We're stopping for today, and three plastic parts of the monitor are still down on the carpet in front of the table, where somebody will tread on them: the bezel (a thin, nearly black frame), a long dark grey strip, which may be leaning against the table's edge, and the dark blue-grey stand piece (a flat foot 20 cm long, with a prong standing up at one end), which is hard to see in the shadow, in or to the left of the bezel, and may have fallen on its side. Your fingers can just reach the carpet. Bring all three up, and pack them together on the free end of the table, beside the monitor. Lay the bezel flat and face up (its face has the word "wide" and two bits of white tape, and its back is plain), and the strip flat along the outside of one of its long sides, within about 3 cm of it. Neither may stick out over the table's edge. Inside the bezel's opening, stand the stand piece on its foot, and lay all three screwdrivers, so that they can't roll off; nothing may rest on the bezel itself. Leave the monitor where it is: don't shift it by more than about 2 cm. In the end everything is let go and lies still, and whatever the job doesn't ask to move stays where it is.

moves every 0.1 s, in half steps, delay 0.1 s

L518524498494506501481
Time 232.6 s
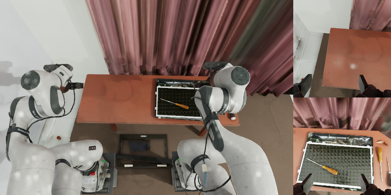C560 R582704386499588547600501499089e570654234 L399701381498587549600500504089e423654232

L538548496488512501481
L555570492482520502484
L552560495484518502494
L553562492484520502500
L555564492484520502500
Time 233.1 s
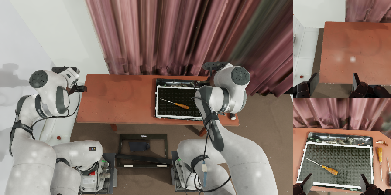C560 R582704386499588547600501499089e570654234 L405709380500591542600501497070e420652233

L563572491482522502500
L554558494486518501500
L556560494484520502500
L558564494484522502500
L566572493484524502500
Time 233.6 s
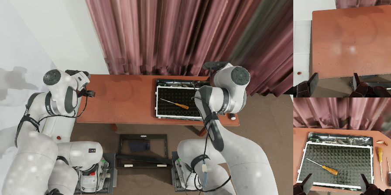C560 R582704386499588547600501499089e570654234 L413721378502595532599502487070e417647238

L554558496488518499500
L556560496488518499500
L558564496488520501500
L564574493486522501500
L554560494488518501500
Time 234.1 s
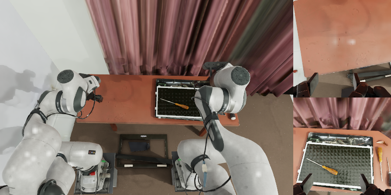C560 R582704386499588547600501499089e570654234 L422732376504598522597502476070e413641245

L553562492488520501500
L557564492488520499500
L565572489486522499500
L553558490488518499500
L553562486488520501500
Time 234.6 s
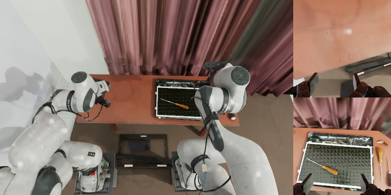C560 R582704386499588547600501499089e570654234 L431744373504599512594501465070e412635256

L555564484488520501500
L562572481488522501500
L553558486490518499500
L550562481490520499500
L552564476490520499500
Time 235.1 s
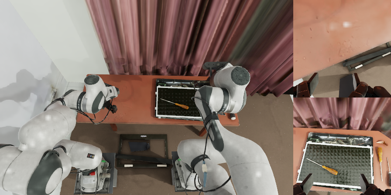C560 R582704386499588547600501499089e570654234 L440755369502600503589499455070e412630268

L557570470490522501500
L548556477492518501500
L547560471492518501500
L549564467492518499500
L554570460492522499500
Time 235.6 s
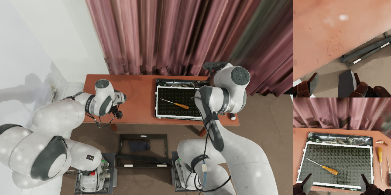C560 R582704386499588547600501499089e570654234 L447766364500600496584498446070e415627280

L543556467494518499500
L540560464494518501500
L542564461494518499500
L548570455494522499500
L538558462496518498500
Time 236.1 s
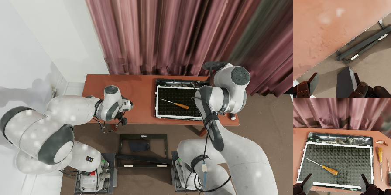C560 R582704386499588547600501499089e570654234 L454777358498600491578496437070e419626292

L536562460496518498500
L538564460496520498500
L541572453496522498500
L534558462498518498500
L534562460498518498500
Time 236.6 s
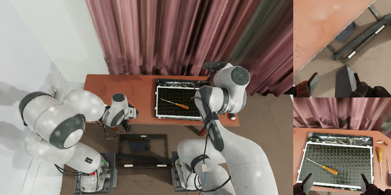C560 R582704386499588547600501499089e570654234 L460788350496599488570494429070e426627304

L534566458498520498500
L537574454500524498500
L530560465500520498500
L532566462500518498500
L534570464502518498500
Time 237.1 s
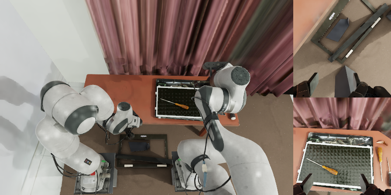C560 R582704386499588547600501499089e570654234 L465800342495599487560493421070e435632317

L538578460502520498500
L531564469502516500500
L531570471502516500500
L532576475502516500500
L535586474502520500500
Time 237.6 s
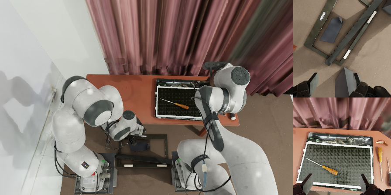C560 R582704386499588547600501499089e570654234 L469810336494599488551493415070e445639327

L530570479502514500500
L530578481502516502500
L531582485504518502500
L533590485504520502500
L527574487504516500500
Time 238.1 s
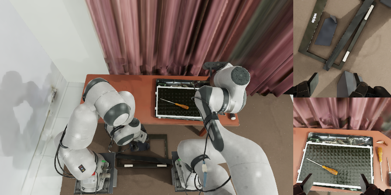C560 R582704386499588547600501499089e570654234 L474824331492599489541494409070e462652331

L527580489502516500500
L527584493504518500500
L532592495504522502500
L526576495504520500500
L528580495504522500500
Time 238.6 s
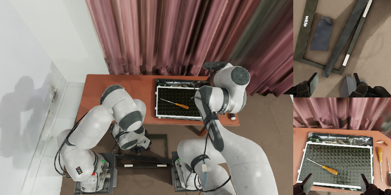C560 R582704386499588547600501499089e570654234 L478838327489599491532495405070e475667332

L528584497504524500500
L530592497504526500500
L526574499504522500500
L528580497504522498500
L530584499506524497500
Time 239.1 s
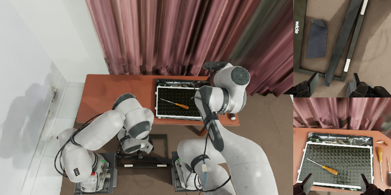C560 R582704386499588547600501499089e570654234 L481852325487599493521496402070e484681328

L532592499506528497500
L526576501504524498500
L528580499504524498500
L530584499504526498500
L532588501506528497500
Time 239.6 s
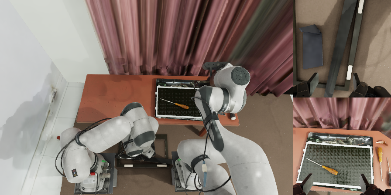C560 R582704386499588547600501499089e570654234 L485865323486599496510497401070e490694324

L528574501506524497500
L526570499504522498500
L524560501504520498500
L523552504504518498500
L519544504502518498500
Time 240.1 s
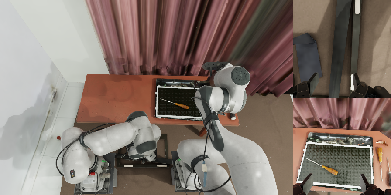C560 R582704386499588547600501499089e570654234 L489879322486599500498500400070e493707318

L516538502502516498500
L514530503502514498500
L512526503502512500500
L512522503502512500500
L512520501502512500500
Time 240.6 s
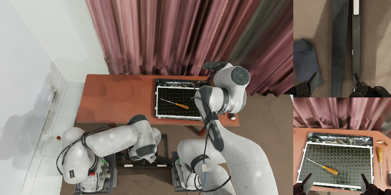C560 R582704386499588547600501499089e570654234 L491885322487599501493500400070e494714316

L510520501502512500500
L508514501502510500500
L506508501500508500500
L504504504500506500500
L504500504500506502500
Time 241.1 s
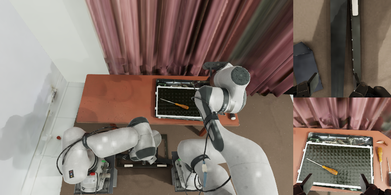C560 R582704386499588547600501499089e570654234 L492888322488599502490501400070e494717314

L502498504500506502500
L502498502500506502500
hold
hold
hold
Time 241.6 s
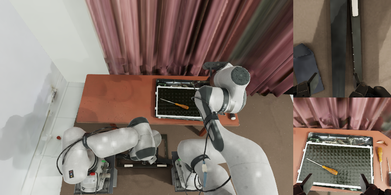C560 R582704386499588547600501499089e570654234 L492889322488599502488501401070e494717314

hold
hold
hold
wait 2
L504526500
L506556497
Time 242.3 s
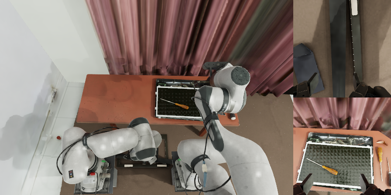C560 R582704386499588547600501499089e570654234 L492889322487599503487501401070e494718314

L508574497
L506592495
L503600494
L503590494
L503578494
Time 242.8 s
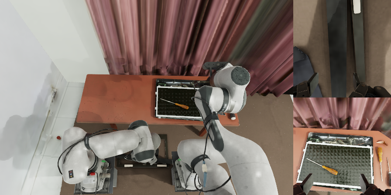C560 R582704386499588547600501499089e570654234 L493899323486599503486501401070e492727313

L505562493
L505550493500496496500
L505542493500496496500
L503538494
L501530494
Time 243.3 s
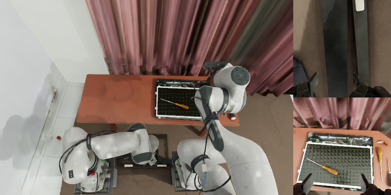C560 R582704386499588547600501499089e570654234 L493907323487599503486501401070e490735313

L501522494
L501516494
L499512494
L499510492498496498460
L497510492498496498460
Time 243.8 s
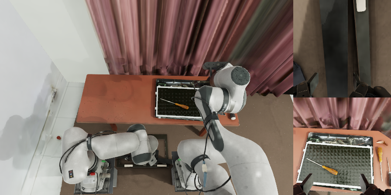C560 R582704386499588547600501499089e570654234 L494909323487599503485502401070e489738312

L497510492498494498460
L499508494498494498460
L502506496500496498460
L502498498500496498460
L502498498500496498460
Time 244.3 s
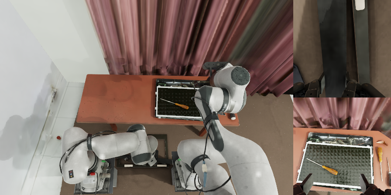C560 R582704386499588547600501499089e570654234 L493910322487599503486501401041e489738312

L502498498500496498460
L502468498
L502438498
L502408498
L500382498
L496394498
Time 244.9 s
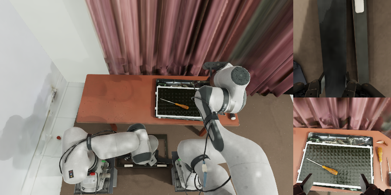C560 R582704386499588547600501499089e570654234 L494908322488599503486501401041e489736313

L492416497
L489442495
L487460495
L489470495
L489476495
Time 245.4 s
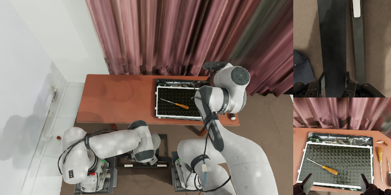C560 R582704386499588547600501499089e570654234 L494898323488599503487501401041e492726313

L490482497
L492490497
L496496498
hold
L502504500
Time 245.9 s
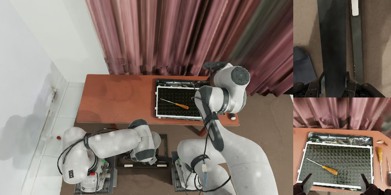C560 R582704386499588547600501499089e570654234 L493894322488599503487501401041e493722314

L502506500
L502506500
L502506502
L502506502
L502506502
L502506502
L502506502
L497458514500498500490
L491412527498494502490
L484368538498492504490
L475332545496490504490
L475360531497496506490
L467352528497498506490
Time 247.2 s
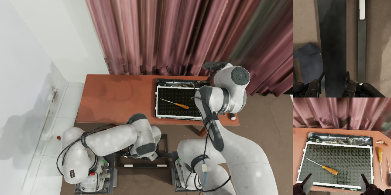C560 R582704386499588547600501499089e570654234 L494882327489599502494501400041e493711318

L460348524495498509490
L456332525495500511490
L462366518495502509490
L462356520495502509490
L459348516495504509490
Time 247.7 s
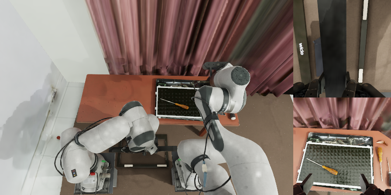C560 R582704386499588547600501499089e570654234 L491862333488599501498500400041e489690323

L457332517495504509490
L463364510497506506490
L462354506496508504490
L460346502496508504490
L456332505496510502490
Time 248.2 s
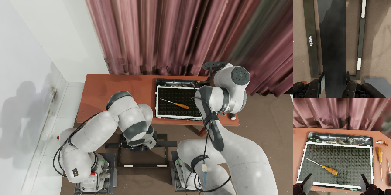C560 R582704386499588547600501499089e570654234 L488840336486599499500499400041e480668324

L464364506496510502490
L463356510496510500490
L460350520498510498490
L459336528498510496490
L458326543499510494490
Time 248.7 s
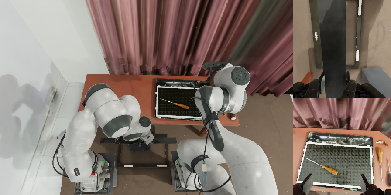C560 R582704386499588547600501499089e570654234 L484818338486599498497498400041e463647321

L467364530499510494490
L466366536499510494490
L463374550499510494490
L463372570499510492490
L464390582499508492490
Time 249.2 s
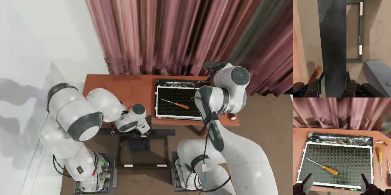C560 R582704386499588547600501499089e570654234 L478793349490599499494498400041e437631311

L467410584499506494490
L472430581497506494490
L484452560498506496490
L489466566496504498490
L488474574496504498490
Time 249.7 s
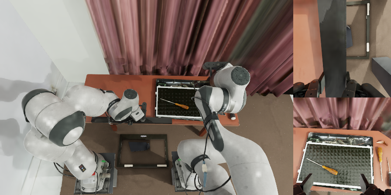C560 R582704386499588547600501499089e570654234 L472780364493600501492500400041e425627306

L485478588496504498490
L488484576496504498490
L488490580494504501490
L488494582494504501490
L488492594494504501490
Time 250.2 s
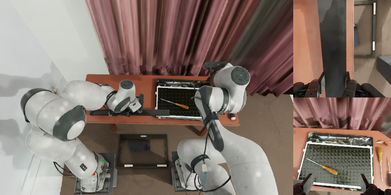C560 R582704386499588547600501499089e570654234 L468776378495600501492501400041e425628309

L490494579494504501490
L488496582494504501490
L489496586494504501490
L488494596
L490494579
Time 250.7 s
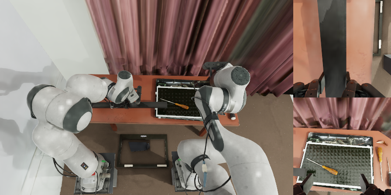C560 R582704386499588547600501499089e570654234 L465775392495600501493500400041e428630315

L489494584
L489496586496502500490
L486494596
L488496580
L488498582
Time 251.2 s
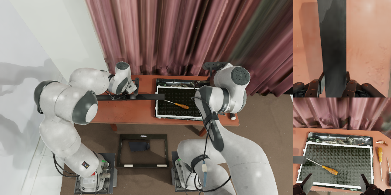C560 R582704386499588547600501499089e570654234 L461774407495600501494501400041e431632322

L487498586
L486498596496502500490
L488500580
L489502584
L489504586494504503490
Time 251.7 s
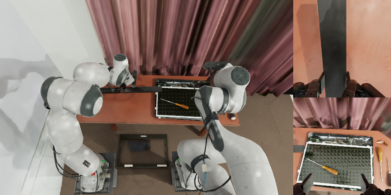C560 R582704386499588547600501499089e570654234 L457773421495600502495502400041e433636330

L486504596494504503490
L490506581496504502490
L489510584
L489512588496504502490
L486512596496504502490
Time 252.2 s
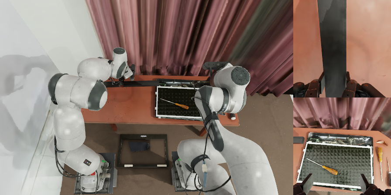C560 R582704386499588547600501499089e570654234 L453773436493600503496502400041e435642338

L490510581496504502490
L489514584494504503490
L489518588494506505490
L488520596496506504490
L492518581496506502490
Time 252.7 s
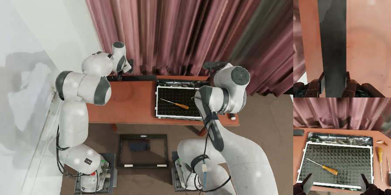C560 R582704386499588547600501499089e570654234 L448775450490599503496502400041e437649347

L494538573496506502490
L497552565496506502490
L498558559496506502490
L504562542494506501490
L509558527496506498490
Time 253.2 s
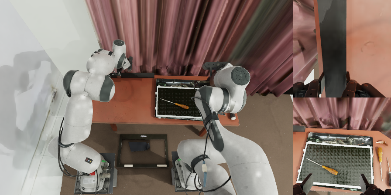C560 R582704386499588547600501499089e570654234 L445782461487599504496503400041e438659355

L514550517496506498490
L515536512496506496490
L517528512498506496490
L515524512500506496490
L515522512500506496490
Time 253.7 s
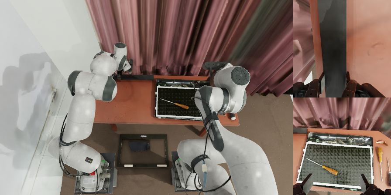C560 R582704386499588547600501499089e570654234 L444790463486599502496501400041e439665359

L515522512500504496490
L515522512500504496490
L515522512499504494490
L515518512501504494490
L515512510501504494490
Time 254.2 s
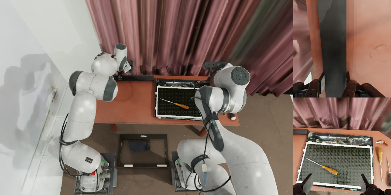C560 R582704386499588547600501499089e570654234 L444793463486599501496501400041e439667360

L513508511500506496490
L513506509500506496490
L515506508500506496490
L513506509500506496514
L513506507500504496508
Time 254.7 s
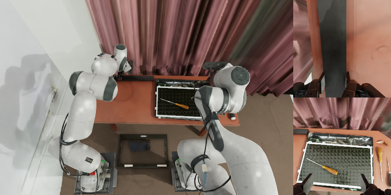C560 R582704386499588547600501499089e570654234 L445794463487599502495501400041e439668361

L509504507500502498508
L504504504
hold
hold
hold
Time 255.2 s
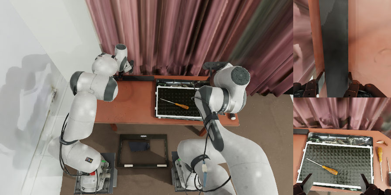C560 R582704386499588547600501499089e570654234 L446795464488599502494501400048e439669361

hold
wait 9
R481524496494494499463 L500468498
R463546490488488497463 L500438498
R444568486481484496466 L500410496
R448562487481484496476 L497416494
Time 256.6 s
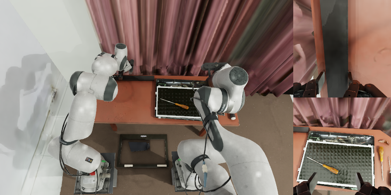C560 R581705385499589546600501500076e571654234 L447794465488599502494501400048e439669361

R446566486479484496486 L486414483
R444568486477484496495 L475418474498502500500
R438576482476482497500 L466416467
R448562485480484498500 L466434465
R446562484480484498500 L450450447498504498500
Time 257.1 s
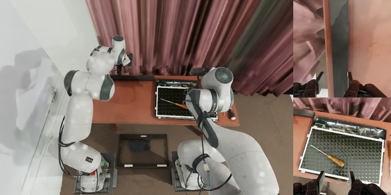C560 R570719383498594534599498511051e574649239 L446777466490599502495502400048e436660357

R442564482480484498500 L435466432498506498500
R435572479477482496500 L421474420496506496500
R446560484482484498500 L435480432500506496500
R446562482482484498500 L439478432501506494500
R442566482482484498500 L440478430501506492500
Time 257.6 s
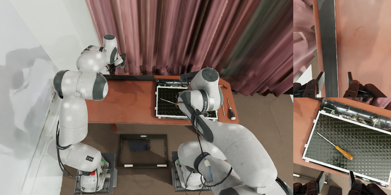C560 R561730379498597523598497521051e577643246 L434772458492600499493499400048e431652351

R436574481479482496500 L436476424501506490500
R444562486484486498500 L449480435503506492500
R444564486484486498500 L447478435503506492500
R442566482484486498500 L447478431503506490500
R435572479482484498500 L442476428503506490500
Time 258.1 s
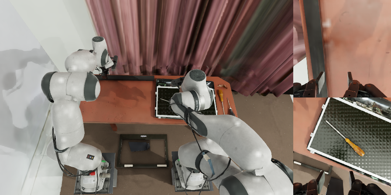C560 R552741375499599511595497531051e578637255 L422769449496600498491498400048e425645345

R446560484486486497500 L451480439503504492500
R446564480486486497500 L449476437505504491500
R445568476486486497500 L447476435505504491500
R439574470484484498500 L440476430505504491500
R449562475488488497500 L452478441505504493500
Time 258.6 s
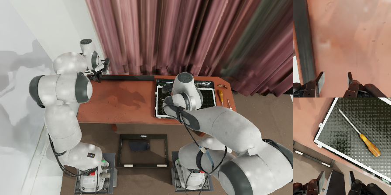C560 R544753370502600502591498541051e577632266 L411766439501600497488497401048e419639338

R451564473488488497500 L447476439506504495500
R450568469488488497500 L445476437506504495500
R444574464486486497500 L437474434506504495500
R452562469490488499500 L448478443506502495500
R454566465490488499500 L446476441506502497500
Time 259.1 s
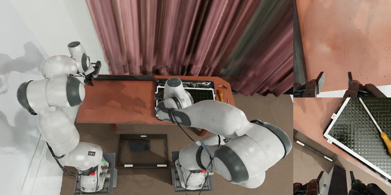C560 R536764364505600494587499550051e573628279 L400762430504600497486497401048e415635330

R454568461490486499500 L445474437
R451574455490484499500 L439472432
R460562462492488499500 L448476443504502500500
R462566460492488499500 L443474440
R461570456492486499500 L441474436
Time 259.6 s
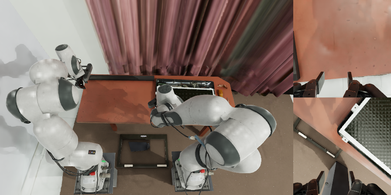C560 R529774358508599489582500557051e568626290 L390759422506600498487498401048e412631323

R457578450490484499500 L434470428502504502500
R463566458492488499500 L445474437
R465570457492488499500 L443472434502504504500
R465572457494486501500 L442470430503504506500
R459578454494484501500 L434468425501504506500
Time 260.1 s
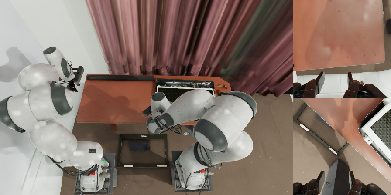C560 R523787349511598485576501565051e560626303 L378754413506600499486500401048e409629315

R464566462494488501500 L447472433501504506500
R466570459494486499500 L447470433501504506500
R466574459494486499500 L445470431501504506500
R463582456496484498500 L436468426501504506500
R468570463496488498500 L447474437502504504500
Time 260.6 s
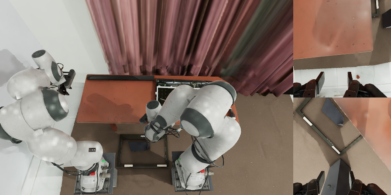C560 R519798342513598483568503573051e550630315 L367750403504600500486500401048e408627307

R470574461496486498500 L447472435502504504500
R468578461498486500500 L445472433503504506500
R468586459498484500500 L438470428501504506500
R474574466500488498500 L451474439501504506500
R477580468500488498500 L471482455
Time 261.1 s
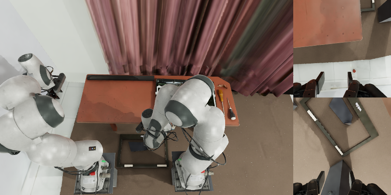C560 R514809335515597483561505579051e539637325 L356746395502600501485501401048e407626300

R475584472500486498500 L491490471
R473592471500484496500 L500496482
R479578476500488496500 L500498484
R480584478502488496500 L499498486
R478588480502486498500 L499498486
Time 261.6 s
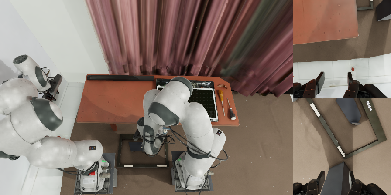C560 R510824327518597483551506586051e523650331 L352744391501600501485502401048e407626296

R476596480502484498500 L501498488
R480580484502488498500 L501498492
R480586484504488496500 L502498496
R480590486504486496500
R476598484504484496500
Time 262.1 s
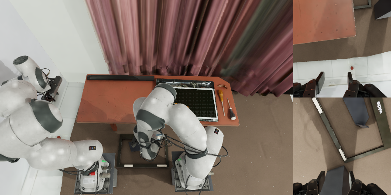C560 R506837323522596484543505590051e510663332 L352743389500600501483501401048e407626294

R481582488504488498500
R481586488504488498500
R481590488506486499500
R478596486506482499500
R481580488506486499500
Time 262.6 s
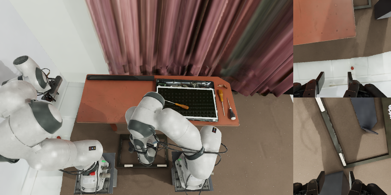C560 R503852319525596487534504594051e500677328 L353743389500600501483501402049e407626294

R480584486506484499500
R478588486506484499500
R476596486506482499500
R481582490504484500500
R481586488506484499500
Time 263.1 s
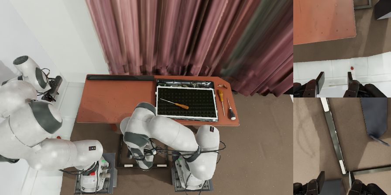C560 R499866315527596490524503597051e492692322 L353743389500600501483501401049e407626294

R481588488506482499500
R478592486506480499500
R483580490506482499500
R485574492506484499500
R487566495504486498500
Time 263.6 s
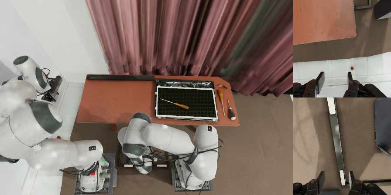C560 R496878311528596494514502599051e489704315 L353743389500600501484501401049e407626294

R488556497504486498500
R490548499504488498500
R494540501504490498500
R496534502504490496500
R498528502504492496500
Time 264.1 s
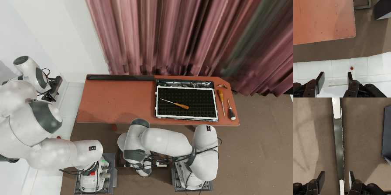C560 R493889309527596497507501600051e488714311 L353744389500600501483501401049e407626294

R498524504504492496500
R498522504504492496500
R500522504504492496500
R500518504504494496500
R503512506504494496500
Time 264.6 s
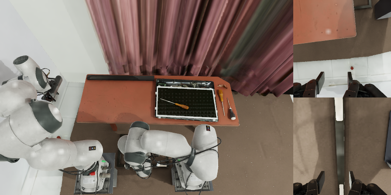C560 R492892308527596498504501600051e488718309 L352743389500600501484501401049e407626294

R505508508504496496500
R505504508504496496500
R505502508504496496500
R505500508504496496500
R505500506
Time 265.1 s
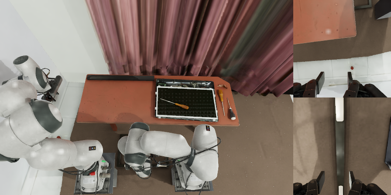C560 R492894308528596499503500600051e488719308 L352743389500600501484501401049e407626294

R504500504
hold
hold
hold
hold
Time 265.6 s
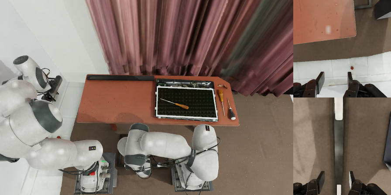C560 R493894309529596501501499600051e488720307 L352743389500600501484501401049e407626294

R500530500
R498560500
R498574500
R498588500
R496594500
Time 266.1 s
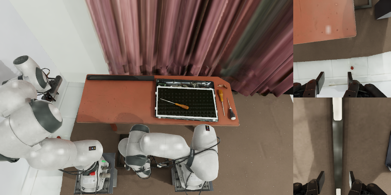C560 R493899309530595501501499600051e489725307 L352743389500600501484501401049e407626294

R494580501
R492566499
R492550499
R490540499
R490534499
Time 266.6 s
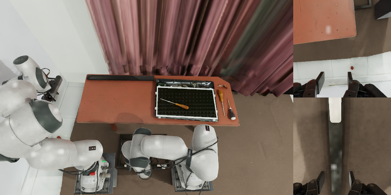C560 R493911309530595502501498600051e493737306 L352743389500600501484501401049e407626294

R492532497
R494524497
R496516496
R498510496
R498506496
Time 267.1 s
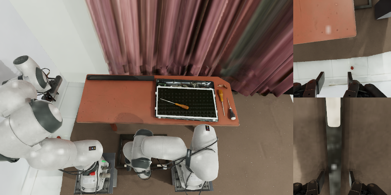C560 R493915310530596502501498600051e494741306 L352743389500600501484501401049e407626294

R498504496496502500460
R498504496496502500460
R498502496496502500460
R499502494496502500461
R499502494498502500471
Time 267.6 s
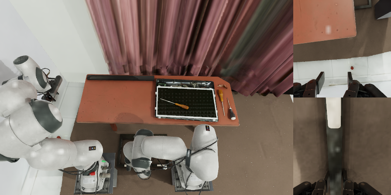C560 R492916310529596502501498600026e495741306 L352743389500600501483501401049e407626294

R500502496498500500476
R500502496498500500476
R500502496498500500476
R500478496
R500454496
R500432496
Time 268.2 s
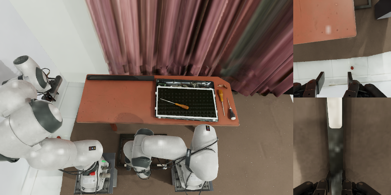C560 R492916309529596501502499600023e495741307 L352743389500600501483501401049e407626294

R502410498
R500396502
R502388504
R504408504
R508430503
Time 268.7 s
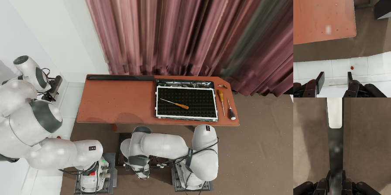C560 R491907309530595500503500600023e491733308 L352743389500600501483501401049e407626294

R508452503
R508468503
R506474503
R503476506
R503478506
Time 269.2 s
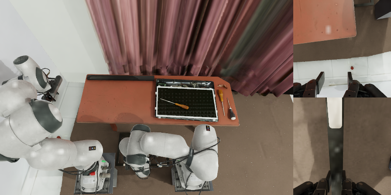C560 R492901308530595499503500600023e490726308 L352743389500600501483501401049e407626294

R503482508
R503490508
R503496506
hold
R500504500
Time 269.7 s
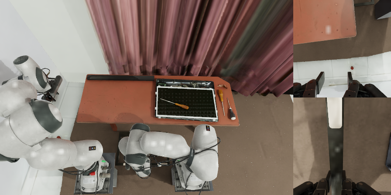C560 R492898309529596500502500600023e489724308 L352743389500600501483501401049e407626294

R500506498
R498506500
R498506500
R498506502
R498506500
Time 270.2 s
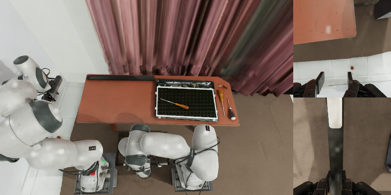C560 R493898309529596500501499600023e489723306 L352743389500600501483501401049e407626294

R498506500
R498506498
R498506498
R518492520514500497490
R538478540527498493490
R543474542529498491490
R549462547537496490490
R554450551541496488490
R547452543535498488490
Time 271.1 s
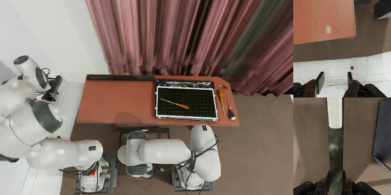C560 R498896316533593515499484599023e488723295 L352743389500600501483501401049e407626294

R538448538539500490490
R532444535545502489490
R508442521551504491490
R486444503556504494490
R460454480554504498490
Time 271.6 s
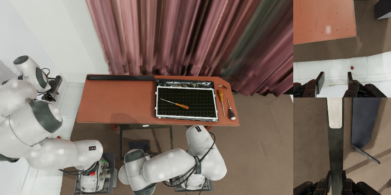C560 R501889323535585539497459591023e492723272 L352743389500600501483501401049e407626294

R442466466549506503490
R440476466543506504490
R443476470541506504490
R445470476541508504490e536522456
R447468477539508504490e529522469
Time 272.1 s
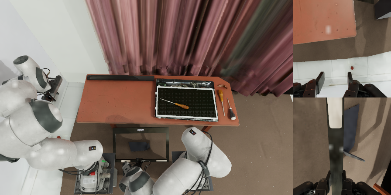C560 R488882315532572561500435576023e502724250 L352743389500600501483501401049e407626294

R466430485538504502490
R481394494540502502490
R517362512536500498490
R546340519530498495490
R554370520519500492490e517402466
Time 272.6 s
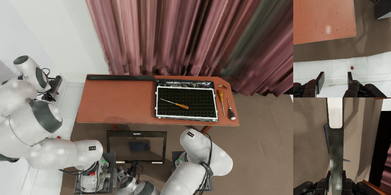C560 R480870312528559575504421561023e509722241 L352743389500600501483501401049e407626294

R567362527511502489490e508378479
R572352535505506487490
R571334543497508488490
R559368530493506491490
R559366528487506489490
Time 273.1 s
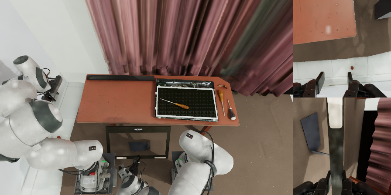C560 R485850317528553580503416555023e512707236 L352743389500600501483501401049e407626294

R558360532477506488490
R553346543470506487490
R548336551463508488490
R544334554457510488490
R536344557451512491490e521282659
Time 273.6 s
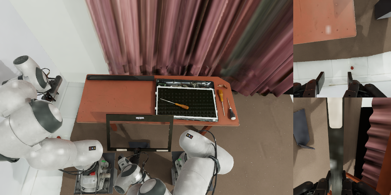C560 R487823327530560574504422562023e513680243 L352743389500600501484501401049e407626294

R529354561449514491490e533292682
R513368567447514495490
R499376570447514497490
R482388576450512499490
R468396580451510497490
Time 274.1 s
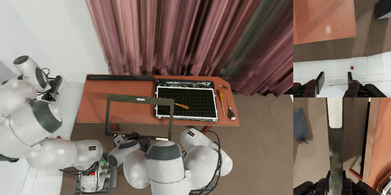C560 R485799344535576556510438578023e517651267 L352743389500600501483501401049e407626294

R457416571457506496490
R448432562463502496490
R445446552467500495490
R459466530473500493490
R455476529475498493490
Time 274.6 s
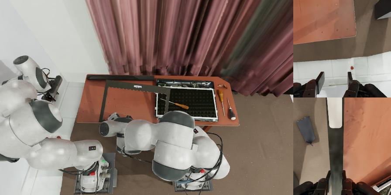C560 R476785359534586537514456589023e521641287 L352743389500600501484501401049e407626294

R447482534473498493490
R438482543473496493490
R448486540477496492490
R444490544477494492490e461530548
R438494545473494493490e457536553
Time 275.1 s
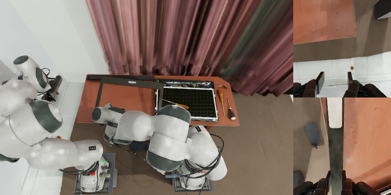C560 R466781366534590527514466593023e518643294 L352743389500600501484501401049e407626294

R429494548469494495490
R442494542474494497490
R443498548470490499490
R443502552464486502490
R447504548462486502490
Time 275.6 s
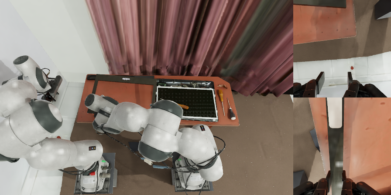C560 R455779375533593517511478597023e512648302 L352743389500600501484501401049e407626294

R461530552464486504490
R475550547468486503490
R485558534474488503490
R490560517480490500490
R488554503484492500490
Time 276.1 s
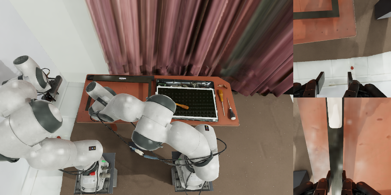C560 R450785385529595505506493600023e507656312 L352743389500600501484501401049e407626294

R485544494488494501490
R485534494490494501490
R487528495490496503490
R488524499490496505490e499514524
R488520501490496505490
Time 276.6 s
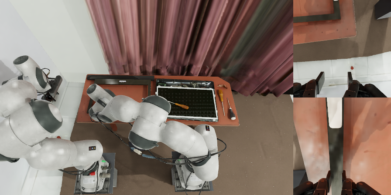C560 R450793384531595503505495600023e503661314 L352743389500600501484501401049e407626294

R488520503492496505490
R490520505492496505490
R490522503494496505490
R490518503494496505490
R490512501494496505490
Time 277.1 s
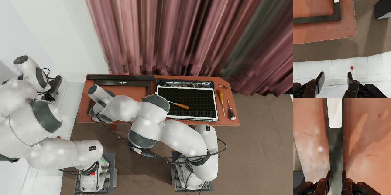C560 R450796384531595502505496600023e503663316 L352743389500600501484501401049e407626294

R490506501492496505490
R490504501492496505490
R490504501492496505514
R490504501492496505508
R492504501494498505508
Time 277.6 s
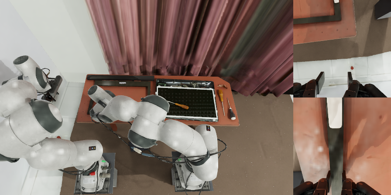C560 R450797384531595502504497600026e502663316 L352743389500600501484501401049e407626294

R496504500
R498504496
R500504496
R500504496
hold
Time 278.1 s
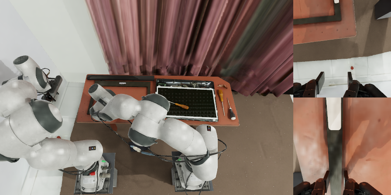C560 R449797385529596500504499600031e503663318 L352743389500600501484501401049e407626294

hold
hold
R502456500500500498524
R502410500500500498524
R510378483500498498520
R525356465499494494511
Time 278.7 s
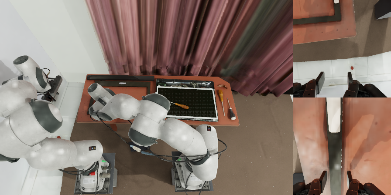C560 R447795385528596500504499600043e503663317 L352743389500600501484501401049e407626294

R542394437501490492500
R559444413503486490500
R572488400505484487500
R565504425505490489500
R561512431507490491500e537458472
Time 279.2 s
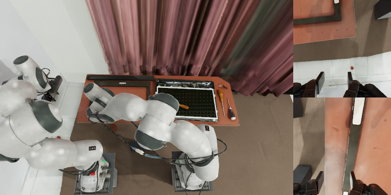C560 R449781376529596501497500600055e510652312 L352743389500600501484501401049e407626294

R562512435509490493500e539458474
R565512425509488493500
R552502438508492495500
R554506436508490497500
R556512436508488497500
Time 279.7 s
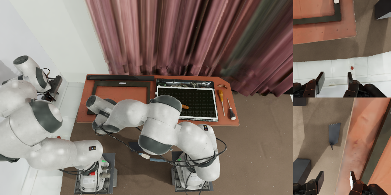C560 R456787364534594505488499599055e513648307 L352743389500600501484501401049e407626294

R565522431508486497500
R554514444508490497500
R559520448508490497500
R563524451508488497500
R571534450508486497500
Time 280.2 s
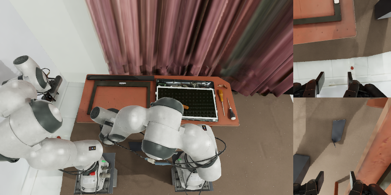C560 R464793353535593510479497598055e514646303 L352743389500600501484501401049e407626294

R558522460508490497500
R559530464506490499500
R559538470506488499500
R567550471506486499500
R556538478506490497500
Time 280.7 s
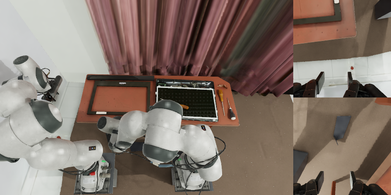C560 R473802347535593514470496595055e514646300 L352743389500600501484501401049e407626294

R552548482506490497500
R547558487506488497500
R551570491506486495500e466532502
R544556493506490495500e474526503
R540562498504492496500
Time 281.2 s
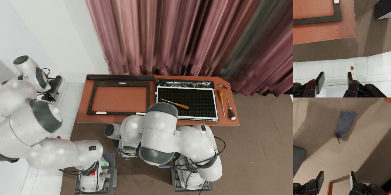C560 R481812343535592518463496593055e510650299 L352743389500600501484501401049e407626294

R536568502504492496500
R537580506502490496500
R531562507502492498500
R527568509502492496500
R524574514500492496500
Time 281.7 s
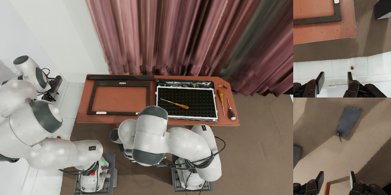C560 R487825343536591520458497591055e503658300 L352743389500600501484501401049e407626294

R522584516497490494500
R516566514498492496500
R518572516497490494500
R516576516495490494500
R518586516495488494500
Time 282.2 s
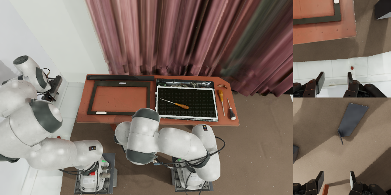C560 R491838344538590519455500589055e496669303 L352743389500600501484501401049e407626294

R514568515496490496500
R516574516493490495500e478566539
R516578516493488495500
R516588516491488495500
R512568515494490497500
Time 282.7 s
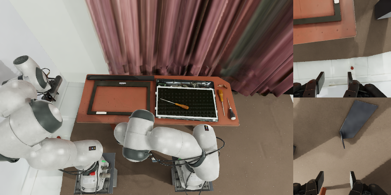C560 R494852345540590518450505587055e492682308 L352743389500600501484501401049e407626294

R514574515491490495500
R514578517491488495500
R514582517489488495500
R512568515491490495500
R512562515491490495500
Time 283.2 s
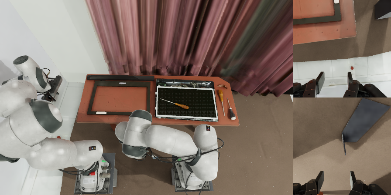C560 R497864347542590515447511584055e490693313 L352743389500600501484501401049e407626294

R509554513494490497500
R507546511494490497500
R507538511496492496500
R507532509496492496500
R505524510496494496500
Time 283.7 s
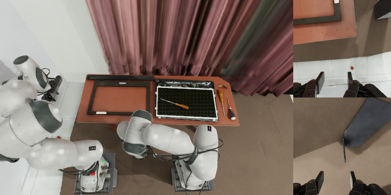C560 R499875348543590512444515581055e490704318 L352743389500600501484501401049e407626294

R507520509496494496500
R507518509497494494500
R509516509497494494500
R509516509497494494500e506516521
R509508507497494494500
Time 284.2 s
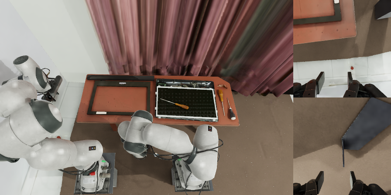C560 R499880348542590512442517580055e490708320 L352743389500600501484501401049e407626294

R509502509497496494500
R509496509499498494500
R509492507501500494500
R509492505501498494500
R511492505501498494500
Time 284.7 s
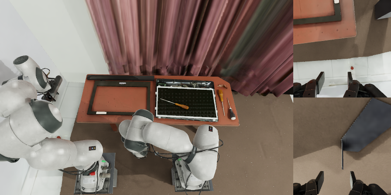C560 R499882349542590511441518579055e491710322 L352743389500600501484501401049e407626294

R509492505
R504492504
R502494504
R500494502
R500494500
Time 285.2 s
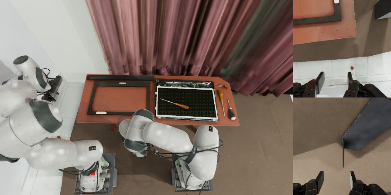C560 R500881349544589512441519578055e491710322 L352743389500600501484501401049e407626294

R500494500
R500494498
R500496498
R502496498
R502496498
R504498498
R504498498
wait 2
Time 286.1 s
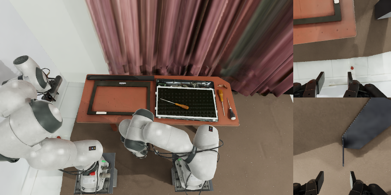C560 R500881350544589512441519579055e491710322 L352743389500600501483501401049e407626294

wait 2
R502530504
R509558509502496498500
R511576513
R516596514
R516606518
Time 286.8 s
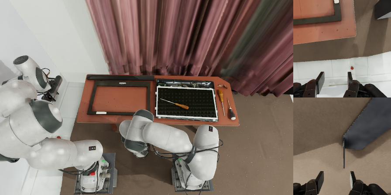C560 R502884349545588512441520578055e491713322 L352743389500600501483501401049e407626294

R514598519
R508586519
R504570518
R500556516
R499548514
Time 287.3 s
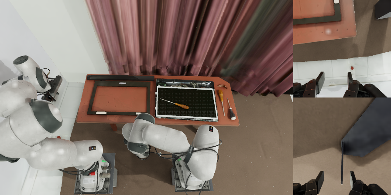C560 R505896350546588512440520578055e493725323 L352743389500600501483501401049e407626294

R501544512
R503538510
R503532510
R503526508
R501522508
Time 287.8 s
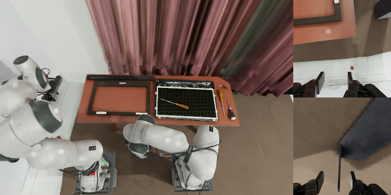C560 R505900351545588513440520578055e494729323 L352743389500600501483501401049e407626294

R501520508502500500460
R501520508502500500460
R503518508502500500460e509518509
R503514508500500500460e509514509
R503508506500500500468
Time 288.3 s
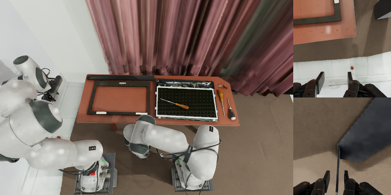C560 R505902351545588513440519578027e495731323 L352743389500600501483501401049e407626294

R500504502500500500478
R498498498500498500487
R498498498500498500495
R491468495500498500495
R485438494500498500495
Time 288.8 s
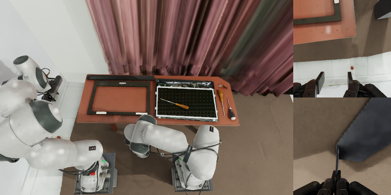C560 R505903352545588513440519578005e495731324 L352743389500600501483501401049e407626294

R479410490
R477386488
R486402485
R498424484
R508450483
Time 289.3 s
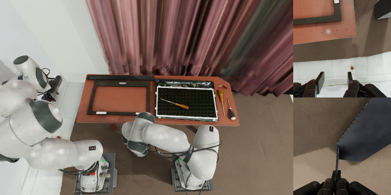C560 R500893353544589514439518577005e493723324 L352743389500600501483501401049e407626294

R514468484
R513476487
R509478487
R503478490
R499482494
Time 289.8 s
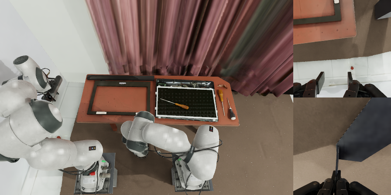C560 R502890351545588513440519577005e492719324 L352743389500600501483501401049e407626294

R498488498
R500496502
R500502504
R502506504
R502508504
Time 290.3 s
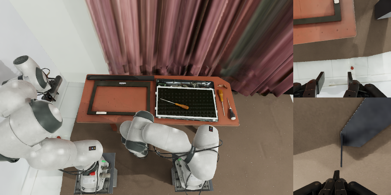C560 R501887350545588513440519577000e492716323 L352743389500600501483501401049e407626294

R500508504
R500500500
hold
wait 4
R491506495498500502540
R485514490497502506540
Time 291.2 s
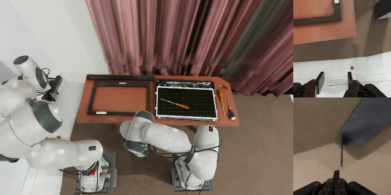C560 R502887351546588513440519578001e492716323 L352743389500600501483501401049e407626294

R478520486493502509540
R474526481491502511533
R478528480491504509524
R480530484491504509515
R491554491493504507506
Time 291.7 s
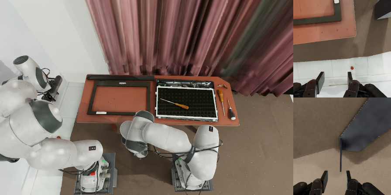C560 R499888349542590512439518577043e492717323 L352743389500600501483501401049e407626294

R500578496492502505500
R506588499494502503500
R506590499494502503500
R502578500494500503500
R496564498494502505500
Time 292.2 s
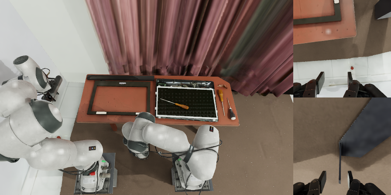C560 R500897348542590511440518578046e493724324 L352743389500600501483501401049e407626294

R494554499494502505500
R492546499494502505500
R492538497494502503500
R492530497494502503500
R493524495494502503500
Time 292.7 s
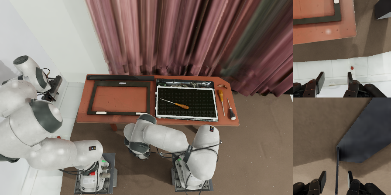C560 R501903349541591511439518577046e495730324 L352743389500600501483501401049e407626294

R493520495494502503500
R495518494494502503460
R495518494494502503460
R498516496494502501460
R498512498496500500467
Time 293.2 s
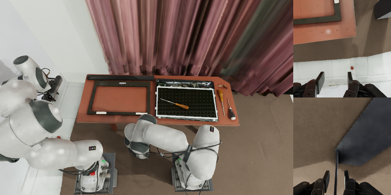C560 R500904348540591510440518578033e496732325 L352743389500600501483501401049e407626294

R500506500498500500477
R500502500500500498487
R500498498500500498494
R500498498500500498495
R500498498500498498495
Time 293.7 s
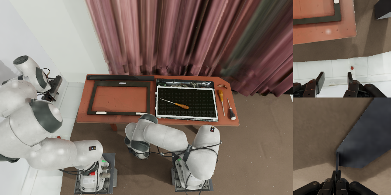C560 R500906348540591508440519578005e497733326 L352743389500600501483501401049e407626294

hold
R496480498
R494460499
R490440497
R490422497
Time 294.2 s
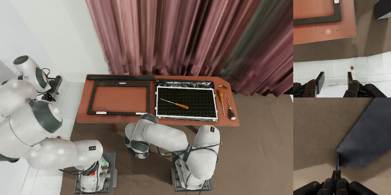C560 R499905348539592508440519577005e497732326 L352743389500600501483501401049e407626294

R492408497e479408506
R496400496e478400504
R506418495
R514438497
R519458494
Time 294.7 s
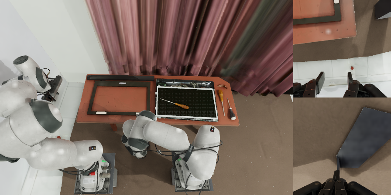C560 R495895348539592508439519577000e494723327 L352743389500600501483501401049e407626294

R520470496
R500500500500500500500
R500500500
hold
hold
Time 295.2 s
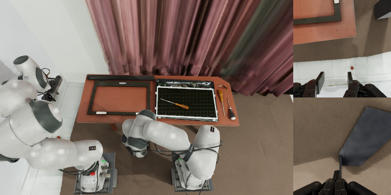C560 R495894347539592508439520576000e494721327 L352743389500600501483501401049e407626294

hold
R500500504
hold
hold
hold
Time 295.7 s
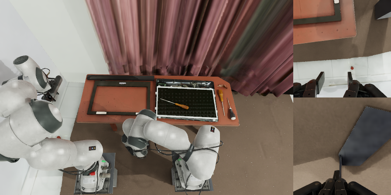C560 R496894348539592508439520577000e494721328 L352743389500600501483501401049e407626294

hold
hold
hold
hold
hold
R502502502500500500540
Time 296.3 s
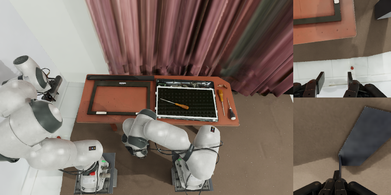C560 R495894348539592508439519577000e494721328 L352743389500600501483501401049e407626294

R502504502498498500540
R507508505498498500537
R509512507496496502527
R515524510494494505518
R522536514491492509509
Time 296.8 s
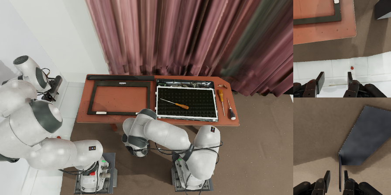C560 R496894348539592507439519577030e495721329 L352743389500600501483501401049e407626294

R524546518489490511500
R524552520487488513500
R516542514491490513500
R509540511491490513500
R505536510491490513500
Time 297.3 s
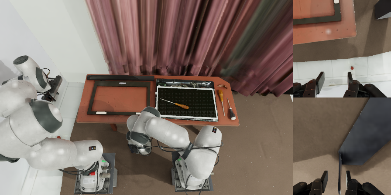C560 R501899351536593505437521574039e498725334 L352743389500600501483501401049e407626294

R505536510491488511500
R501528508493490511500
R501528506493492509500
R501526506495492509500
R501526506495492511500
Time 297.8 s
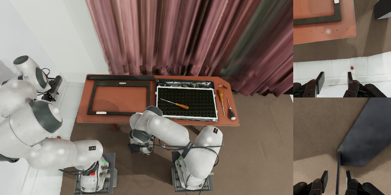C560 R503903353533594502434521572039e502729338 L352743389500600501483501401049e407626294

R503528506493490511500
R505528508493490511500
R503524506495492509500
R498520504497494508500
R494514501497494508500
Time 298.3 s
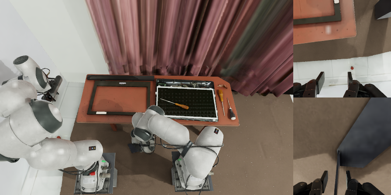C560 R505906354531595501432521570039e504732340 L352743389500600501483501401049e407626294

R494512499497494506500
R494510499497494506500
R494510499497494506500
R496510500499496506500
R500508500
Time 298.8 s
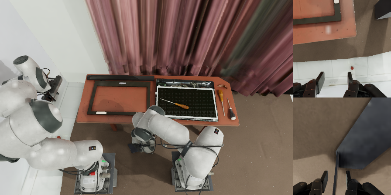C560 R504906354529596501430521569039e505732340 L352743389500600501483501401049e407626294

R500504500
hold
hold
R500498504
R502498504
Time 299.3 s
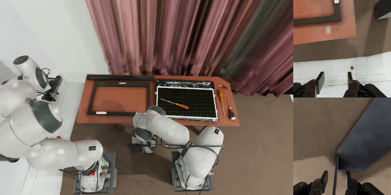C560 R504907353527596501429520568039e505734340 L352743389500600501483501401049e407626294

R502498502
hold
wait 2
R502498500500500498460
R502498500500498498460
R502498500500498498463
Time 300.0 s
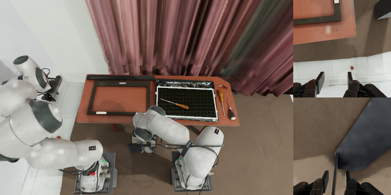C560 R504907354527596501430520568036e505734340 L352743389500600501483501401049e407626294

R502498500500500498474
R502498500500500498483
R502498500500500498493
R502498500500500498495
R502498500500500498495
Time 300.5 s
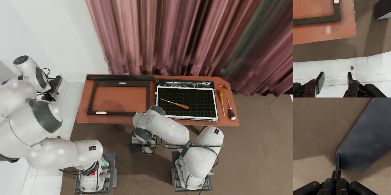C560 R504907354528596501429520568005e505734340 L352743389500600501483501401049e407626294

R502498500500500498495
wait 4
R500496498
R498492498
R498488496
R496484496
R497478494
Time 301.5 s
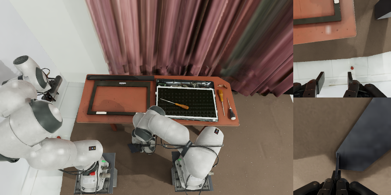C560 R504907354528596501429520568005e505733340 L352743389500600501483501401049e407626294

R497474492
R499476494
R499482494
R500486496
R500490496
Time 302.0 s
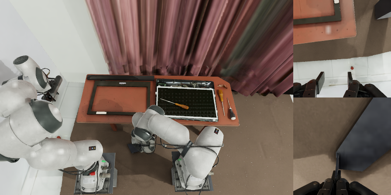C560 R504905353529596501429521567005e504731340 L352743389500600501483501401049e407626294

R500492496
R500492496
R500492498
R498494498
R498496498
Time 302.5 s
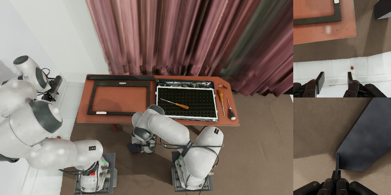C560 R504904353529596500429521567005e504730340 L352743389500600501483501401049e407626294

hold
hold
R496502498
R496504500
R496504500
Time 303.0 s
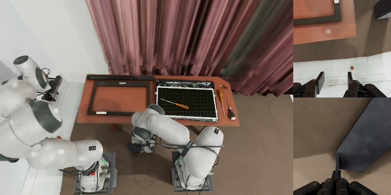C560 R504903353529596500430521568005e503729340 L352743389500600501483501401049e407626294

hold
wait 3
R498496498
R495490494
R491476489502498498495
R486464485
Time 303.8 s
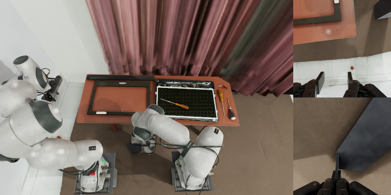C560 R503903353528596500430520568005e503729340 L352743389500600501483501401049e407626294

R480444480504496496495
R476430478503496494495
R469400469505494491495
R462374462507494489495
R462350462507494487495
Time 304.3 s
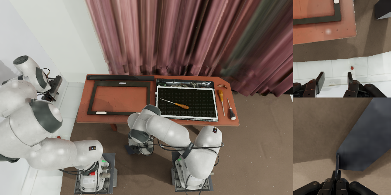C560 R497895348528596503428519567005e498721335 L352743389500600501483501401049e407626294

R464336464505494485495
R471326475503494486495
R476322480499496488495
R481320490495498490495
R483320496493498491495
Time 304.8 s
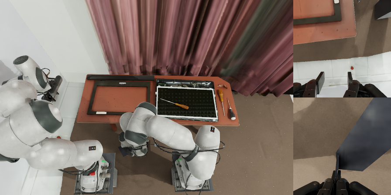C560 R486870342530595507426519564005e494697328 L352743389500600501483501401049e407626294

R484320500491496493495
R484322504489496495495
R483322506489496495495
R483324508489494495495
R479324508492494497495
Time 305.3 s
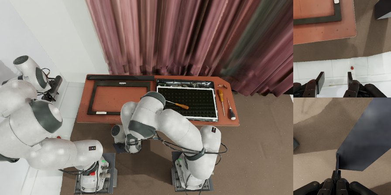C560 R479842342531595505426521564005e502671327 L352743389500600501483501401049e407626294

R477326508494494497495
R477328510494494497495
R477328512494494499495e594396480
R476330517494492499495e594406478
R476330523494492499495
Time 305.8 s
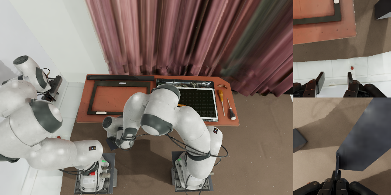C560 R471813343530595504425521563005e516652324 L352743389500600501483501401049e407626294

R475332533494490499495
R474334537492490499495
R470350563492488499495
R469364588492488499495
R475402603494490499495
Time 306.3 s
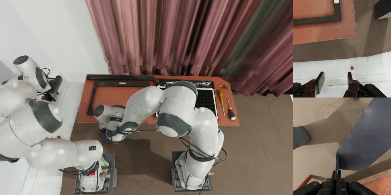C560 R464786350529596504422521559005e528640319 L352743389500600501483501401049e407626294

R479434607494490497495
R483458604494492497495
R488476578493492495495
R488488582493492495495
R489494588493492495495
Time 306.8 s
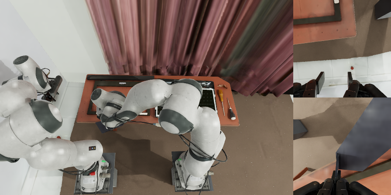C560 R461775366527596504420520557005e531639322 L352743389500600501483501401049e407626294

R487494604495492494495
R491494589495494494495
R492494595497492494495
R490494600497492494495
R490492612499490494495
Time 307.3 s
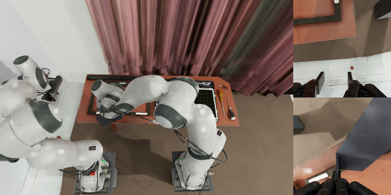C560 R459775379527596503420520556005e528643327 L352743389500600501483501401049e407626294

R494492593499492494495
R494492597497492494495
R495490601497492494495
R494488611499490494495
R496490595499492494495
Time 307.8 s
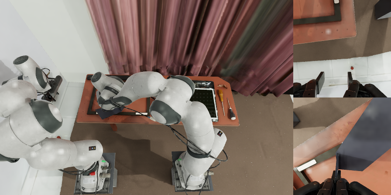C560 R457775391526596504418520554005e526648332 L352743389500600501483501401049e407626294

R496490597499492494495
R495488601497492494495
R494484613498490496495
R498486595498492496495
R498488599500492496495
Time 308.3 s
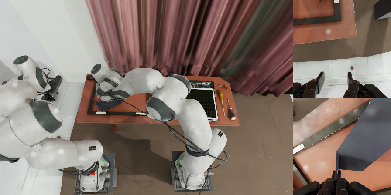C560 R455774408526596506417519552005e523654339 L352743389500600501483501401049e407626294

R499490603500492496495
R496490611500490496495
R500492593498492496495
R503516584498492496495
R504534574497494494495
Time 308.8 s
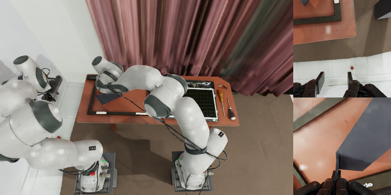C560 R453773421525597508416517551005e521661344 L352743389500600501483501401049e407626294

R505542568497494494495
R506546554497494494495
R508542541497494494495
R509534531500496496495
R509520529
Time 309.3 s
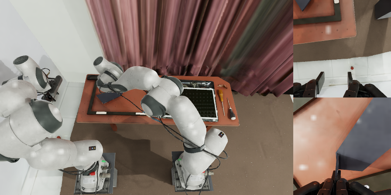C560 R452782428525597507415518550005e518670349 L352743389500600501483501401049e407626294

R507514529
R505510530
R505510530
R507512529
R507514529
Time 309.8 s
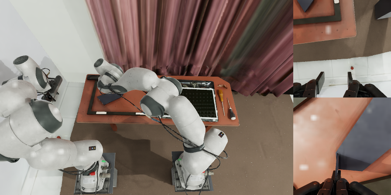C560 R452786428526596507415519549005e517673349 L352743389500600501483501401049e407626294

R507516529
R507510529
R507504529
R507502529
R507502529
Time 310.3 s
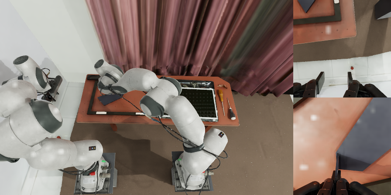C560 R453788428526596507415519549005e517674350 L352743389500600501483501401049e407626294

R507502525500496498525
R506502519500496498525
R503502510498498498523
R502500500498498498514
R501498494498500498505
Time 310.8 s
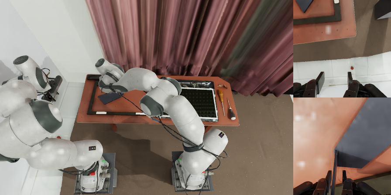C560 R453789432526596509414519548027e517676351 L352743389500600501483501401049e407626294

R501496490
R501494490
R501496492
R501496494
R502498496
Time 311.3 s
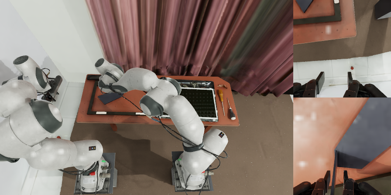C560 R453789432526596508414519548030e517677351 L352743389500600501483501401049e407626294

R502498496
hold
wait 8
R498452500500500500520
R494408503500500500520
R500370502500504502517
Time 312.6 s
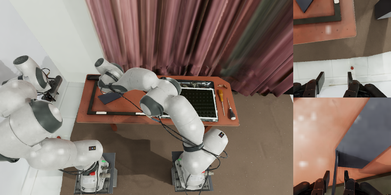C560 R453786432527596508415520548037e517675351 L352743389500600501483501401049e407626294

R508352501500508502508
R535386490498516504500
R560428480499524508500
R584466473499532508500
R599486469499538508500
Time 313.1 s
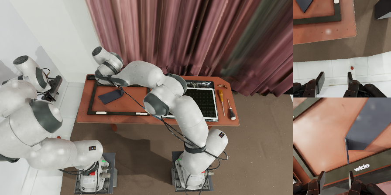C560 R456764432527596508417519553050e521665347 L352743389500600501483501401049e407626294

R599490469501538512500
R593490470503538512500
R593486468505538514500
R591484466507540513500
R589484467507538513500
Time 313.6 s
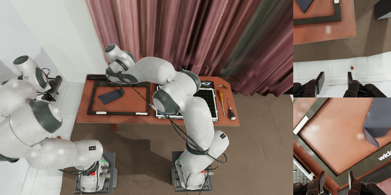C560 R476761427526596501432518571050e532651342 L352743389500600501483501401049e407626294

R589486467507538513500
R589486467507538513500
R587488469507540513500
R587490469508540515500
R585492469508538515500
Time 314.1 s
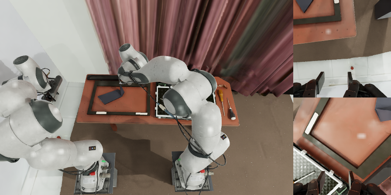C560 R494758421523597498449514585050e542640334 L352743389500600501483501401049e407626294

R585494469510538515500
R558496480507528511500
R556498478509528511500
R558500478509532513500
R570502477509536513500
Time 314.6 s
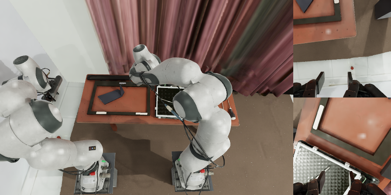C560 R509757415520598496465511593050e550634327 L352743389500600501483501401049e407626294

R555500486509528511500
R559498486509528511500
R560500482509530513500
R570504479509534513500
R555502486509528511500
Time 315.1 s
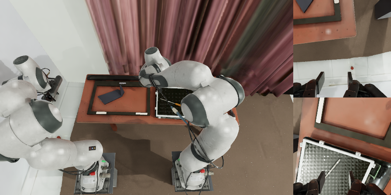C560 R522757410516599494482509598050e556630320 L352743389500600501483501401049e407626294

R557502484511528511500
R558504482511532511500
R570506479511534513500
R553504486511528511500
R557504486511528511500
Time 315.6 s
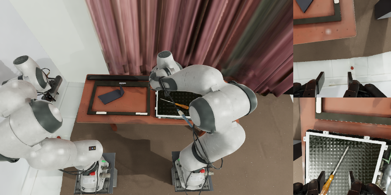C560 R536759404512599494498507600050e562628313 L352743389500600501483501401049e407626294

R559504486511530511500
R571508483513534511500
R555504490511528509500
R557504488511528509500
R561504488513530509500
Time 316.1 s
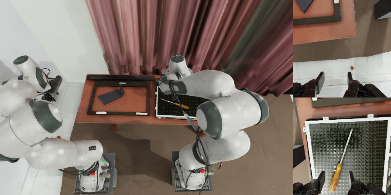C560 R549761399509599494514505599050e567626307 L352743389500600501483501401049e407626294

R569506487513532509500
R557502492513528509500
R552500495513524507500
R544498499513522507500
R540498502511520505500
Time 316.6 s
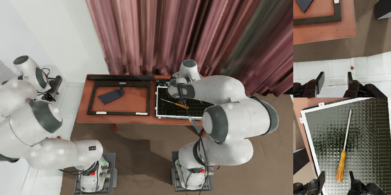C560 R560763393505600495529503596050e571626301 L352743389500600501483501401049e407626294

R537498506511518505500
R533498511510516503500
R528498513510514503500
R524498514510512503500
R524496516510512501500
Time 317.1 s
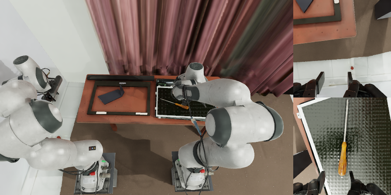C560 R565764390503600496536503593050e573626298 L352743389500600501483501401049e407626294

R524496516510512501500
R526496515510512501500
R522496518510510501500
R516494520510508501500
R512494523510506501500
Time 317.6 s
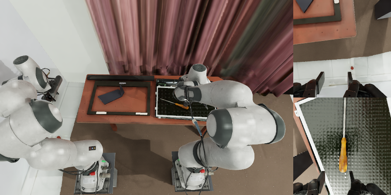C560 R568765389502600496540503591050e573626296 L352743389500600501483501401049e407626294

R510492523510504499500
R510494523508504499500
R510494523508504499500
R510494519508504499500
R507496513
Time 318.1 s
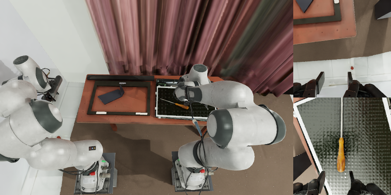C560 R568764390501600498541501591050e574626296 L352743389500600501483501401049e407626294

R505498508
hold
hold
hold
hold
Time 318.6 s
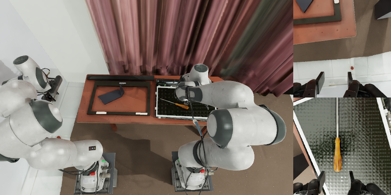C560 R569764392502600501543499590050e574626296 L352743389500600501483501401049e407626294

R498530500
R498560500
R498576500
R496590500
R494596505
R493582507
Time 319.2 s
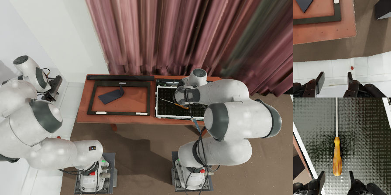C560 R570772391502600502543497590050e572626302 L352743389500600501483501401049e407626294

R491568507
R493552507
R493540509
R493536511
R493534511
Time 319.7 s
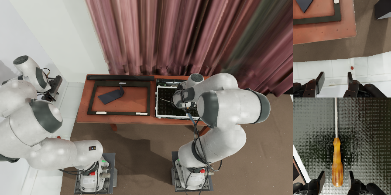C560 R570783391503600501544498590050e569628314 L352743389500600501483501401049e407626294

R493528511
R495520511
R493514511
R493510511
R493510511498498502460
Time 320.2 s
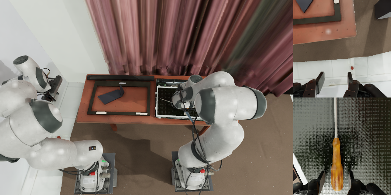C560 R570785391502600501544498590050e568628317 L352743389500600501483501401049e407626294

R493510511498498502460
R495510509498498500460
R497508506498498500463
R500506502498498500473
R502504500498500500476
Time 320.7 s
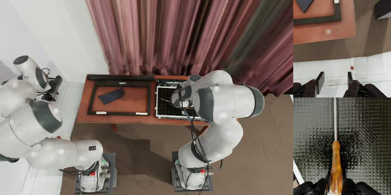C560 R569786392502600501543498590024e567629318 L352743389500600501483501401049e407626294

R502474498498500500476
R502444496498500500476
R502414496
R499388492
R499404488
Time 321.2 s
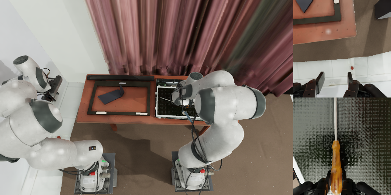C560 R569782394501600500541499591023e568628316 L352743389500600501483501401049e407626294

R502430484
R506458479
R510478477498504496490
R510486477498504496490
R510486479498504496490
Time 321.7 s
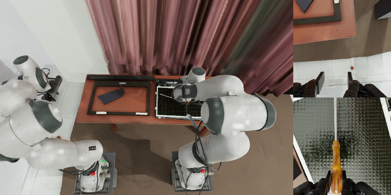C560 R568773394500600501541499591023e571626307 L352743389500600501483501401049e407626294

R508484483
R507486487
R503490494
R500494496
hold
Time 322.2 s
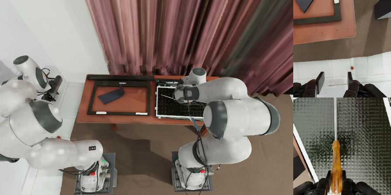C560 R569771392501600500543499590023e572626303 L352743389500600501483501401049e407626294

hold
R498504502
R498504504
R500504504
R500504504
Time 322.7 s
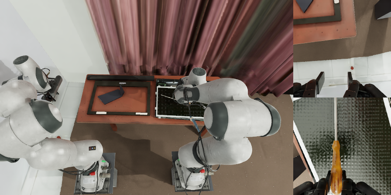C560 R569771392501600500542499591023e572626302 L352743389500600501483501401049e407626294

R502504504
R502504504
R500504504
R500502504
R501502506
R501500506
R501500506
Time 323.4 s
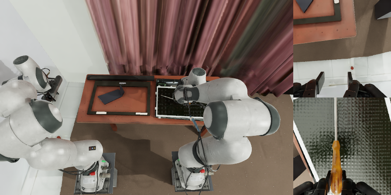C560 R569772391502600500542499591023e572626303 L352743389500600501483501401049e407626294

R498500504
hold
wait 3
R468500503500496500490
R438502506500490500490
R413504511500486500490
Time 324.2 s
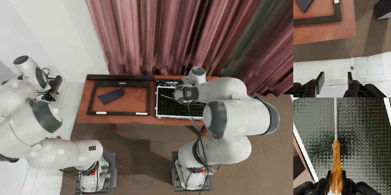C560 R568771392502600500541499591023e572626304 L352743389500600501483501401049e407626294

R420504508498488500490
R417506511498488500490
R415506511498488502490
R405506512498488502490
R420506508498490502490
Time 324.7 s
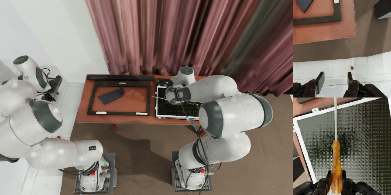C560 R553772394503600500532499595023e568626307 L352743389500600501483501401049e407626294

R418506509498490500490
R414506507498488500490
R404506508498486500490
R420506506496490502490
R418506507496490502490
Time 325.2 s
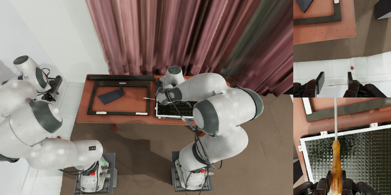C560 R537772396503600501523499597023e564627311 L352743389500600501483501401049e407626294

R418506507496488500490
R408506506498486500490
R422504502496490500490
R418506501496490500490
R416504501496488500490
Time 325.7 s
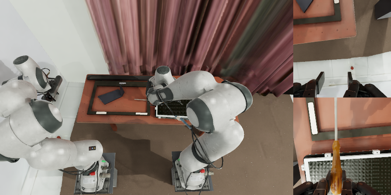C560 R522773397502600501514498599023e559629315 L352743389500600501483501401049e407626294

R408504502496486500490
R424504500496490500490
R422504500496490500490
R420506500496490500490
R410504501496488500490
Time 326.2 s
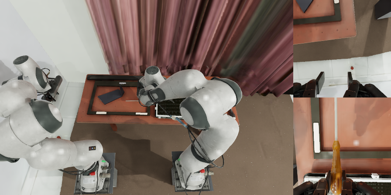C560 R507774398502600502505498600023e553631320 L352743389500600501483501401049e407626294

R424504500496490498490
R424516500496490498490
R424528502496488498490
R424534502496488498490
R440556502496492498490
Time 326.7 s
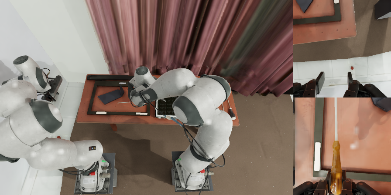C560 R494776398501600502498498600023e548633324 L352743389500600501483501401049e407626294

R460568504498494498490
R477572506
R485554510
R491544509
R493534509
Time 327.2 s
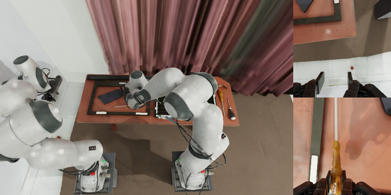C560 R486787398501600499493501600023e541639332 L352743389500600501483501401049e407626294

R495528509
R495526507
R497524506
R497520506
R497518506
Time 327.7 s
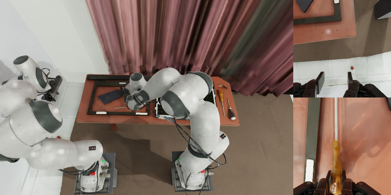C560 R486793398501600499494501600023e538642335 L352743389500600501483501401049e407626294

R497518506
R497518506
R499514506
R499508506
R499504508
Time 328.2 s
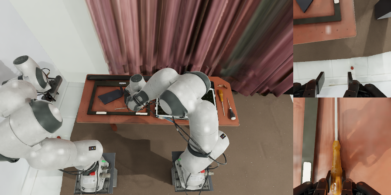C560 R485796398501600499493501600023e537644337 L352743389500600501483501401049e407626294

R499500508
R499498508
R501500506504500500516
R502500504502500500516
R502502502502500500516
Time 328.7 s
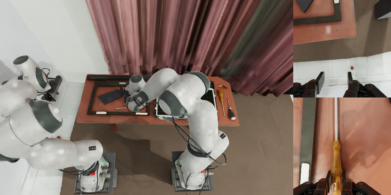C560 R485796399501600500493500600027e537644337 L352743389500600501483501401049e407626294

R504502500500500500509
hold
R502502498
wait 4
R502452498
R502402498
R521368494500506502520
R544348483498512502520
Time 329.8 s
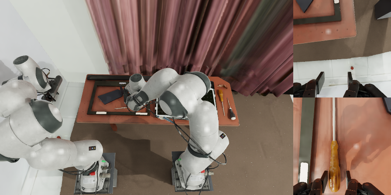C560 R484792400500600502493498600041e538642335 L352743389500600501483501401049e407626294

R577382470496520504517
R600424457495526507507
R612462452493530509500
R590484454493522507500
R584488461497522508500
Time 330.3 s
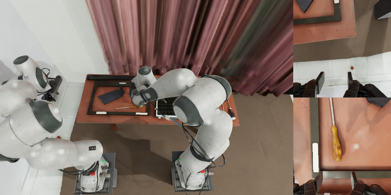C560 R497776399498600502507498600058e549633323 L352743389500600501483501401049e407626294

R583488465499522512500
R591488466499526514500
R577486472499520512500
R579484472501520510500
R581482471501520512500
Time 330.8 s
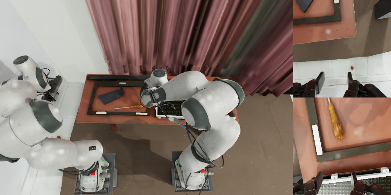C560 R512777394494600501523500597058e556630317 L352743389500600501483501401049e407626294

R589484470501524512500
R574484474501518512500
R578484474501518510500
R580484474501520510500
R588486473503524512500
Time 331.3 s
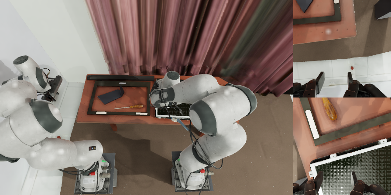C560 R527776391490599502538502593058e562627312 L352743389500600501483501401049e407626294

R572486478503518510500
R574486478503518510500
R578486478503520508500
R588486477501522508500
R572486480503518508500
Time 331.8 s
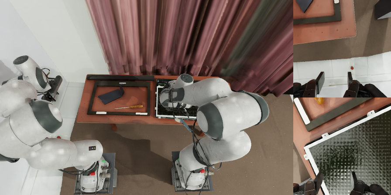C560 R542776388487599504552504586058e567626306 L352743389500600501483501401049e407626294

R572486480503518508500
R577486482503520506500
R586488481501522506500
R573488484501516506500
R575488482500516504500
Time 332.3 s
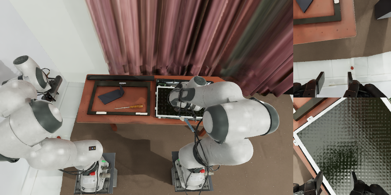C560 R557776386485599506565505576058e572626301 L352743389500600501483501401049e407626294

R579488482500516502500
R588488479498520502500
R572490480498516502500
R572490480498518502500
R574490480496518502500
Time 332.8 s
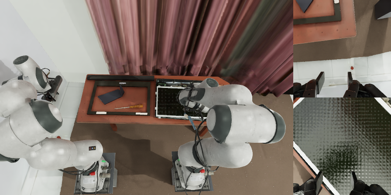C560 R573775385486599508574505567058e574626298 L352743389500600501483501401049e407626294

R586490479494522503500
R570488481494518503500
R571488483494518503500
R575486488494520501500
R585486489494524501500
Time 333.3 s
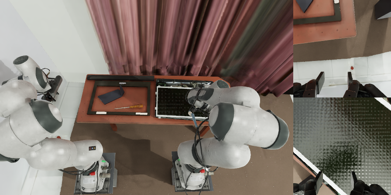C560 R587776382488599509582505557058e576626297 L352743389500600501483501401049e407626294

R571488490492520501500
R575492488492520501500
R581494489490522499500
R593496488490524497500
R577498490490520499500
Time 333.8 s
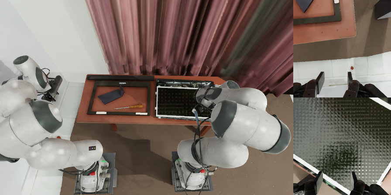C560 R600774381490599510589505546058e577626296 L352743389500600501483501401049e407626294

R579498490490520499500
R583500489488520499500
R595498490488524497500
R579500490488520499500
R581500489488520499500
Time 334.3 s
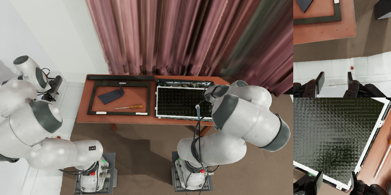C560 R616774380493599509595503532058e578626300 L352743389500600501483501401049e407626294

R583500489488520499500
R595498490488524497500
R579498490490520499500
R581500489488520499500
R583500489488520499500
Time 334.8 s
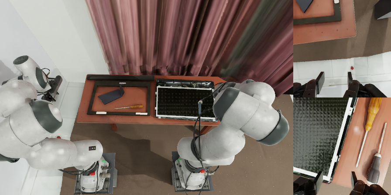C560 R632774379497600506599501517058e580627306 L352743389500600501483501401049e407626294

R590500491488522499500
R578500492490520501500
R570500493490518501500
R558500494492516503500
R550500497492516503500
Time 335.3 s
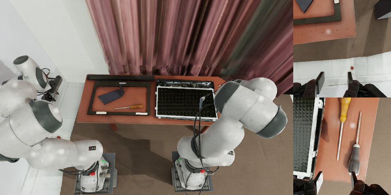C560 R647774377501600503600499505058e583629313 L352743389500600501483501401049e407626294

R542500498494514505500
R534500498494512505500
R526500499494510505500
R522500500496510504500
R518498500497508506500
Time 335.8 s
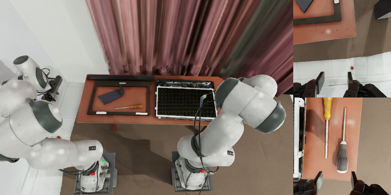C560 R655774376503600500600497499058e585630317 L352743389500600501483501401049e407626294

R518498498497508506500
R518498498497508506500
R512498499497506506500
R506498499497506506500
R500498500499504506500
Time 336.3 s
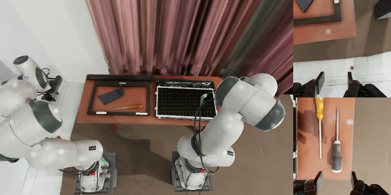C560 R659774376504600499600496496058e585631319 L352743389500600501483501401049e407626294

R498498500499504506500
R496498500499504508500
R496498500499504508500
R498498500499502506500
hold
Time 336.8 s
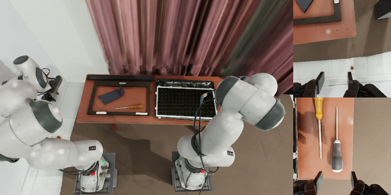C560 R659774376502600499600498494058e586631320 L352743389500600501483501401049e407626294

hold
hold
hold
hold
hold
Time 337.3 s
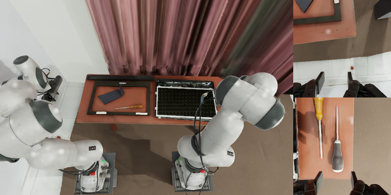C560 R658774376501600498600499493058e586631320 L352743389500600501483501401049e407626294

hold
hold
hold
hold
R498528502500500500492
R498558502500500500492
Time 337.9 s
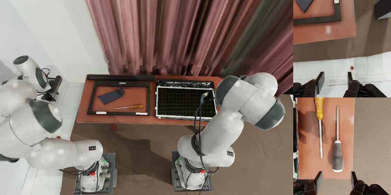C560 R658774376500600498600499494058e586631320 L352743389500600501483501401049e407626294

R500574502500500498494
R506588501
R510594501499500494500
R512578501499500494500
R516560500499500494500
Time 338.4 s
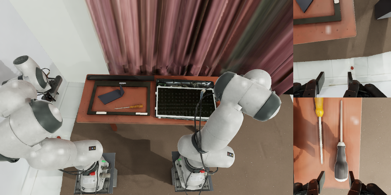C560 R656786376498600499600502494050e588636329 L352743389500600501483501401049e407626294

R518542502501500492500
R519530504501500492500
R515526505501500494500
R515524505501500494500
R515518505503500494500
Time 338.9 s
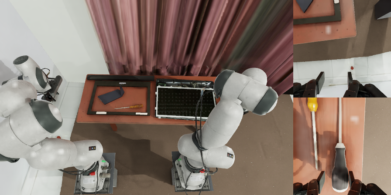C560 R656794376498600497600502494050e591640336 L352743389500600501483501401049e407626294

R514512503503500494500
R514506503501500494500
R514502503501500492500
R514500503501500492460
R512502501501500492460
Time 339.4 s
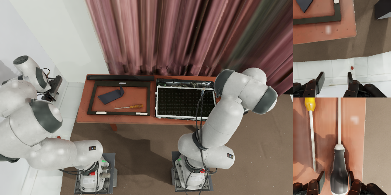C560 R656796376498600498600502494049e592641337 L352743389500600501483501401049e407626294

R508502499501500494460
R502502498500500496462
R500502498500500498467
R498502496500500498467
R498472496500500500467
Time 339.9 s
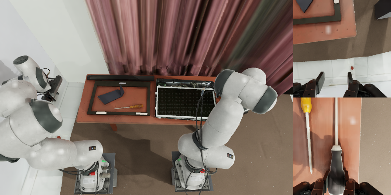C560 R658796377500600499600500494033e592641337 L352743389500600501483501401049e407626294

R498442496
R498412496
R490388497
R479406496
R475434493501504506490
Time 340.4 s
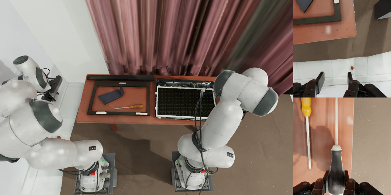C560 R661788378503600499600497495033e590638333 L352743389500600501483501401049e407626294

R475462489499504506490
R476480486497504506490
R478486486495504507490
R483486488497504506490
R487486493
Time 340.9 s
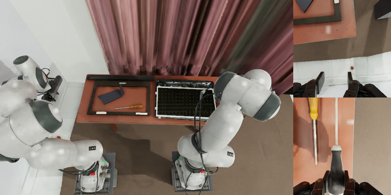C560 R659783377502600499600498494033e588635328 L352743389500600501483501401049e407626294

R492486497
R496490498
R498496498
hold
hold
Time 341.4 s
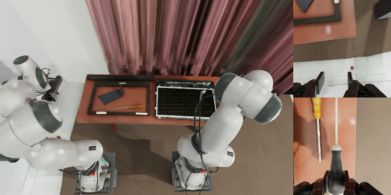C560 R658781376500600499600500493033e587634326 L352743389500600501483501401049e407626294

hold
R502502502
R502502502
R502502502
R502502502
R502502502
R504502502
R477494512500490500490
R450486525500480500490
R425480536502472502490
R431478529504478502490
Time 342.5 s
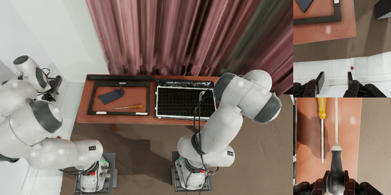C560 R655781378501600498600499499032e586633325 L352743389500600501483501401049e407626294

R425474528504478504490
R422470526506476503490
R413468529506472503490
R428472524504478504490
R424470524505476506490
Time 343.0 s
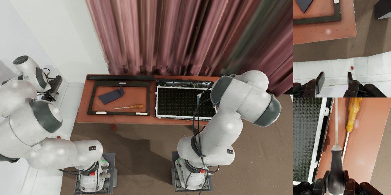C560 R642777385500600500599500515032e582631321 L352743389500600501483501401049e407626294

R422470524505474506490
R412468527505470506490
R430472521504474504490
R428472522505472506490
R424472522505470506490
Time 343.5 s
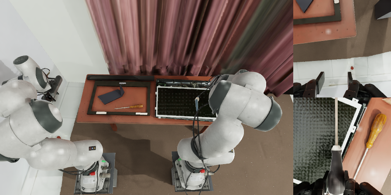C560 R629774391499600501596501528032e580629316 L352743389500600501483501401049e407626294

R416470527505466506490
R432474519504472504490
R430474519504470504490
R426476520502468504490
R414474525502466504490
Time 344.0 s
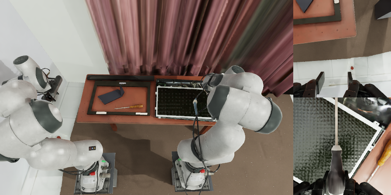C560 R615770396497600503590501544032e577628312 L352743389500600501483501401049e407626294

R432478519502472504490
R430480519502470504490
R428482520502468504490
R416480523502466504490
R431484517502472504490
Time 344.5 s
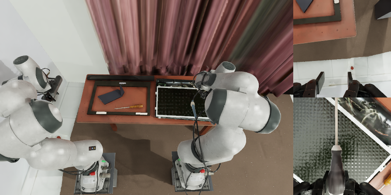C560 R601767402496600503581502559032e575627310 L352743389500600501483501401049e407626294

R428484520502472504490
R424486522502470504490
R412484525502466504490
R428486522502472504490
R426488524500472504490
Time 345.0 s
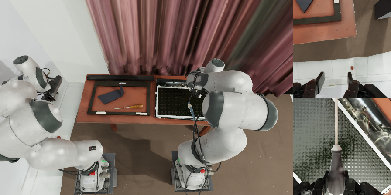C560 R589766405495600504571501571032e573627310 L352743389500600501483501401049e407626294

R424488526500470504490
R413490531500466504490
R428492526500472504490
R427498528500472504490
R423502528498470504490
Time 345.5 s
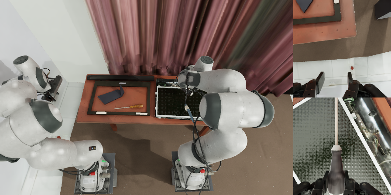C560 R573764409495600504556499583032e570627311 L352743389500600501483501401049e407626294

R411504533498468504490
R427506530498474504490
R425508530498472502490
R421510530498470502490
R411510531498466502490
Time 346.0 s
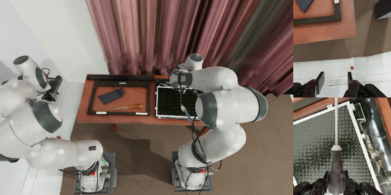C560 R559764413496600504542498591032e567628314 L352743389500600501483501401049e407626294

R427508528498474502490
R425510528496472502490
R421512528496470502490
R411514531496466500490
R426514526498474502490
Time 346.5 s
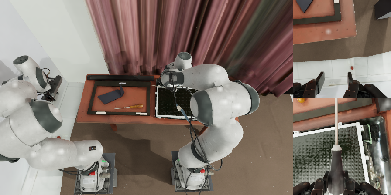C560 R547765416496600503527498596032e564629318 L352743389500600501483501401049e407626294

R422516526498472500490
R421518528498470500490
R411518531498466500490
R428516528498472500490
R427516528496470498490
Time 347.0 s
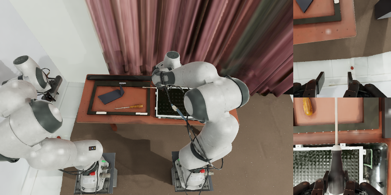C560 R530767420496600503509497600032e559631324 L352743389500600501483501401049e407626294

R425518528496468496490
R415518531498464496490
R430516525498470498490
R426518526498470498490
R423518528496468498490
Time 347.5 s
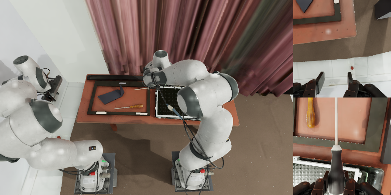C560 R516769423498600503492497600032e554635330 L352743389500600501483501401049e407626294

R413518531496466496490
R428516528496472498490
R425520528498472498490
R421522528498470498490
R411524530498466496490
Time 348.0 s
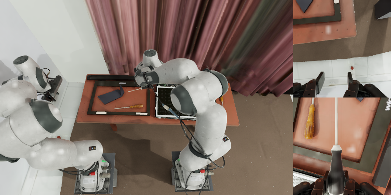C560 R503771426499600502476497597032e548639335 L352743389500600501483501401049e407626294

R428520524496472498490
R430536525496474498490e473544551
R432550527496474498490
R438554527496476498490
R454568521496482500490
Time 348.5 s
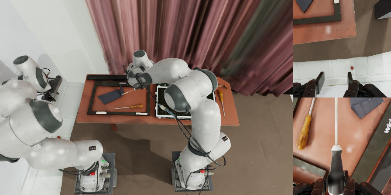C560 R489775429501600503462498592032e543644341 L352743389500600501483501401049e407626294

R472574519496486500490
R482572516496490502490
R484554518498492502490
R484546518500494504490
R486540518503494506490
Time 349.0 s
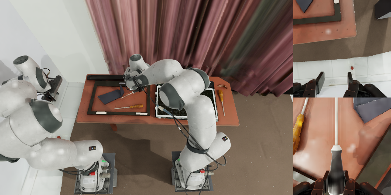C560 R486786429503600500457501590032e539651347 L352743389500600501483501401049e407626294

R486534516503494506490
R487534513503494506490
R489530513500494504490
R489528513500496504490
R487526513502496504490
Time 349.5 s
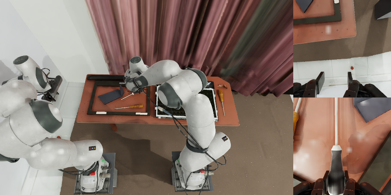C560 R486791429503600500457501590032e538654349 L352743389500600501483501401049e407626294

R487528513503496506490
R489528513503496506490
R489522513502496504490
R489518513502496504490
R489512513502496504490
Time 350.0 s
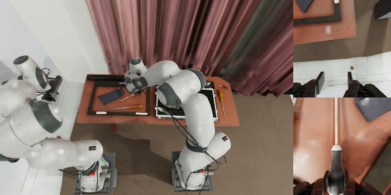C560 R486794429503600500457501590032e537655351 L352743389500600501483501401049e407626294

R489510513502496504490
R489508513502496504516
R489510511502496504516
R491510509500496504516
R494508505500498504509
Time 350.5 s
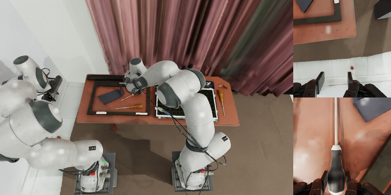C560 R485795431502600501456500590043e537656351 L352743389500600501483501401049e407626294

R496506502
hold
hold
hold
hold
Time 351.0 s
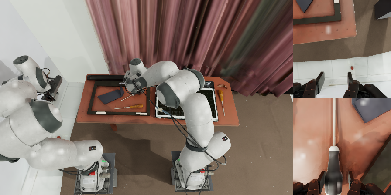C560 R484796431502600502455499589048e537657351 L352743389500600501483501401049e407626294

R500450498
R500402496
R521368494498506500500
R547350485496514498500
R578386480494524497500
R602430471494530497500
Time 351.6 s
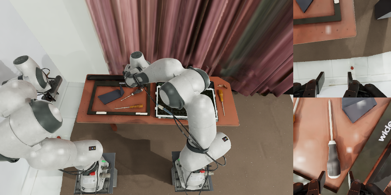C560 R484783435499600503457497590048e540652348 L352743389500600501483501401049e407626294

R615470468491536495500
R591492464491530495500
R587496467493532495500
R585492469496536496500
R596488472496540496500
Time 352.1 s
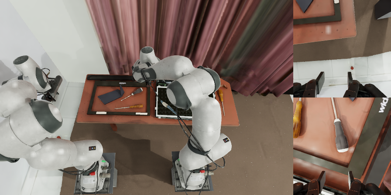C560 R501776435500600501473499596048e547645344 L352743389500600501483501401049e407626294

R604484475496542496500
R608484477498544496500
R604484477498544498500
R602486475498544498500
R600486475498544498500
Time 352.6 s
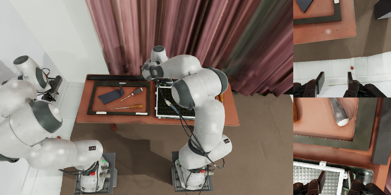C560 R518775435501600498494502600048e551642342 L352743389500600501483501401049e407626294

R600486477500544498500
R598488478500544498500
R598488478500544498500
R596488478500544500500
R596488478500544500500
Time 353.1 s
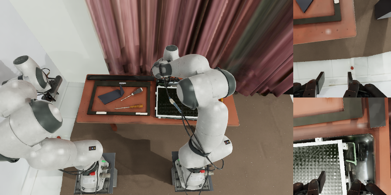C560 R537775434501600497518503598048e556640340 L352743389500600501483501401049e407626294

R596488478500544500500
R596488478500544498500
R566488479500532498500
R564490479500532500500
R568490479500534500500
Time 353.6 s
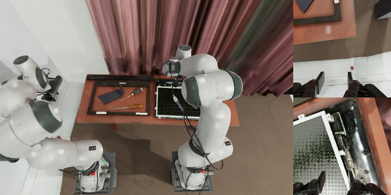C560 R557774434501600496541503591048e561638339 L352743389500600501483501401049e407626294

R582492477500540500500
R564490479500532498500
R568490479500534498500
R568490479502536500500
R580490478502540500500
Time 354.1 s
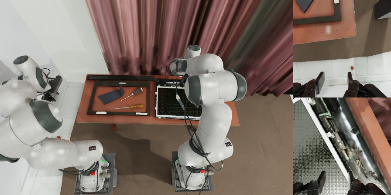C560 R570774433501600495555503583048e564638339 L352743389500600501483501401049e407626294

R562492477500532500500
R566492477500532500500
R568492479500536500500
R578492478500540498500
R560494480500532498500
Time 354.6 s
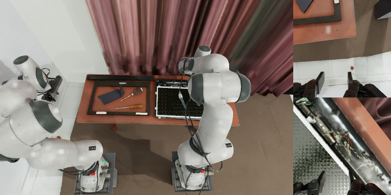C560 R585774432500600496571503571048e567638338 L352743389500600501483501401049e407626294

R562494481500532498500
R566496481500536500500
R579498482500540500500
R589498483502542498500
R595500484500544498500
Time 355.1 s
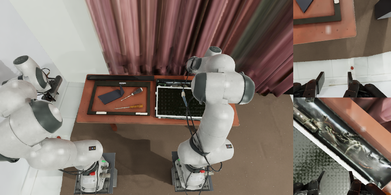C560 R600773430500600497583502556048e571638338 L352743389500600501483501401049e407626294

R591502488500544498500
R592504492500544498500
R592504494500544498500e528512515
R594506494500544498500e528514515
R594504494500544498500
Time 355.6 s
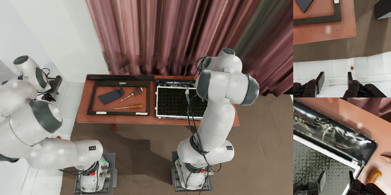C560 R617773428500600498593501537048e575639339 L352743389500600501483501401049e407626294

R592504494500544498500
R586504495500542498500
R562504497498532498500
R552504499498528498500
R544504499498526500500
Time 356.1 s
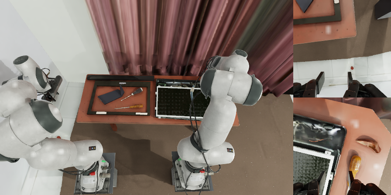C560 R635774426501600499599500515048e580641342 L352743389500600501483501401049e407626294

R540502498498524500500
R538502496496522500500
R532500495496520500500
R526500495496518500500
R519500494496516502500
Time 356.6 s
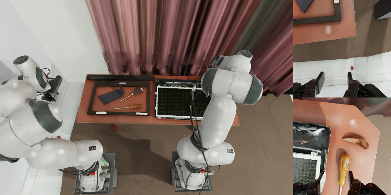C560 R643774426502600500600498504048e582643344 L352743389500600501483501401049e407626294

R517498492496516502500
R515498492494514503500
R515498492494514503500
R509498493494512503500
R503498494494510503500
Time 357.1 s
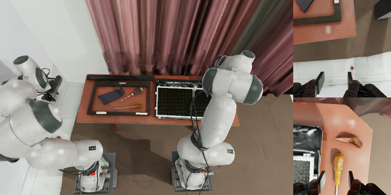C560 R647775426502600501600498499048e583644345 L352743389500600501483501401049e407626294

R497498492494510503500
R495498492494508503500
R495496490494508503500
R495496492494508503500
R495496492496506502500
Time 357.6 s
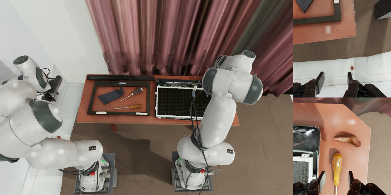C560 R648775426502600500600498497048e584644345 L352743389500600501483501401049e407626294

R498498496
hold
hold
hold
hold
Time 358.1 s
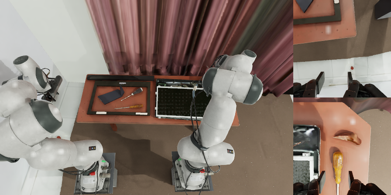C560 R648774425501600499600499494048e584644345 L352743389500600501483501401049e407626294

hold
hold
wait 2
R500530498
R500560498
R500574498500502500500
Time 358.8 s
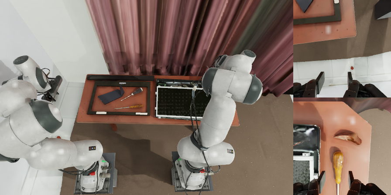C560 R647775425500600498600499494048e583645346 L352743389500600501483501401049e407626294

R500586502
R503590506
R503574510
R505558510506498499500
R509540511508498499500
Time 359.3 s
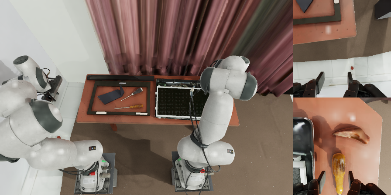C560 R646790423500600495600499492048e584651352 L352743389500600501483501401049e407626294

R509530513508498499500
R509526513508496501500
R507526513508496501500
R507522511508496501500
R507516511508496499500
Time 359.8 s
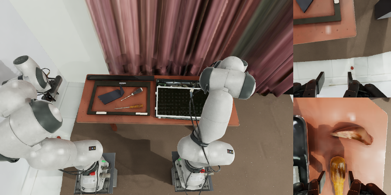C560 R646795423500600495600499491048e585654355 L352743389500600501483501401049e407626294

R505510512508496499500
R505504512508494499500
R505504512508496499460
R505504512508496501460
R503504508506496501460
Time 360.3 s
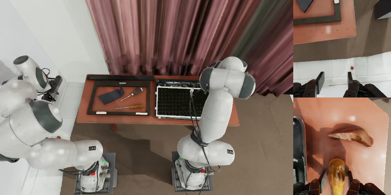C560 R647796424501600496600499491040e585655356 L352743389500600501483501401049e407626294

R502502502504498502464
R502502500502498500471
R500502498500500500471
R498472498500500500471
R498442498
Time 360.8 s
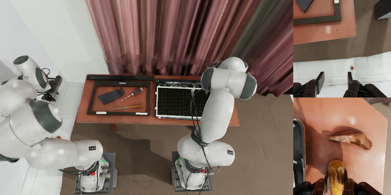C560 R647797425500600499600500492029e587654355 L352743389500600501483501401049e407626294

R498412496
R497388494
R492404485
R488432479494500501490
R483462476492502501490
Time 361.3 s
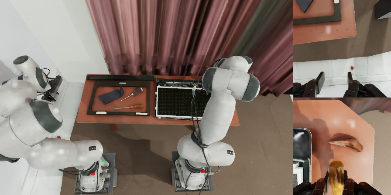C560 R649785428501600503600499493029e586650351 L352743389500600501483501401049e407626294

R483482474490502501490
R485488473490502501490
R488486477490502499490
R490486483492502499490
R493486489
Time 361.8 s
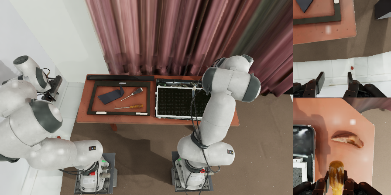C560 R648783425501600500600499494029e585648349 L352743389500600501483501401049e407626294

R495490494
R500494496
hold
hold
hold
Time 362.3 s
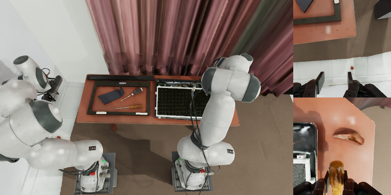C560 R647781424501600498600499493029e584647348 L352743389500600501483501401049e407626294

R500504502
R500502504
R500502504
R500502504
R500502504
R500502504
R500502504
R472492503500506500490
R444482504498512500490
R420472502496518500490
R427470496496516500490
R425466490496516502490
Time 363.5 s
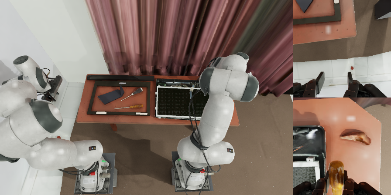C560 R640780426501600497599499487029e581646348 L352743389500600501483501401049e407626294

R424462484496518502490
R418460483496522502490
R432466483496518500490
R428466483496518500490
R424464484496520500490
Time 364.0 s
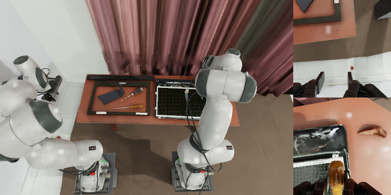C560 R626775426500600495597498477029e575641343 L352743389500600501483501401049e407626294

R416462485496522502490
R432466485496516502490
R430468485496516502490
R426468484496520502490
R418466484496522500490
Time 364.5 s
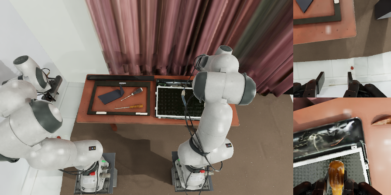C560 R612770426499600492594498466029e571638338 L352743389500600501483501401049e407626294

R432472485496518500490
R428472485496518500490
R424476484498518502490
R416476485498520502490
R430480485498516502490
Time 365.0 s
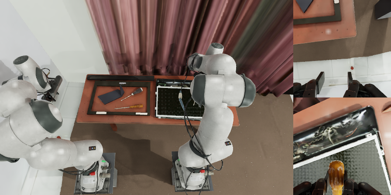C560 R599766425499600490590497457029e568635334 L352743389500600501483501401049e407626294

R426480486498518500490
R420482484498520500490
R410484485498522500490
R424486486498516502490
R424488486498516502490
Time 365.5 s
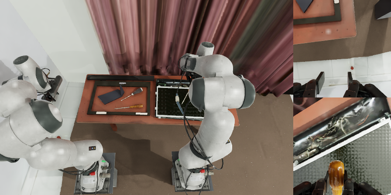C560 R582764424498599490584496445029e566633330 L352743389500600501483501401049e407626294

R422490484498518502490
R412492483498522500490
R426492486500518500490
R424494486500518500490
R422496486502518500490
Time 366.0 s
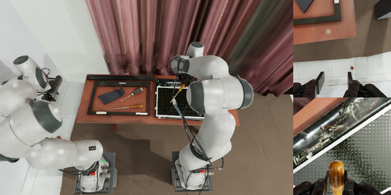C560 R567763423497599489577496437029e563632328 L352743389500600501483501401049e407626294

R414498485502520500490
R429500489502516500490
R427502492504518500490
R423506494506520499490
R415508493506522499490
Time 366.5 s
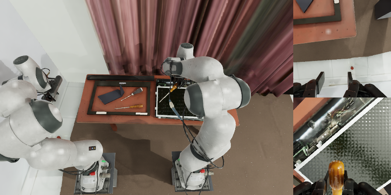C560 R552763421497599489570494429029e560632326 L352743389500600501483501401049e407626294

R429508495506516501490
R425510496506518501490
R423514496506520501490
R413516495506522499490
R427516498506518501490
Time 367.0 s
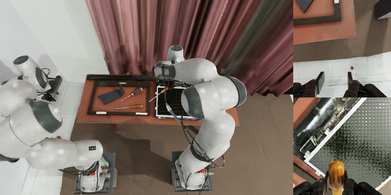C560 R538764419497600491561494421029e557632325 L352743389500600501483501401049e407626294

R424520500506518499490
R422524500506520499490
R412528501506522499490
R428524504506518499490
R424524506506518499490
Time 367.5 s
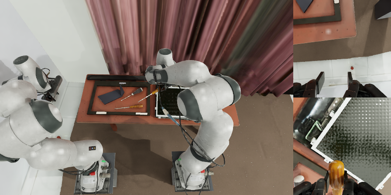C560 R523767416498600493552495415029e553633325 L352743389500600501483501401049e407626294

R420524508506520499490
R410524509506522499490
R425522510506516499490
R421524510504516500490
R419526511506518499490
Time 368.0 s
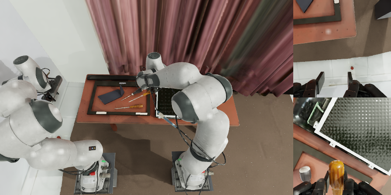C560 R508770414498600495543496410029e548634326 L352743389500600501483501401049e407626294

R409528512506522499490
R423524512506518499490
R425538512504516500490
R427550514504516500490
R429554515504516500490
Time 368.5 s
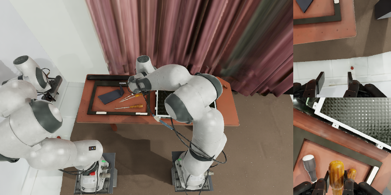C560 R495773412499600497533497406029e542637328 L352743389500600501483501401049e407626294

R443572516504512500490
R459580516504510502490e458544545
R472582517502508502490e464544544
R484562518502506504490
R490550519
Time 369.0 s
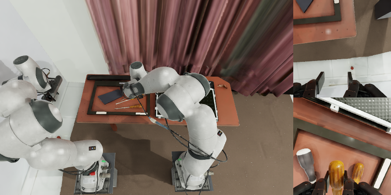C560 R487784411501600498528498404029e534643333 L352743389500600501483501401049e407626294

R492542519
R490536517
R490534515
R490532515
R490530515
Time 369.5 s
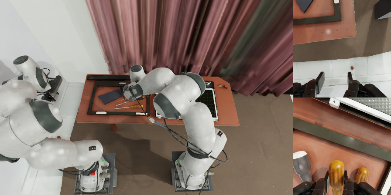C560 R487791412501600499528498404029e532646336 L352743389500600501483501401049e407626294

R490530515501504506490
R489530513501504506490
R489530513501504506490
R489524513501504506490
R489518513501504506490
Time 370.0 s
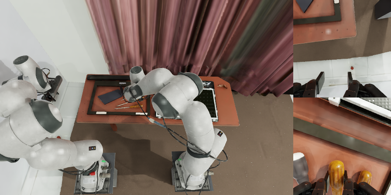C560 R487794412502600499528498404029e531648338 L352743389500600501483501401049e407626294

R489514513501504506490
R489510513501504506490
R493510511501502506516
R495508507500500504516
R498504502500498502516
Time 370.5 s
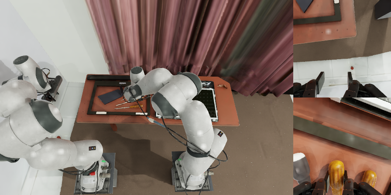C560 R486796414500600499525499403032e530649339 L352743389500600501483501401049e407626294

R500502500498496500509
hold
hold
hold
R502500496
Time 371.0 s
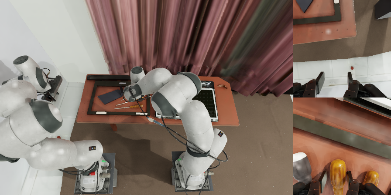C560 R486796414499600499527500404045e530650340 L352743389500600501483501401049e407626294

R502500496
hold
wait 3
R502450498
R500402500
R516362496500502500525
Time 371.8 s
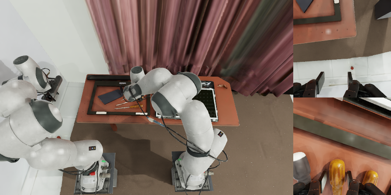C560 R486796414499600498527499404045e530650340 L352743389500600501483501401049e407626294

R537336492502502500525
R568362481504500498522
R591400470504500496513
R606436461
R591464462
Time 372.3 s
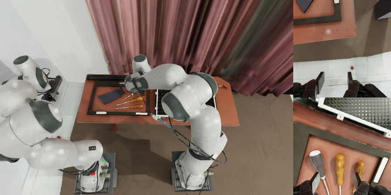C560 R491772415497600498526499403069e541639330 L352743389500600501483501401049e407626294

R591468464
R591466466
R599458467
R583462471
R585458469
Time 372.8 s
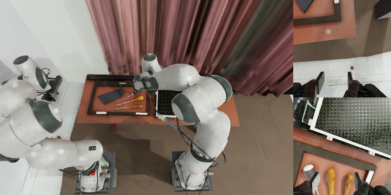C560 R506767412498600498526498403069e549633324 L352743389500600501483501401049e407626294

R589458467
R595458466
R583464469
R575466470
R563470471
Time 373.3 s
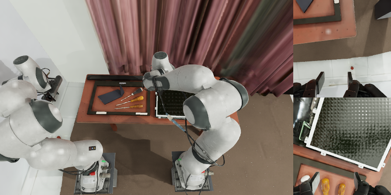C560 R520761409499600498526498403069e558629317 L352743389500600501483501401049e407626294

R558474474
R552478476
R546482477
R540486480
R534488482
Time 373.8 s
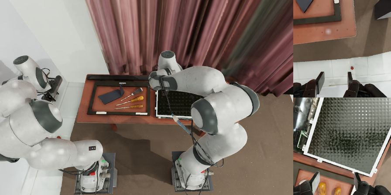C560 R527757407498600498526499403069e563627312 L352743389500600501483501401049e407626294

R532488483
R533488485
R533488485
R529490485
R525492485
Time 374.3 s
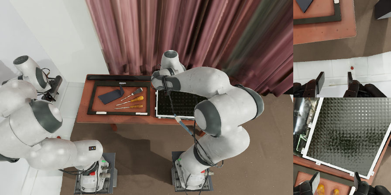C560 R531755406498600498526499403069e565627310 L352743389500600501483501401049e407626294

R519496486
R517496488
R515498488
R515498490
R511498491
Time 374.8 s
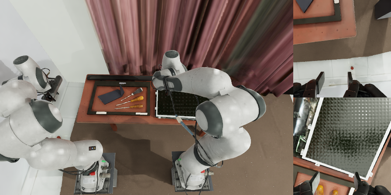C560 R532755406499600498526499404069e566627309 L352743389500600501483501401049e407626294

R507498493
R502498496
hold
R496500500
R494502503
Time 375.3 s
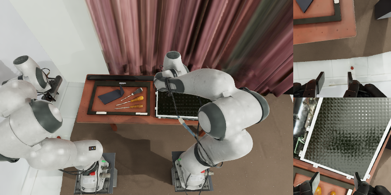C560 R534754404499600499527499404069e568626307 L352743389500600501483501401049e407626294

R494502503
R496502502
R496502504
R498502504
R500502504
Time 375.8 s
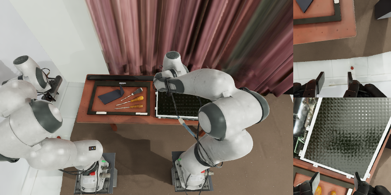C560 R534754404499600499527499404069e568626307 L352743389500600501483501401049e407626294

R500502504
R500502504
R498502504
R498502504
R498502504
R498502504
R498502504
R498502504
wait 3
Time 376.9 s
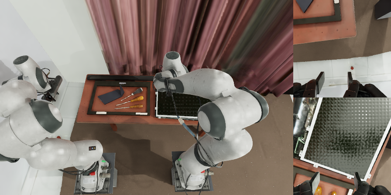C560 R534755404499600499526499404069e568626308 L352743389500600501483501401049e407626294

done
